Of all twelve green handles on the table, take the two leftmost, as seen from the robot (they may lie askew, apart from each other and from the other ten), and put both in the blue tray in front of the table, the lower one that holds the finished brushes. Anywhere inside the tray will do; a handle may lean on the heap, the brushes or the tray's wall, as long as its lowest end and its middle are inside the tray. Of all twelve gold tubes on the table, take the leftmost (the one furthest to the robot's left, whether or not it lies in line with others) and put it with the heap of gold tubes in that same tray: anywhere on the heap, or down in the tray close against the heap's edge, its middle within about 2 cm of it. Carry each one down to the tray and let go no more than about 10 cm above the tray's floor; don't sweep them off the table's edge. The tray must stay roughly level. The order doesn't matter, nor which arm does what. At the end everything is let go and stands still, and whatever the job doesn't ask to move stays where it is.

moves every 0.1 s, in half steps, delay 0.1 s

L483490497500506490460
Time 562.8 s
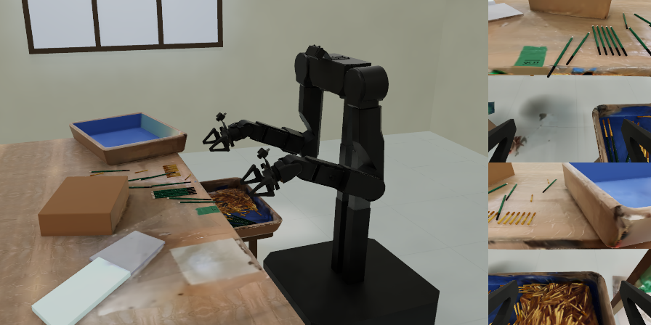C520 R462662747412534468466500594099e567675798 L501665642411537471468498595099e613675668

L469486494503510479460
L448464485499514477460
L440468483500516471463
L435480484502516467479
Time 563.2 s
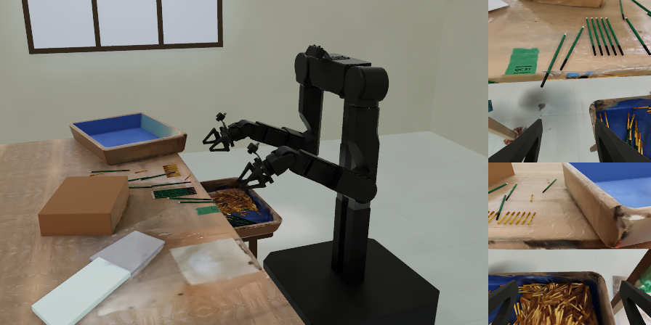C520 R462662747412534468466500594099e567675798 L494660641417553481477500597035e601673660

L434488482502516467493
L434494482501518466500
L435500479501516463500
L433502476503514462500
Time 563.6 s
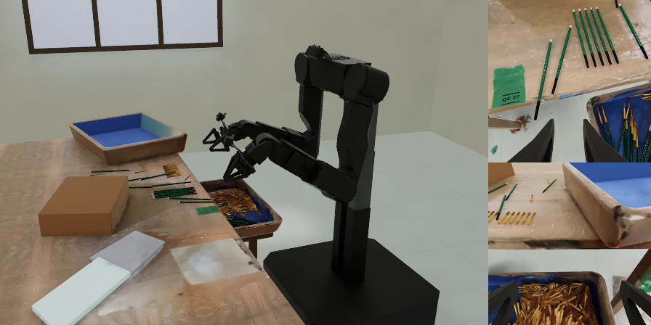C520 R462662747412534468466500594099e567675798 L482656639430571491490503599027e582665647

L433504480504516463500e413430433
L459512482501508477500e456448446
L472518473499506477500
L473526485502508472500
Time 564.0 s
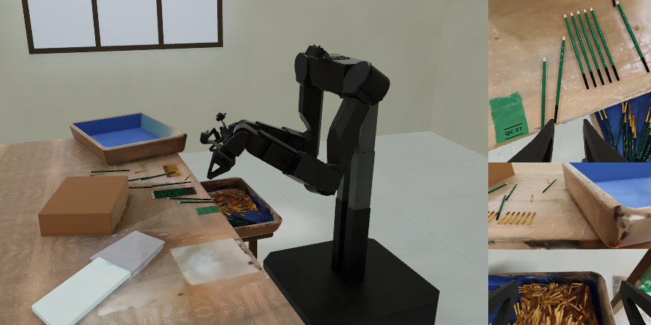C520 R462662747412534468466500594099e567675798 L472655637443582499500502600027e567654638

L459512487500508476500
L472502490500504486500e469452465
L482516495502502489500e485460464
L490522482497502488500
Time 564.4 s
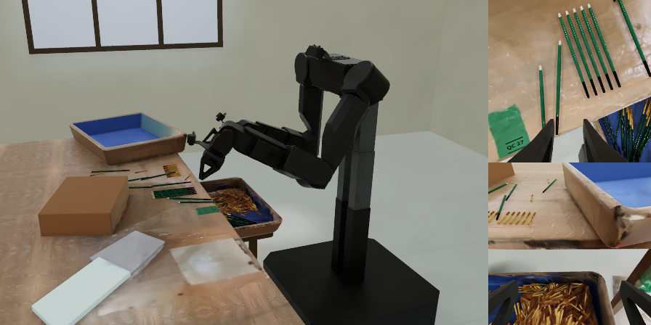C520 R462662747412534468466500594099e567675798 L466654637451587502506501600027e561647633

L488516482500500490500
L483506490500500493500
L485508496500500493500e487466477
L484512499502502492500e489464474
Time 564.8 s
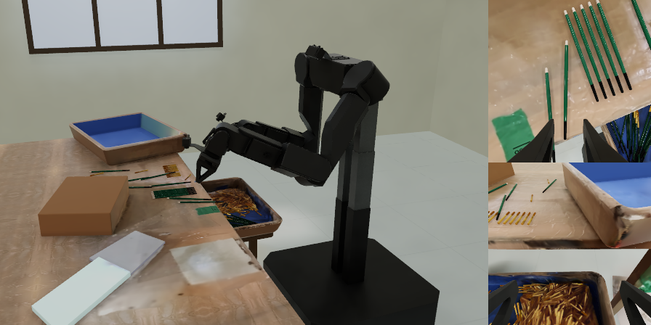C520 R462662747412534468466500594099e567675798 L462655636454589505507498600027e559642630

L490512482494500492500
L494510480498496494500
L500512490
L503512493e503488486
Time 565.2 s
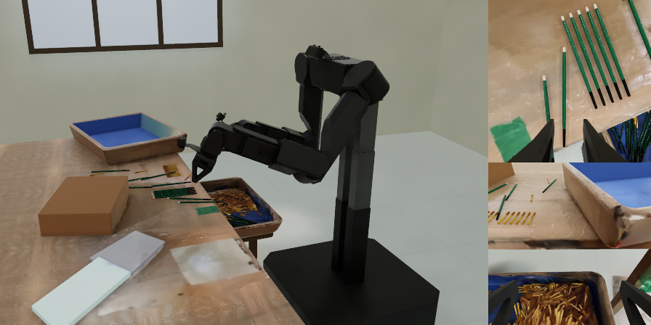C520 R462662747412534468466500594099e567675798 L461655635456590503507500600027e557638628

L503510493e503488486
L504508488
L502504489
L501504494
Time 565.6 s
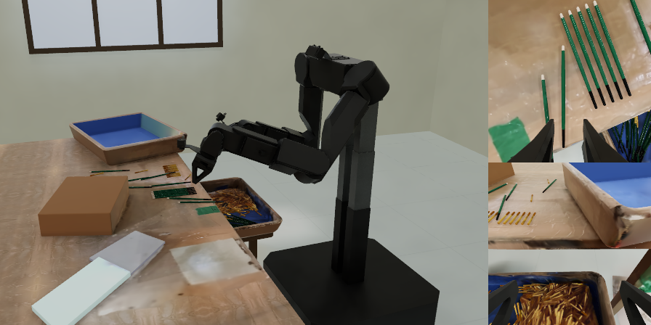C520 R462662747412534468466500594099e567675798 L461656635457590503507500600027e557637627

L501502494
L499502496
hold
hold
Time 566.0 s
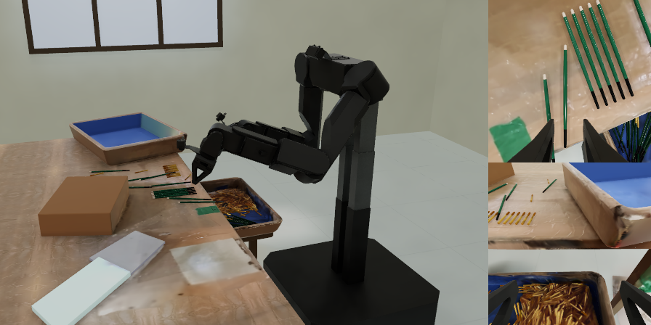C520 R462662747412534468466500594099e567675798 L461656634457590503507500600027e557637627

hold
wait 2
L491522501
L482544502503502501500
L491542504
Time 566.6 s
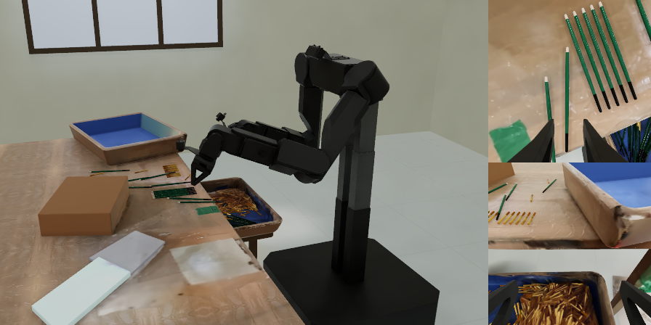C520 R462662747412534468466500594099e567675798 L459659633456590503507500600027e557636626

L491540508e494492499
L485536517e490490500
L488536508
L493526497
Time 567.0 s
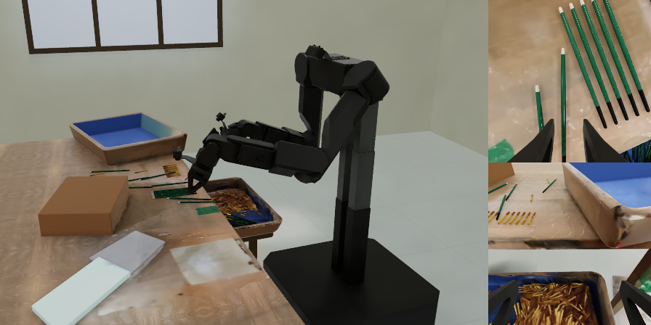C520 R462662747412534468466500594099e567675798 L457666634457590504507499600027e556635626

L491520504
L491516511
L490516514
L491510518
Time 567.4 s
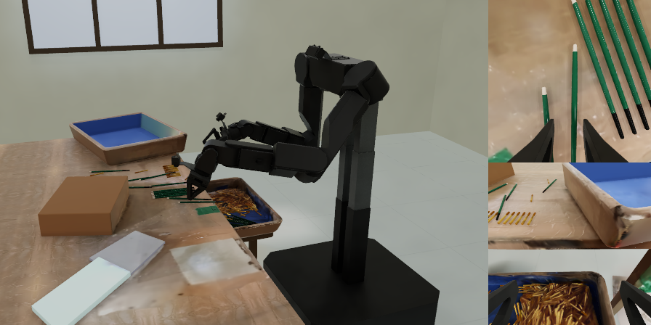C520 R462662747412534468466500594099e567675798 L456669632457590503506500600027e555635626

L490510521e489492502
L489512522e489492502
L494516516
L500516510
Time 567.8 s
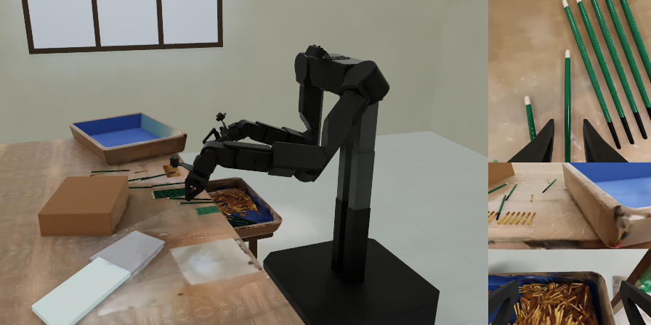C520 R462662747412534468466500594099e567675798 L455670633456590503507500600027e554634626

L500514510
L500512510
L501512509
L502514511
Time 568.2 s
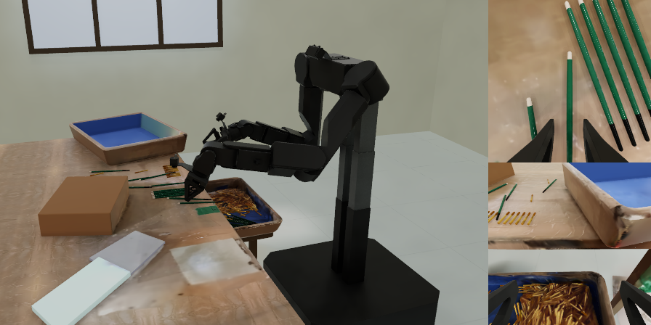C520 R462662747412534468466500594099e567675798 L454670633456590503507500600027e554633626

L502512511
L501510509
L501510509
L501510509
L501510509
L501510509
L501510509
L501510509
L501510509
L501510509
L501510509
L501510509501500497473
L501510509501500497473
L503510508499502498486
L503510508
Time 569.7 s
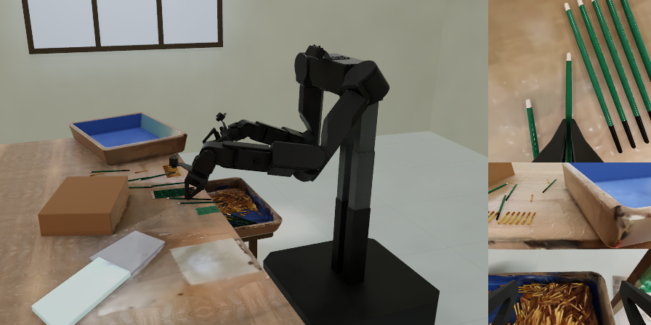C520 R462662747412534468466500594099e567675798 L454670633456590503507500600004e554633627

L503510508
L505510507
L505490507
L505472507
L503450512
L500430514
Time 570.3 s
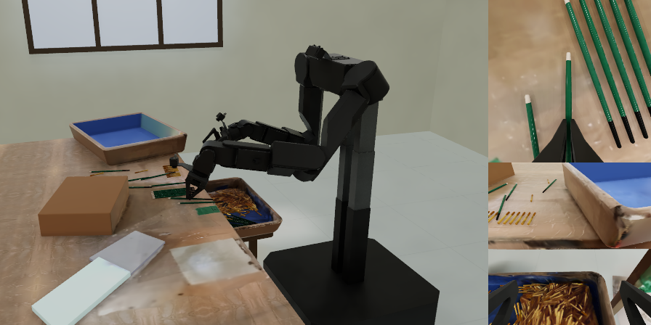C520 R462662747412534468466500594099e567675798 L456670634461592502506500600004e554633627

L495434513501502509497
L489448505501502512497
L490462500500502510497
L491464497500500510497
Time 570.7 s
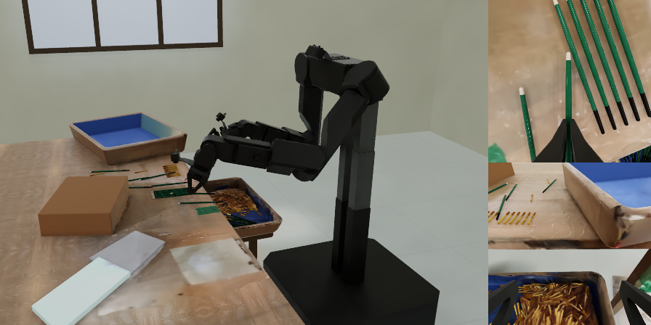C520 R462662747412534468466500594099e567675798 L457667636461592503507500600004e553633626

L492464498501500509497e501486487
L492464498500502507497e501486487
L497470488495502506497
L499486488
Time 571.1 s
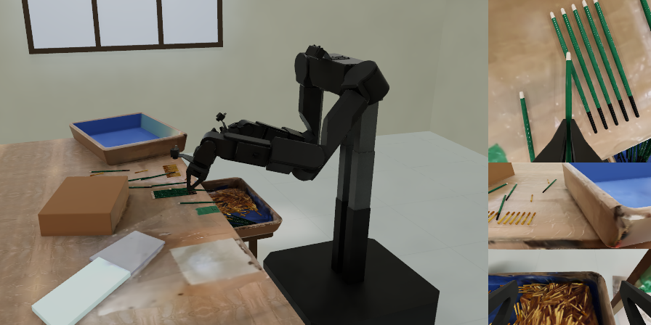C520 R462662747412534468466500594099e567675798 L455662636458591503507500600004e553632626

L502498496
hold
hold
hold
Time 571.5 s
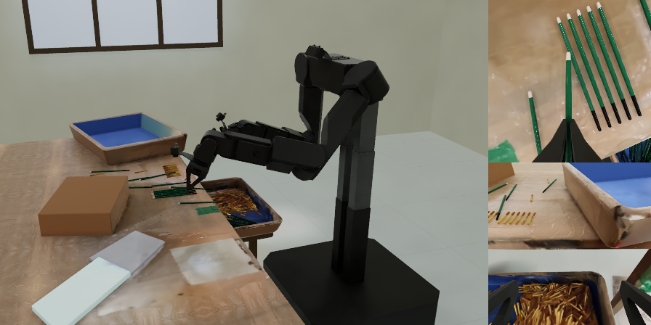C520 R462662747412534468466500594099e567675798 L456662636457590503507500600004e554631625

hold
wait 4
L524500520
L544500540
L539504539
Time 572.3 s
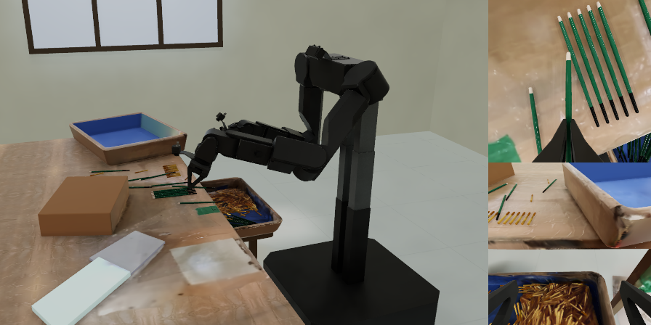C520 R462662747412534468466500594099e567675798 L459661639457590503506500600003e556633624

L540502541
L547496540e529506482
L555494552e534504479
L540502533
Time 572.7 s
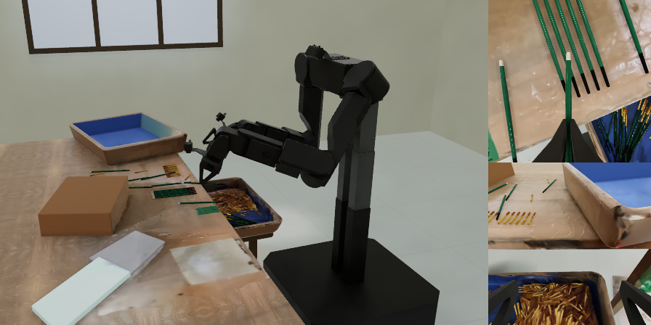C520 R462662747412534468466500594099e567675798 L468661646457590503506499600003e562637623

L537504540
L546504546
L558508560e524502486
L539506539e511482478
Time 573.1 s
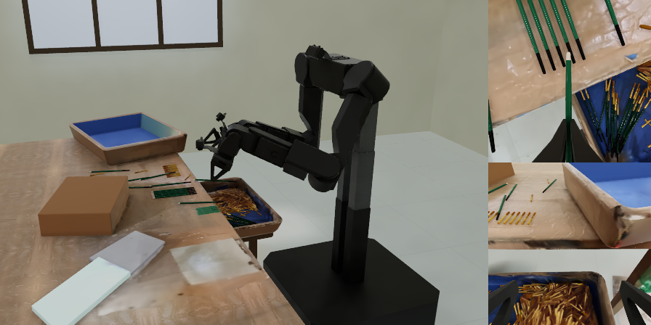C520 R462662747412534468466500594099e567675798 L477663655458590504505498600003e566639622

L534506532
L533504541
L545516562501502502497
L537524550e501494494
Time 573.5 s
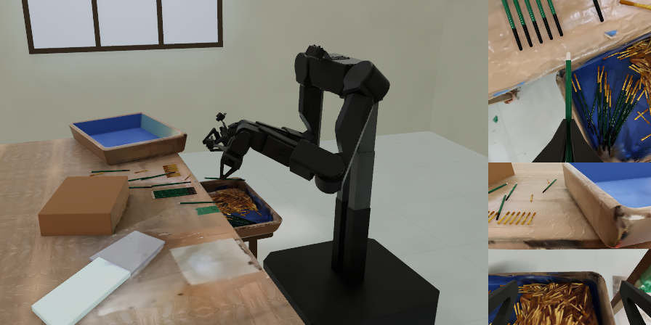C520 R462662747412534468466500594099e567675798 L484664661457590502505500600003e568638620

L524530549e491488494
L519528538494502502497
L526540548
L523536545
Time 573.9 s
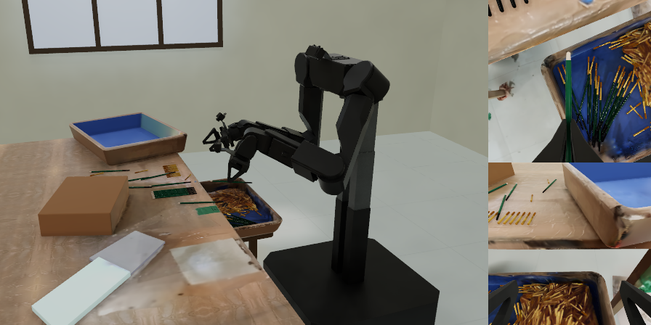C520 R462662747412534468466500594099e567675798 L489671667457590501504501600003e569639620

L512544553e487508516
L498548550e479508519
L503560554
L498542536
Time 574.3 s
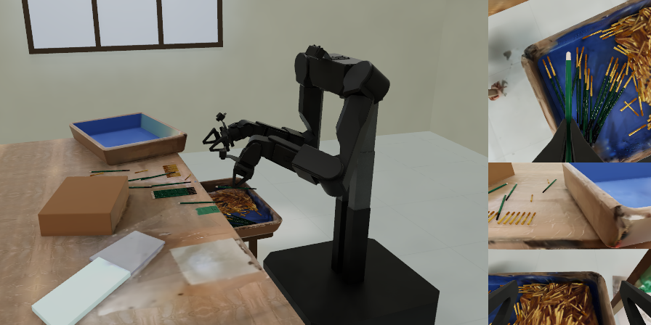C520 R462662747412534468466500594099e567675798 L491679676456590503507500600003e568642623

L499558530
L489566527
L492582537
L497560531
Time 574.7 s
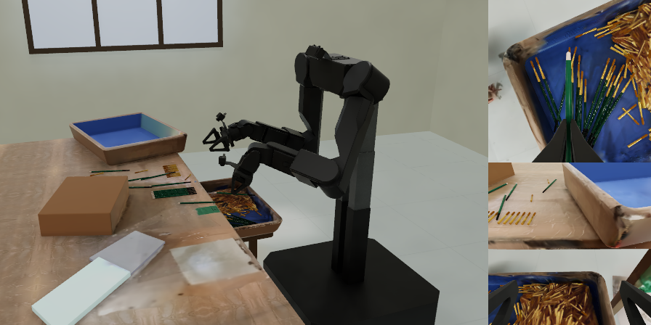C520 R462662747412534468466500594099e567675798 L490689681456590504507499600003e568646628

L495558525
L487560523
L493570532
L500564532
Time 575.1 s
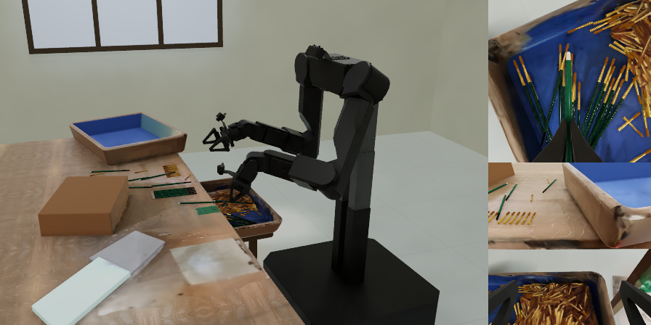C520 R462662747412534468466500594099e567675798 L489699685456590504507499600003e567650633

L499538516
L496530512
L494530516
L497534521
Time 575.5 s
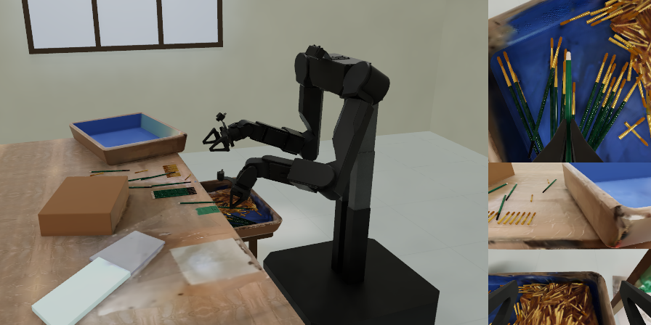C520 R462662747412534468466500594099e567675798 L488704687456590503506499600003e567653636

L500532522
L499528516
L497526514
L499526516
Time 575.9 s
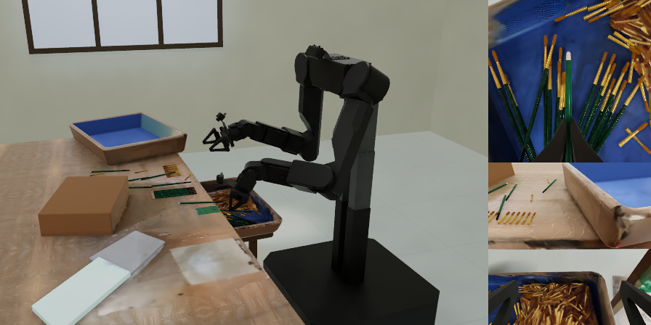C520 R462662747412534468466500594099e567675798 L488707688456590503506499600003e566654638

L501526519
L501522519
L501516516501500497529
L501512512501500497529
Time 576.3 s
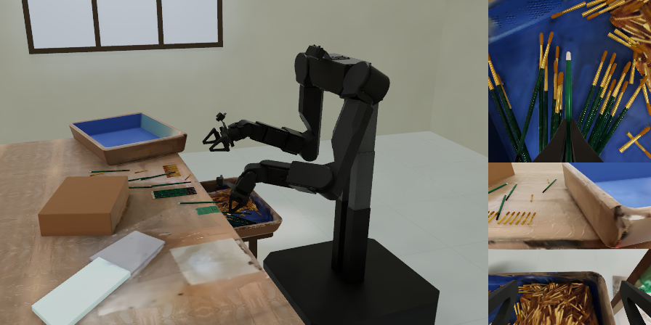C520 R462662747412534468466500594099e567675798 L488710689457590503506499600010e566655640

L501512512501500497522
L500510510
L500510510
L501506509
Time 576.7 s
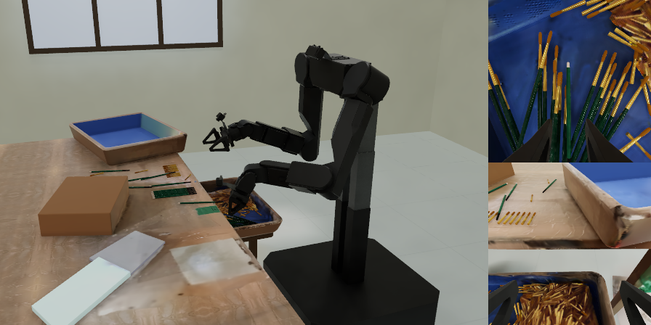C520 R462662747412534468466500594099e567675798 L488710690457590503506499600031e566655640

L501506504
hold
hold
hold
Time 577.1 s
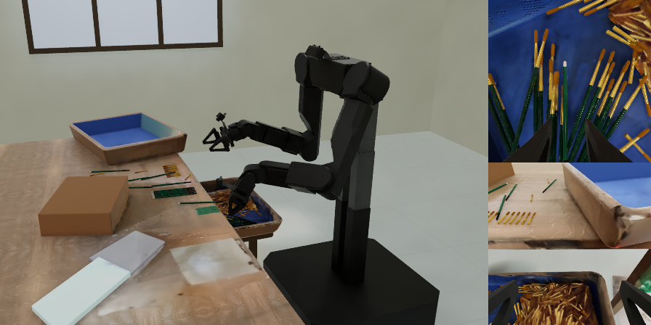C520 R462662747412534468466500594099e567675798 L488711690458591503506499600031e566655641

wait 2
L497474478500498500500
L496450455500496500500
L487418429499494506500
L477392402498490508500
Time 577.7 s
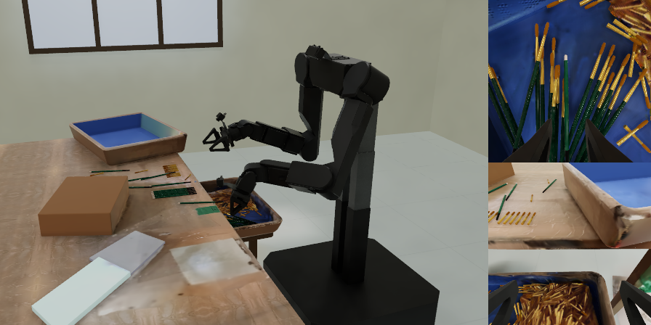C520 R462662747412534468466500594099e567675798 L489707686461592503505499600031e566653637

L474384402498492508500
L477386409500494507500
L481390411500494507500
L483390408498492508500
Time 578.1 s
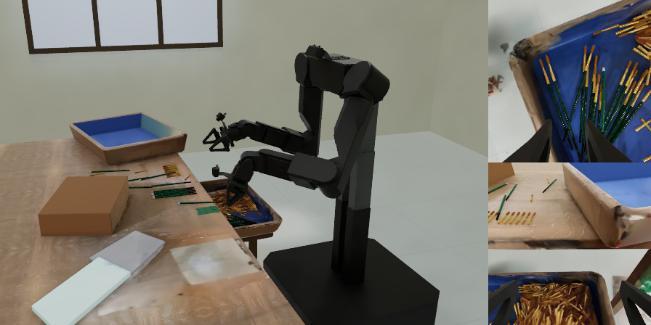C520 R462662747412534468466500594099e567675798 L486691671460592501500499600031e567645627

L482392406498492508500
L477394407500492507500
L470400399499492506500
L465408393497492507500
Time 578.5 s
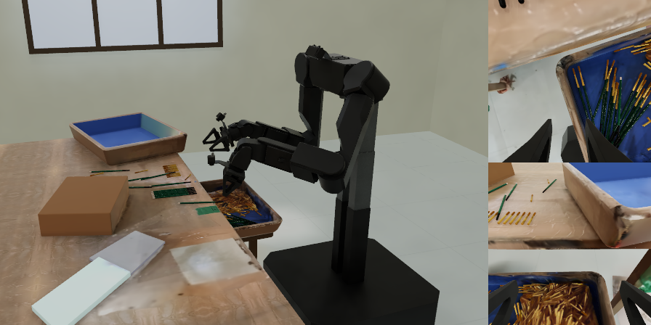C520 R462662747412534468466500594099e567675798 L482672654459591500497499600031e568634617

L465434396496490505500
L469458402497488502500e499444470
L475474420498490501500e496450476
L479474427493492500500
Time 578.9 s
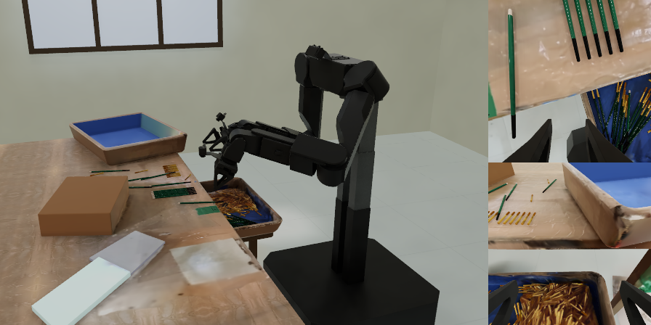C520 R462662747412534468466500594099e567675798 L475662640457590498493499600031e568626612

L493486454497494499500
L491492462
L491492462
L488488455497494499500e497468488
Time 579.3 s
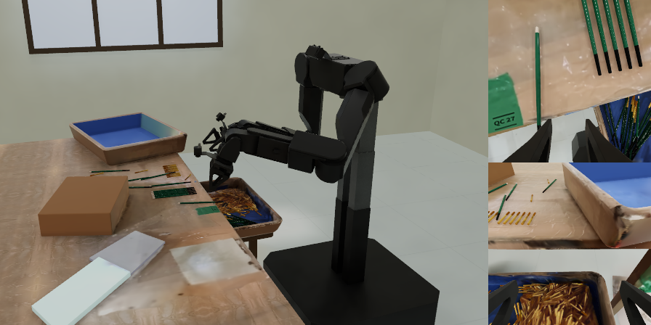C520 R462662747412534468466500594099e567675798 L473662634458591497492500600031e567622610

L490484461e497466488
L492484460496496501500
L496490462
L497494463
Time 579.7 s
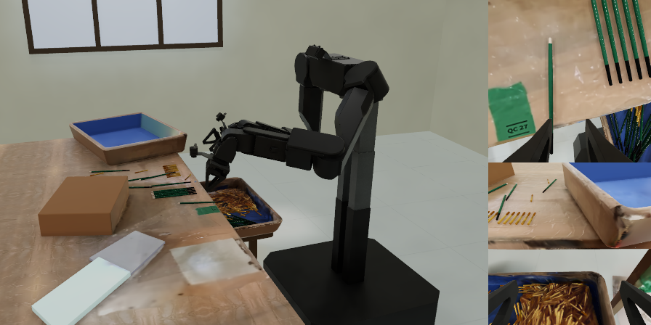C520 R462662747412534468466500594099e567675798 L471661631458591497492500600031e565619610

L495490467
L496486469
L497486475
L499488481
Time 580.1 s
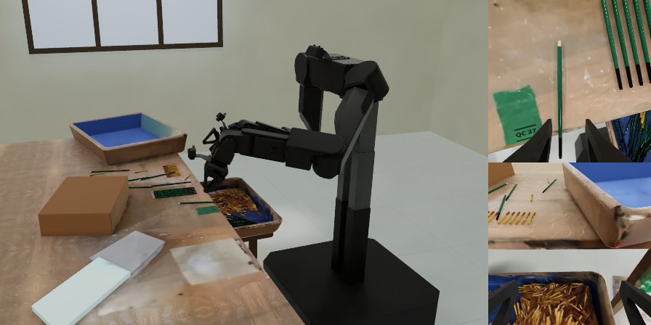C520 R462662747412534468466500594099e567675798 L470661629458591497492500600031e565618610

L500488483
L501488484e503482491
L501488484
L503488479
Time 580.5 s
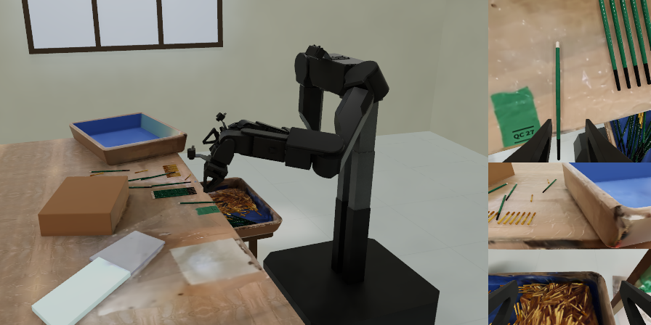C520 R462662747412534468466500594099e567675798 L470661629458591497492499600031e565617609

L503490483
L500494493
L499494498
L499496498
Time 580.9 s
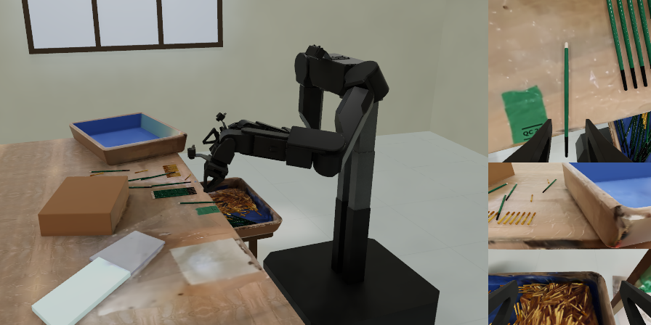C520 R462662747412534468466500594099e567675798 L470660627458591496491500600031e565616609

hold
hold
hold
L494518502
L487534502
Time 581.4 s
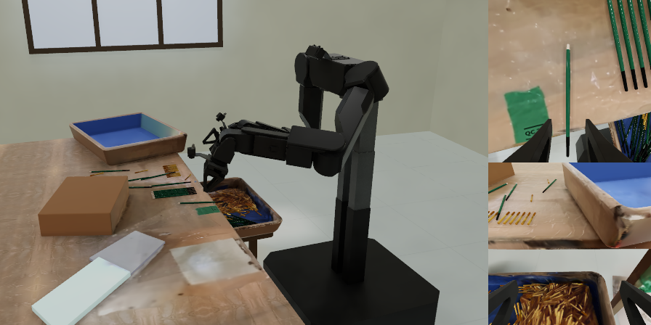C520 R462662747412534468466500594099e567675798 L469660627456590495491500600031e565616609

L486546500
L484546509
L487546516
L494534516
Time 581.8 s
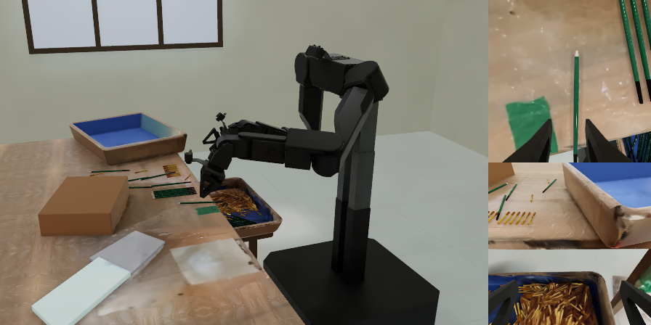C520 R462662747412534468466500594099e567675798 L466665624456590495490501599031e564617610

L495530513
L491528516
L491530518
L495526521
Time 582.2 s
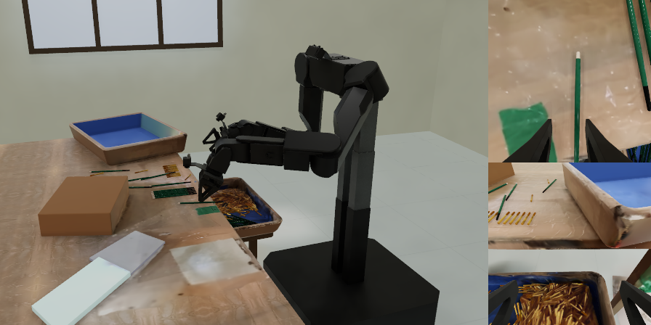C520 R462662747412534468466500594099e567675798 L466667624456590495489501599031e563618611

L495526518
L497528517
L497532517
L498528518
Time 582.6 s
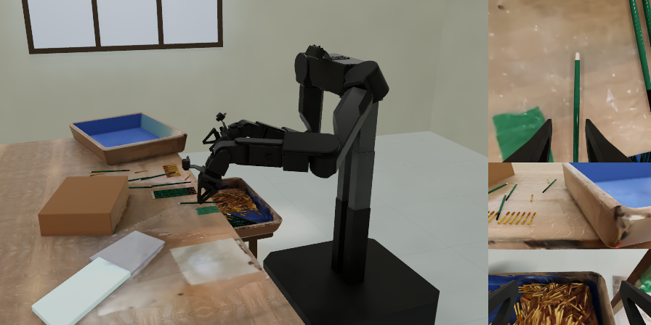C520 R462662747412534468466500594099e567675798 L465669624456590495489500599031e562618612

L497520517
L497514517
L497514517
L497514517
L497514517
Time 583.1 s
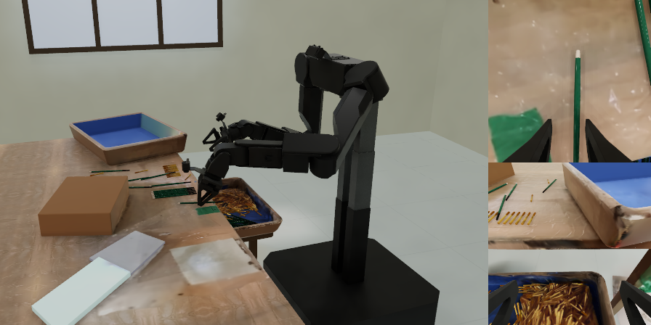C520 R462662747412534468466500594099e567675798 L465670624457590495489500599031e562619612

L499512516
L500512514
L500512514
L501512512
L499512513
L501512512
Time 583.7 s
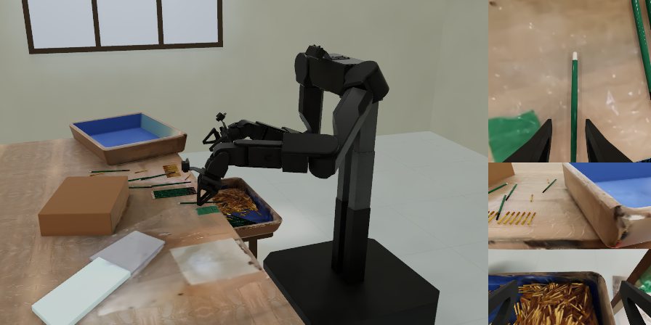C520 R462662747412534468466500594099e567675798 L464670625457590495489501599031e561619612

L502512511
L502512511
L502512511
L502512511
L502512511
L502512511
L502512511
L502512511503502498469
L502512511503502498469
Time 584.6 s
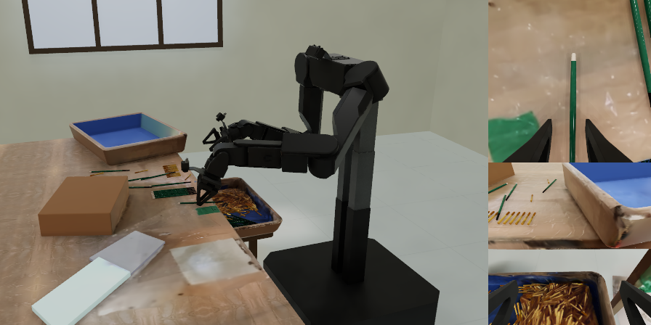C520 R462662747412534468466500594099e567675798 L464670626456590496491500600018e561619613

L506512498501498497483
L512506489
L510506490
L510506490
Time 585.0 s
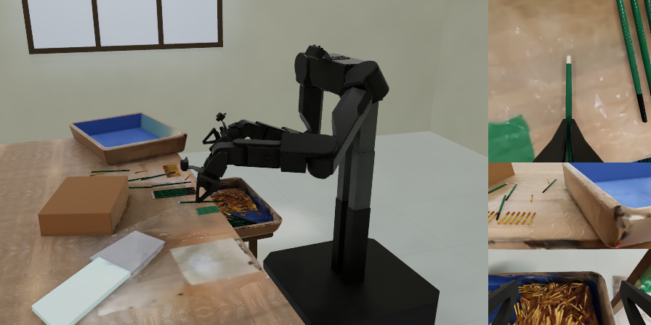C520 R462662747412534468466500594099e567675798 L463670627456590496491500600003e560619613

L510486490
L510468490
L509446496
L506428501
L498434494498502508497
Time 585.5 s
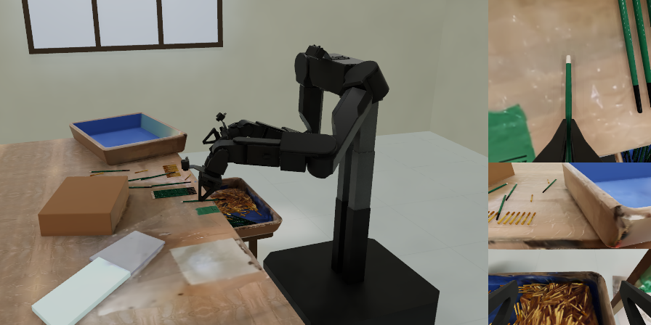C520 R462662747412534468466500594099e567675798 L466668629461592497490499600003e560619613

L497452485498500508497
L504472481
L504476481
L502476482
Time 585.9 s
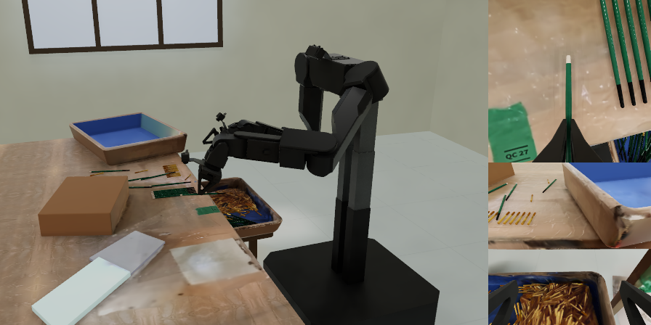C520 R462662747412534468466500594099e567675798 L465665630459591497491499600003e560617612

L502476482
L501478484
L498482494
L497490499
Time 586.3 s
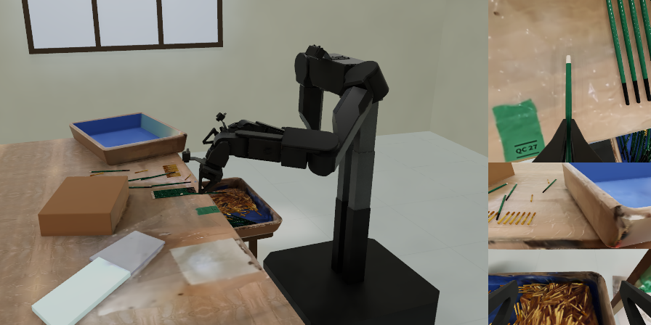C520 R462662747412534468466500594099e567675798 L466662628458591496490500600003e561616611

L499496498
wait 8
L520500522
L539500546
L535504551500506500497
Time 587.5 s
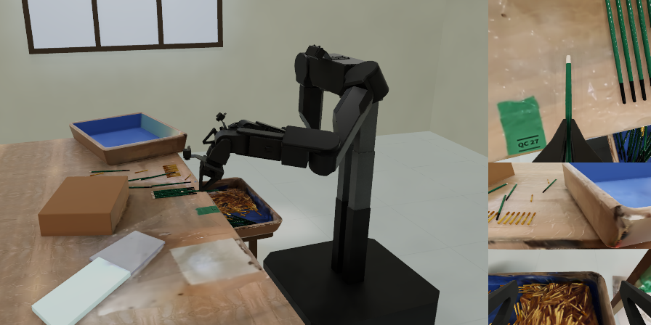C520 R462662747412534468466500594099e567675798 L467660629457590495488500599003e562616611

L538514556499508498497
L546510556
L556510568
L542514554499506498497
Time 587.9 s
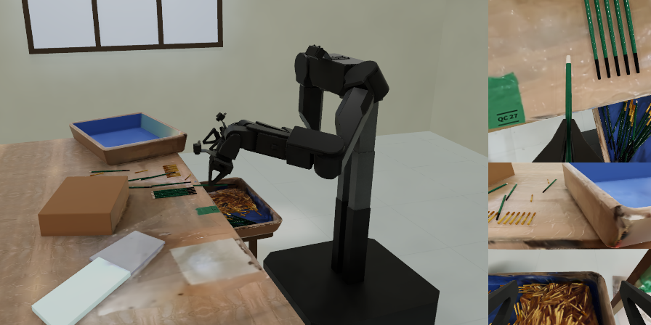C520 R462662747412534468466500594099e567675798 L476659639457590495488499599003e566619610

L537518554499506498497
L543518556e501502502
L554526575501506497497e499504503
L540520555499508496497
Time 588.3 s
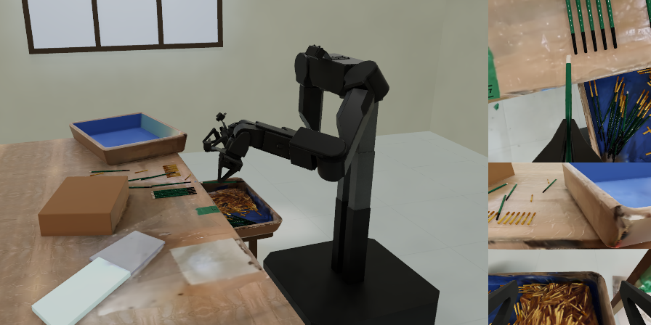C520 R462662747412534468466500594099e567675798 L482661647457590495487500599003e567621610

L529522553499506498497
L531536556
L542548583502508496497
L529536575503510498497
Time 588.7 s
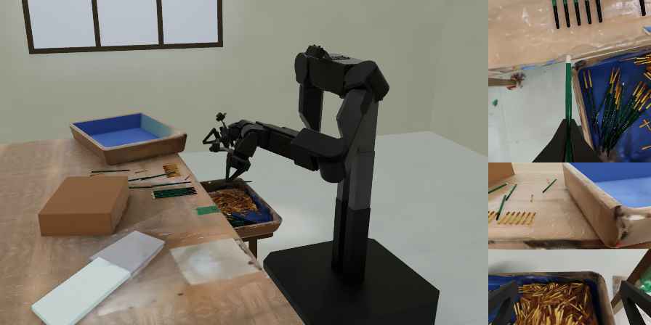C520 R462662747412534468466500594099e567675798 L489665655457590493487501599003e566622611

L517538571503508498497e474516523
L512548564e470520530
L517558581499508496497
L509536562502508499497
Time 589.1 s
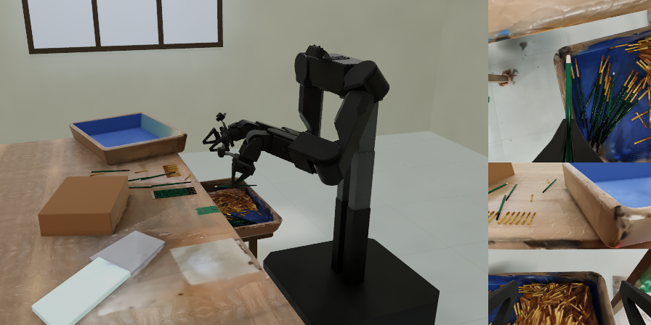C520 R462662747412534468466500594099e567675798 L491672665456590494488501599003e563627615

L510554556502506496497
L501562550
L501578565
L503562547501502494497
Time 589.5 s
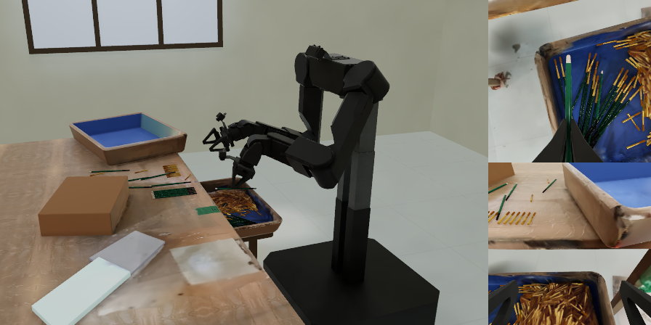C520 R462662747412534468466500594099e567675798 L491680674456590496491499600003e560632621

L499560534
L492566537
L494582555
L501564543498502494497
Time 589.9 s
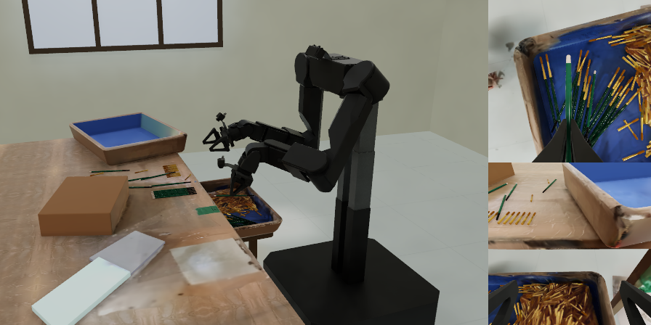C520 R462662747412534468466500594099e567675798 L489690680456590497490499599003e558639627

L499562534
L494564533
L497570546
L503564544
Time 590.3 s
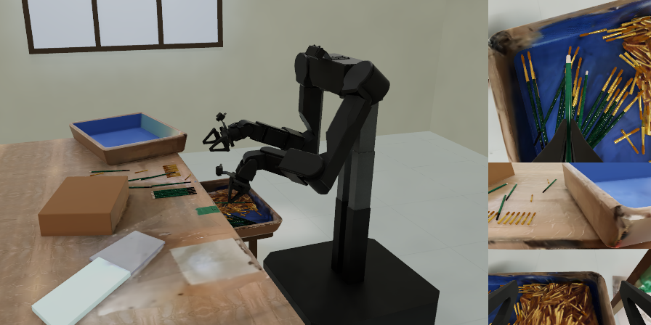C520 R462662747412534468466500594099e567675798 L487699686456590496490499600003e557644634

L503540525
L503534522
L501534523
L504538531
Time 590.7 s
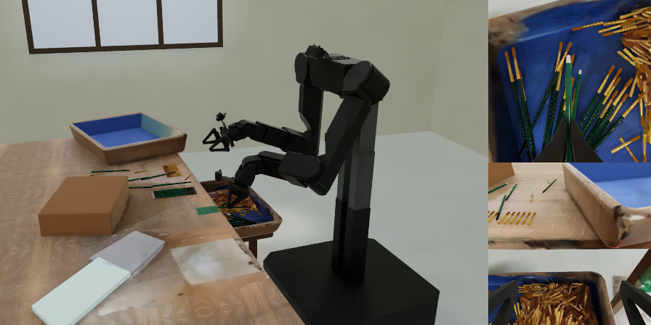C520 R462662747412534468466500594099e567675798 L486704688456590495490500599003e557647638

L505534528e504524531
L504530524e505522525
L505528521
L502524521
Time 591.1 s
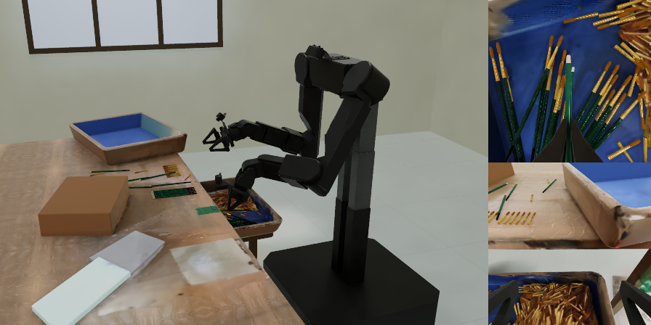C520 R462662747412534468466500594099e567675798 L487708690457590495490501600003e557650641

L499522523
L503522522
L505518518501500497525
L505514514501500497525
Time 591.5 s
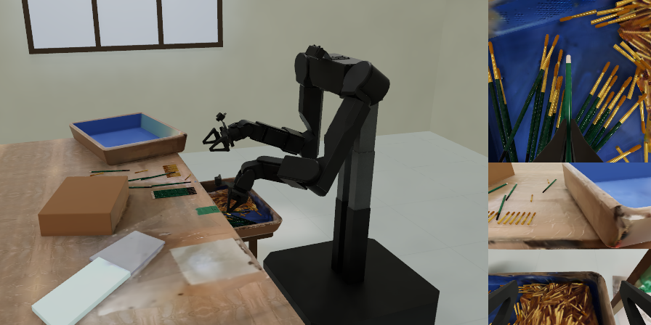C520 R462662747412534468466500594099e567675798 L486710691457590495490501600009e557650643

L503510515502502499519
L503510515
L505510514
L503510512
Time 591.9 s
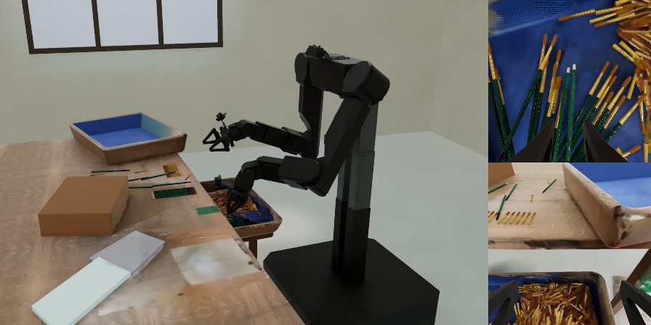C520 R462662747412534468466500594099e567675798 L486711692457590496491500600027e557651643

L501504509
hold
hold
hold
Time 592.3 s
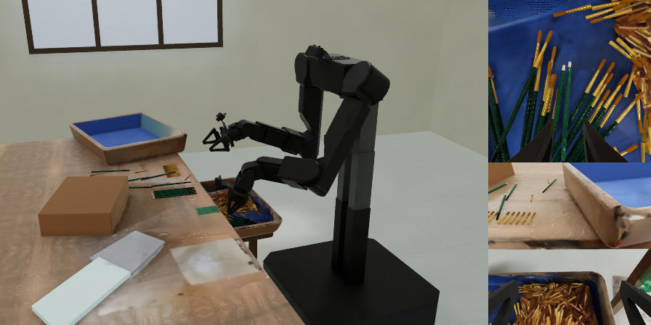C520 R462662747412534468466500594099e566675798 L486711693457590496491500600027e557651644

hold
R496500483504492495460 L505472494
R493500466509486492460 L510444486
R487488467508488497460 L504440488
R486490469509488496465 L501432470497502507500
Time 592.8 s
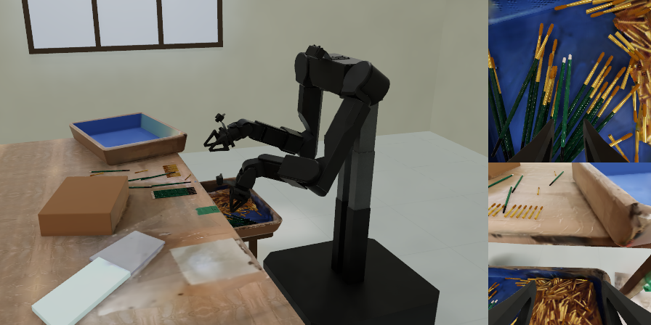C520 R461661742415539464460498592048e563675798 L488706692459591497490499600027e557649641

R488502465510484490481 L516434463
R485498457512482492495 L516424460499504506500
R484496472508488494500 L507440468499504506500
R487498470508488494500 L511448463
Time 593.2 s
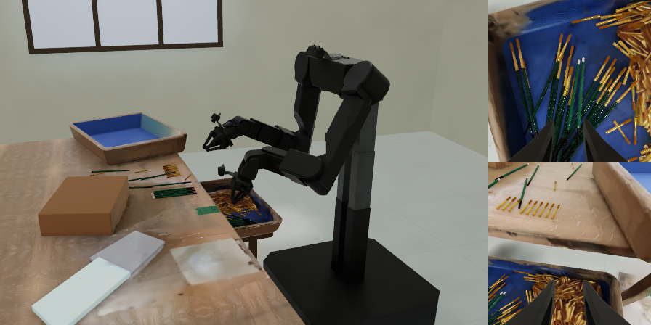C520 R460661735422546458451495587028e554674797 L491695686459591496490500599027e558644633

R488504465510484490500 L522448454
R484498455510482490500 L525440434e538470438
R484496472509490496500 L515454451e530478455
R486500473508488494500 L514460457
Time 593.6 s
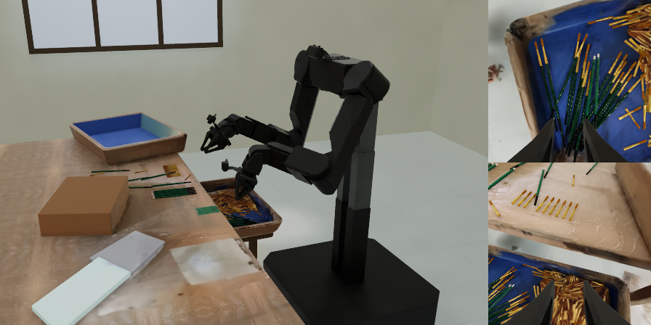C520 R459661729429553454442493581028e546672795 L494688677459591495489501599027e562640625

R491506465512484489500 L523462448
R482498459513482491500 L530460424
R482492471507488495500 L520468440
R486500476508490494500 L519468450
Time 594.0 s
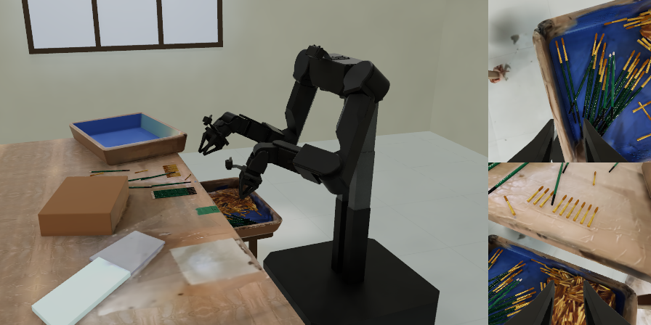C520 R458661722437560451434491574028e538670793 L499684666459591494489501599027e570635617

R491508470512486489500 L524468450
R485500457512482489500 L531464421
R482494471508488494500 L524474440
R483500465512486492500 L525476451
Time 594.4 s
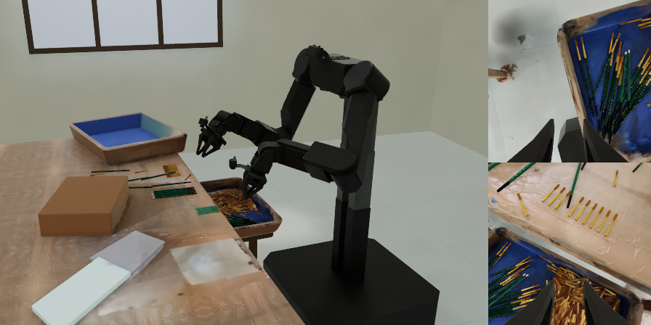C520 R456661716446567450426490567028e530666790 L502680655459591494489501599027e578630610

R489508452516478484500 L529472454
R484498455510484490500 L526474443
R477494453510484490500 L515482465
R490506439518476483500e426450473 L506490501
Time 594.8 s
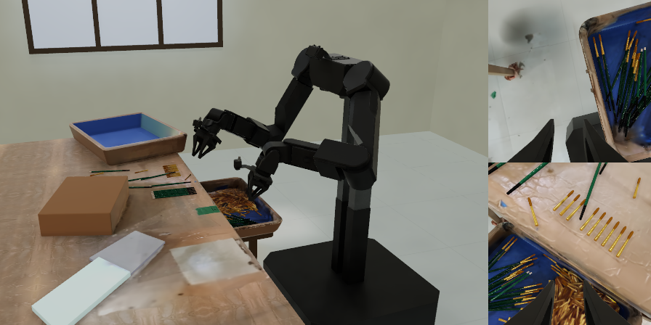C520 R455662709458576450417491556028e519660785 L506677647458591494489501599027e584626606

R482502425519474482500e409432463 L506492508
R475494432520472486500 L506494508
R477504445519476485500 L506492508
R483510451518482483500 L505492507
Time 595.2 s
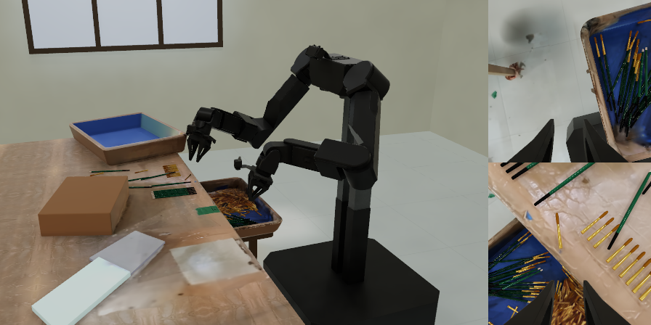C520 R452661696476586454408495538028e506649778 L506677648458591495490501599027e585626606

R494508453514484485500e449440467 L503494505
R495504472507492493500e460452491
R487504487507498500500
R485506496505500497500
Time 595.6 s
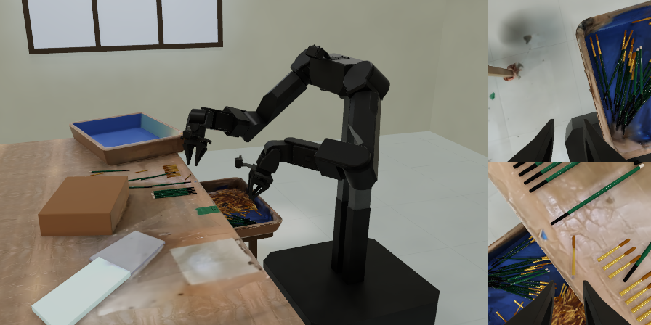C520 R453662688486589457404499529028e498641773 L506676649458591496491500600027e585626606

R487502487
R489494481e475464495 L499500496
R496494476e475462495 L499500496
R490498490507496503500 L501500494
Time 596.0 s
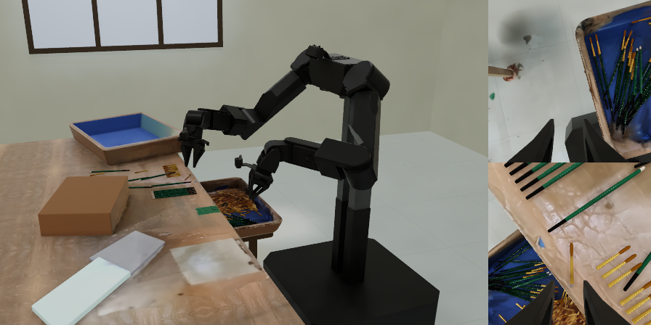C520 R453662683488590458404500528028e496638772 L506676649458591496491500600027e585626605

R484500499 L501500494
R484500499 L501500497
R492498496e487478499
R495498496e488480501
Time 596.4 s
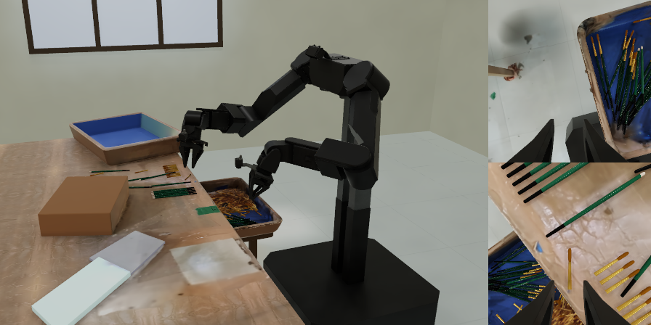C520 R451662683488590458404501528028e494635771 L506676649458591496491500600027e585626605

R492496503
R487498509
R487496509
R488496508
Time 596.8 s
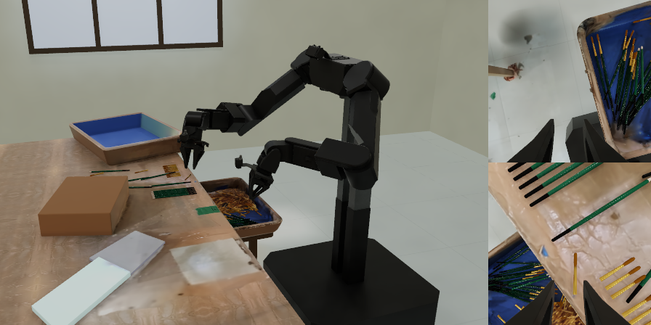C520 R451662682488590459404500527028e493633771 L506676649458591496491500600027e585626605

R492496506
R495498503
hold
hold
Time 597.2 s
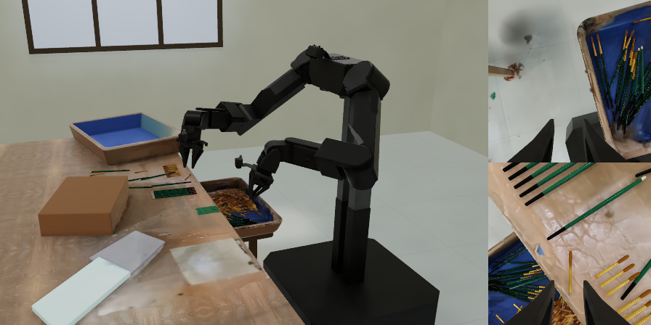C520 R450662683488590459404500528028e493633771 L506676649458591496491500600027e585626605

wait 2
R500518500
R498530501
R502540506504500499500
R506538505
R507534500e497496502
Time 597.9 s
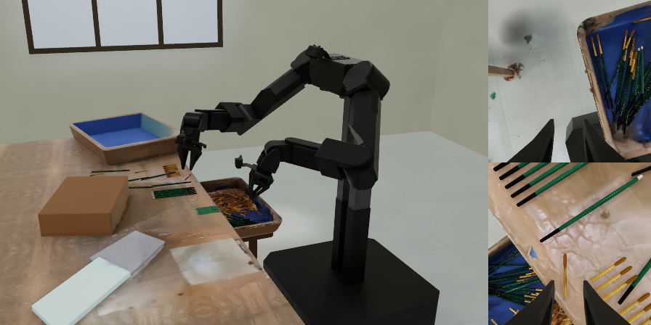C520 R449664683486590459404499529028e493632771 L506676649458591496491500600027e585626605

R509534496e496494501
R507532500
R501512497
R502512496
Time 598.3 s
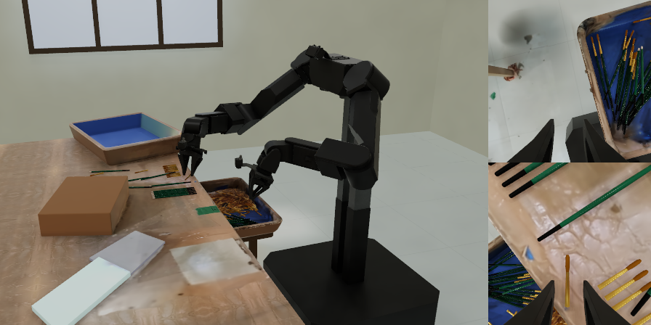C520 R450669682487591460404499529028e492632771 L506676649458591496491500600027e585626605

R503514493
R504518492
R505514494
R508514497
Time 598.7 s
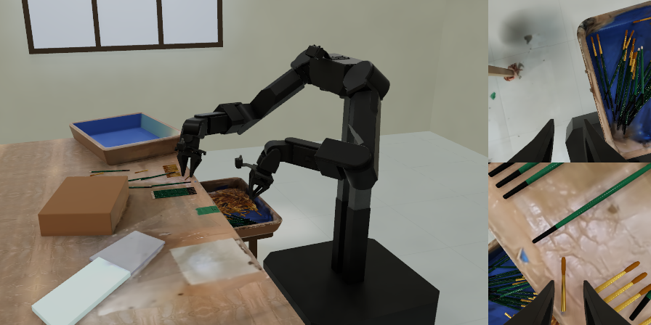C520 R449670682487590459404499529028e492631771 L506676649458591496491500600027e585626605

R509514496
R509514496
R509514496e498496497
R509514496e498496497
R509516499
R507512500
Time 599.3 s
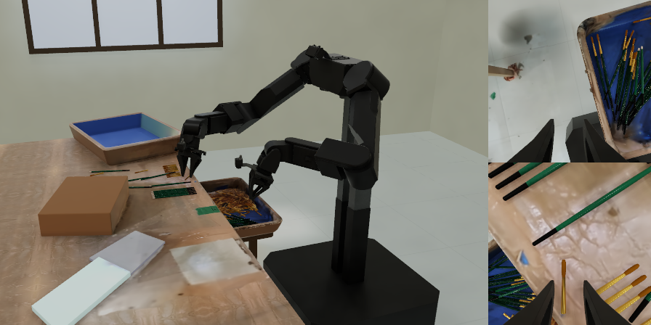C520 R449670682486591460404498528028e492630771 L506676649458591496491500600027e585626605

R506512501
R506512501
R506512501
R506512501
R506512501
R506512501
R506512501
R506512501
R506512501
R506512501501500497472
R506512501501500497472
R504512502501502497486
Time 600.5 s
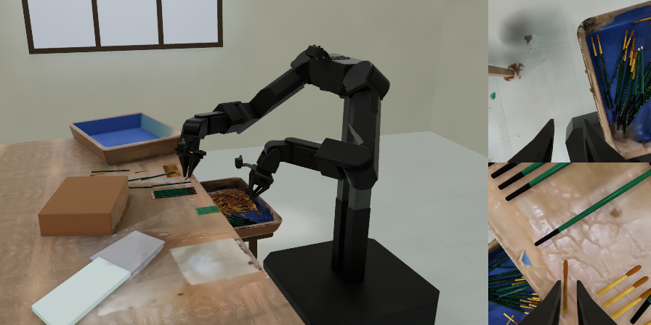C520 R449670681487590459404498528009e492630771 L506676649458591496491500600027e585626605

R506510501
R505508504
R505510504
R506490501
R506470501
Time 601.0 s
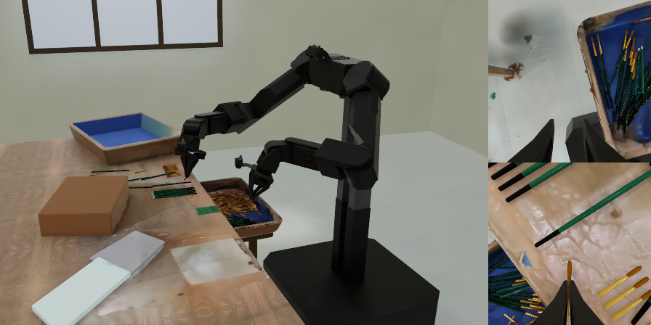C520 R449670681487591460404499528002e492630771 L506676649458591496491500600027e585626605

R508448504
R506432505
R502440499495498506499
R497456495493498507499e489480512
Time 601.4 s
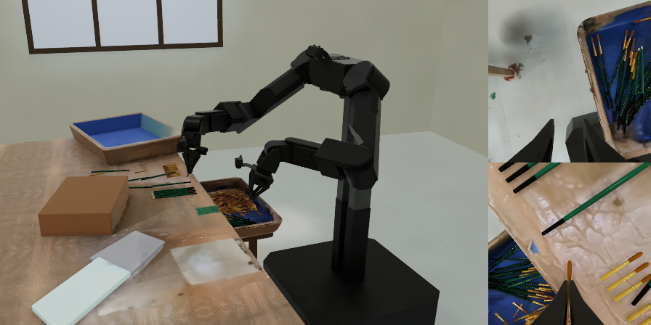C520 R451666684489592463404501530002e491630772 L506676649458591496491500600027e585626605

R497468492493496505499e490482507
R494472499497496507499
R497474495496498505499
R498474494
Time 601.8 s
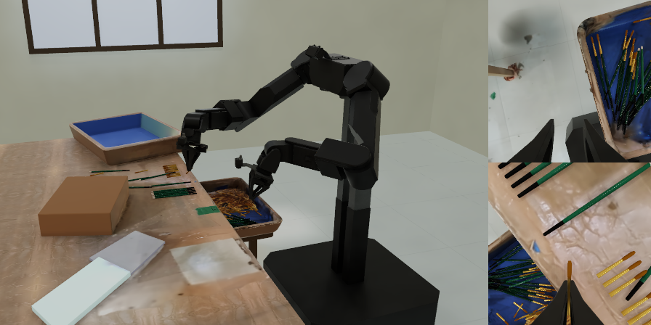C520 R451665684489592462404500529002e491629773 L506676649458591496491500600027e585626605

R498478494
R496486498
R498494501
hold
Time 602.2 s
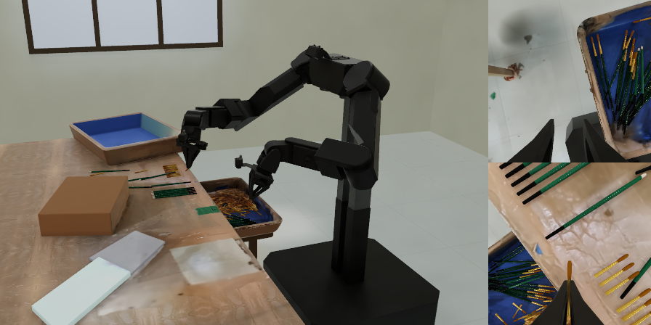C520 R450662683487591461404499528002e490628773 L506676649458591496491500600027e585626605

hold
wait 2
R519504524
R536506546
R546524563
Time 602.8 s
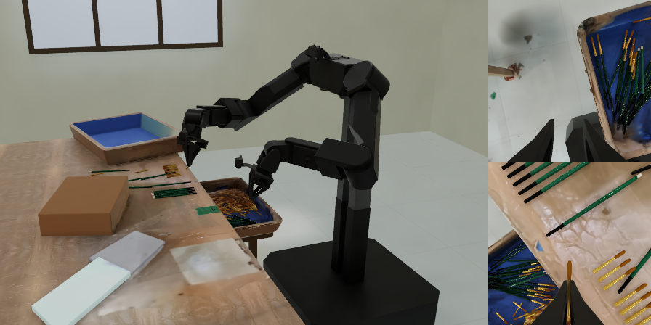C520 R452659687485591460404497529002e491629778 L506676649458591496491500600027e585626605

R552542566e520526579
R548538557e515514572
R538538559
R541548552
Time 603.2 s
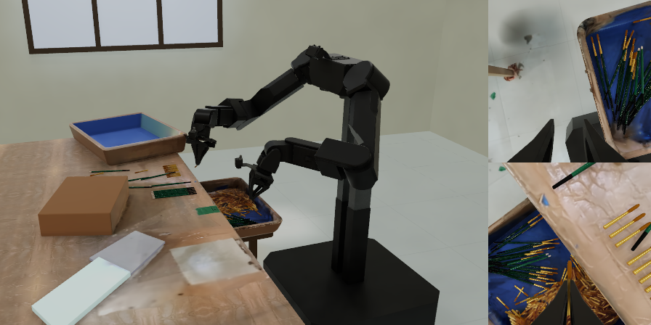C520 R458664699485590460404497529002e494632791 L506676649458591496491500600027e585626605

R542556554
R534560557e522508560
R526558555e518502558
R525560558
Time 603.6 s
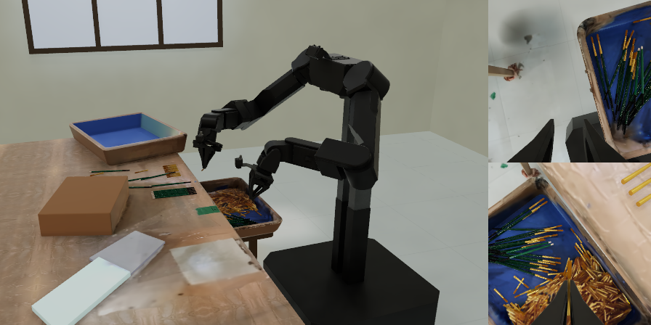C520 R463673709486590459404498529002e498635802 L506676649458591496491500600027e585626605

R528568551
R528572548
R523570552
R520572554
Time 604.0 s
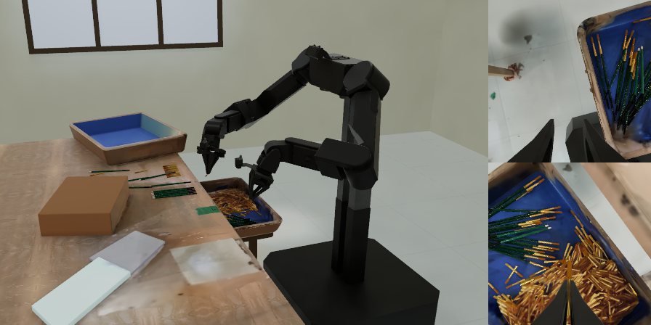C520 R466683717486590459404499529002e502636810 L506676649458591496491500600027e585626605

R520572554502500496499
R520574554504502495499
R519578560507502495499
R515576558507502495499
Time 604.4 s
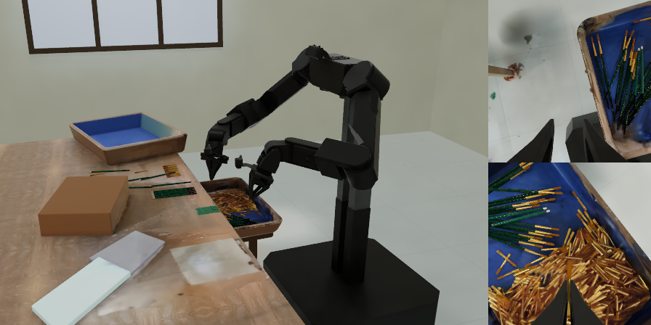C520 R468692725486589456404499527002e506637816 L506676649458591496491500600027e585626605

R513570554507504495499
R511562548507504495499
R513554540507502495499
R512548535507502495499
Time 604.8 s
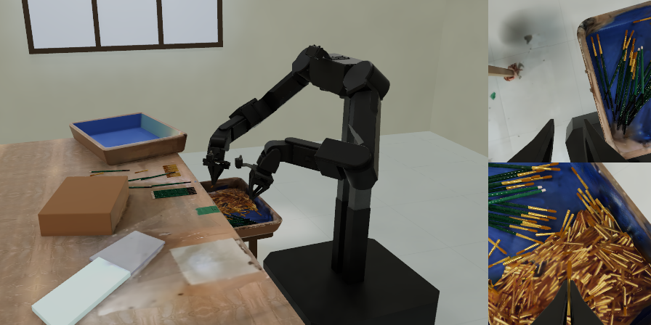C520 R469699730487589457404499528002e508638820 L506676649458591496491500600027e585626605

R510544532507502495499
R509540530507502495499
R510540529505502497499
R510538529505502497499
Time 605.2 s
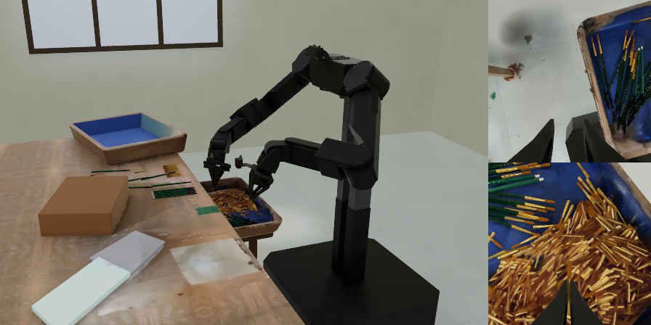C520 R470702733487589456404499528002e509638821 L506676649458591496491500600027e585626605

R513540530507502495499
R509538528507502495499
R510534525505502497499
R509530523505502497499
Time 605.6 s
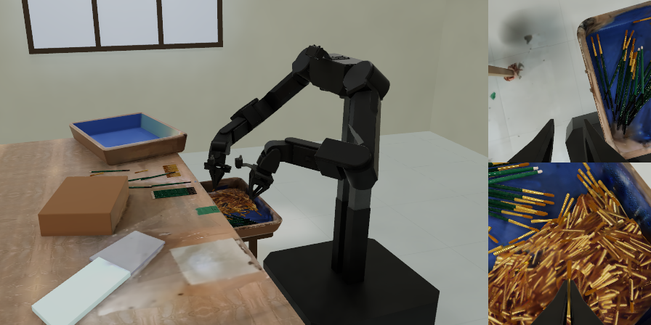C520 R470704735487589457404499528002e510638822 L506676649458591496491500600027e585626605

R509528520507502495499
R509524516505502497499
R509524516505502497499
R510524515505502497499
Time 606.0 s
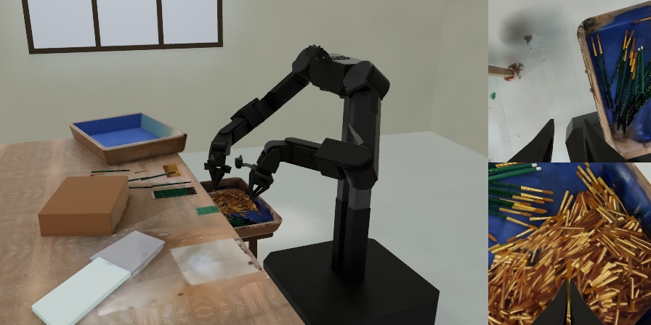C520 R470705735487589457404499528002e510638822 L506676649458591496491500600027e585626605

R506520513
R505512507
R499504503
hold
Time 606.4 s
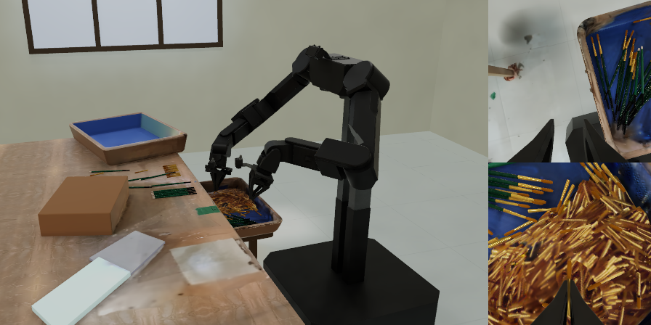C520 R471707737488590459404500529002e511639822 L506676649458591496491500600027e585626605

hold
R502500499500500500521
R502500499500500500521
R502500499500500500516
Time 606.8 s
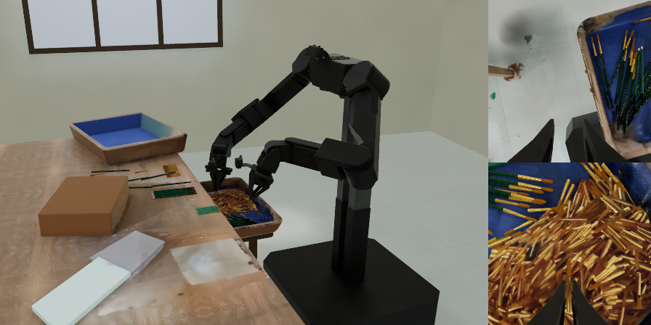C520 R471708737488590459404500529020e511639822 L506676649458591496491500600027e585626605

hold
hold
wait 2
R504470499
R508440502
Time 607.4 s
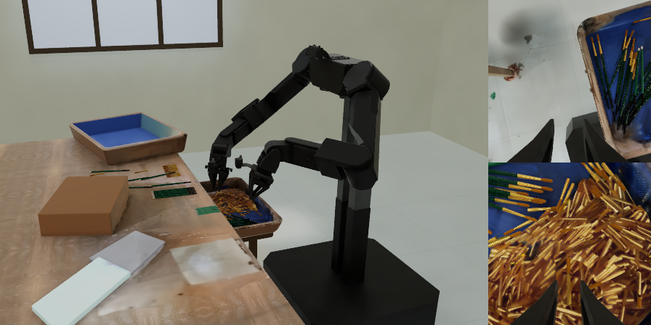C520 R471708738488592462404500530022e511638824 L506676649458591496491500600027e585626605

R514402495
R510382493493496505500
R509384489492496506500
R504394488495496506500
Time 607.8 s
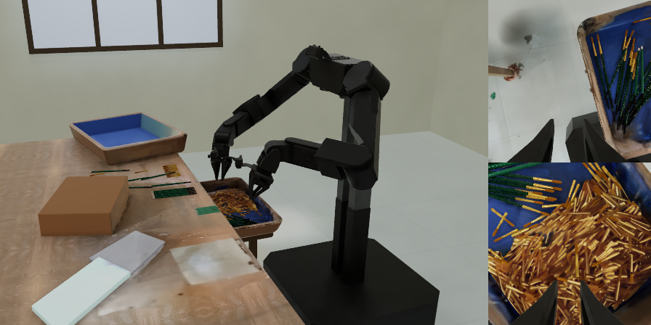C520 R476693740490592462405502530022e512634828 L506676649458591496491500600027e585626605

R495426486495496506500
R490454485493496507500
R493478493
R492480496
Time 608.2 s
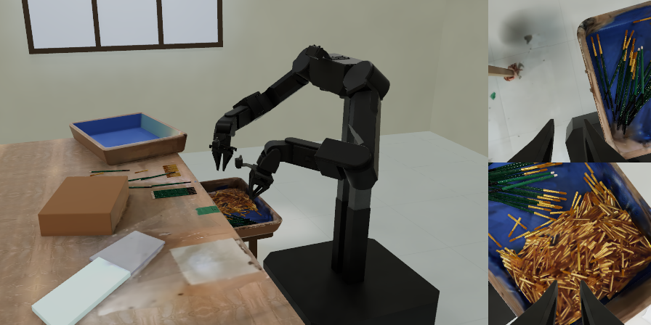C520 R476686739490592461404501529022e511632830 L506676649458591496491500600027e585626605

R492480496
R494480495
R493482493
R494488495
R496494498
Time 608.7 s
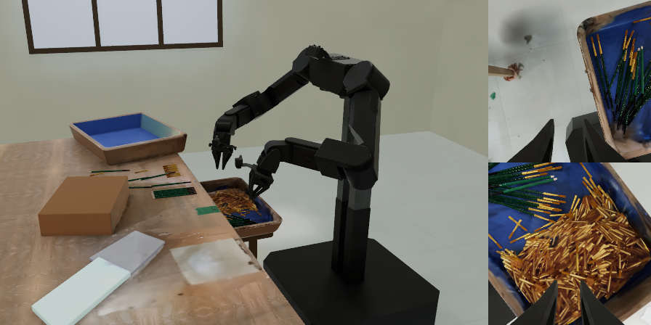C520 R476684739489591460404500528022e511631830 L506676649458591496491500600027e585626605

hold
hold
hold
hold
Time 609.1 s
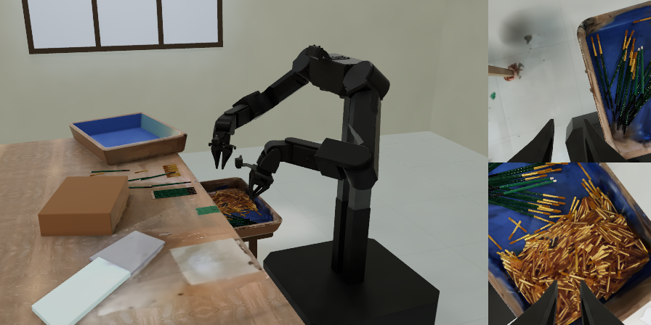C520 R475684739488591460404500528022e511631830 L506676649458591496491500600027e585626605

hold
hold
hold
hold
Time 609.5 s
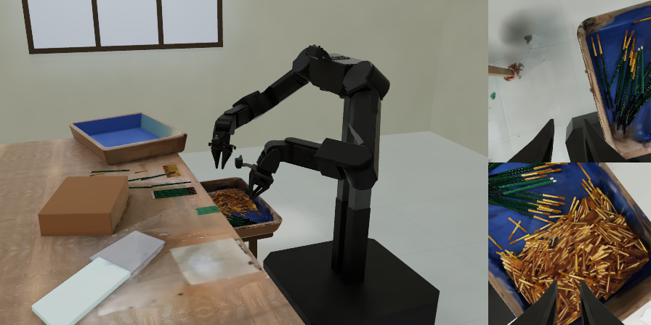C520 R475684739488591460404500528022e511631830 L506676649458591496491500600027e585626605

hold
hold
hold
hold
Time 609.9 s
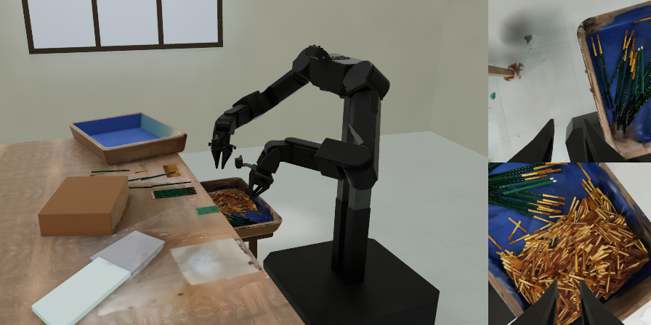C520 R475684739488591460404500528022e511631830 L506676649458591496491500600027e585626605

done
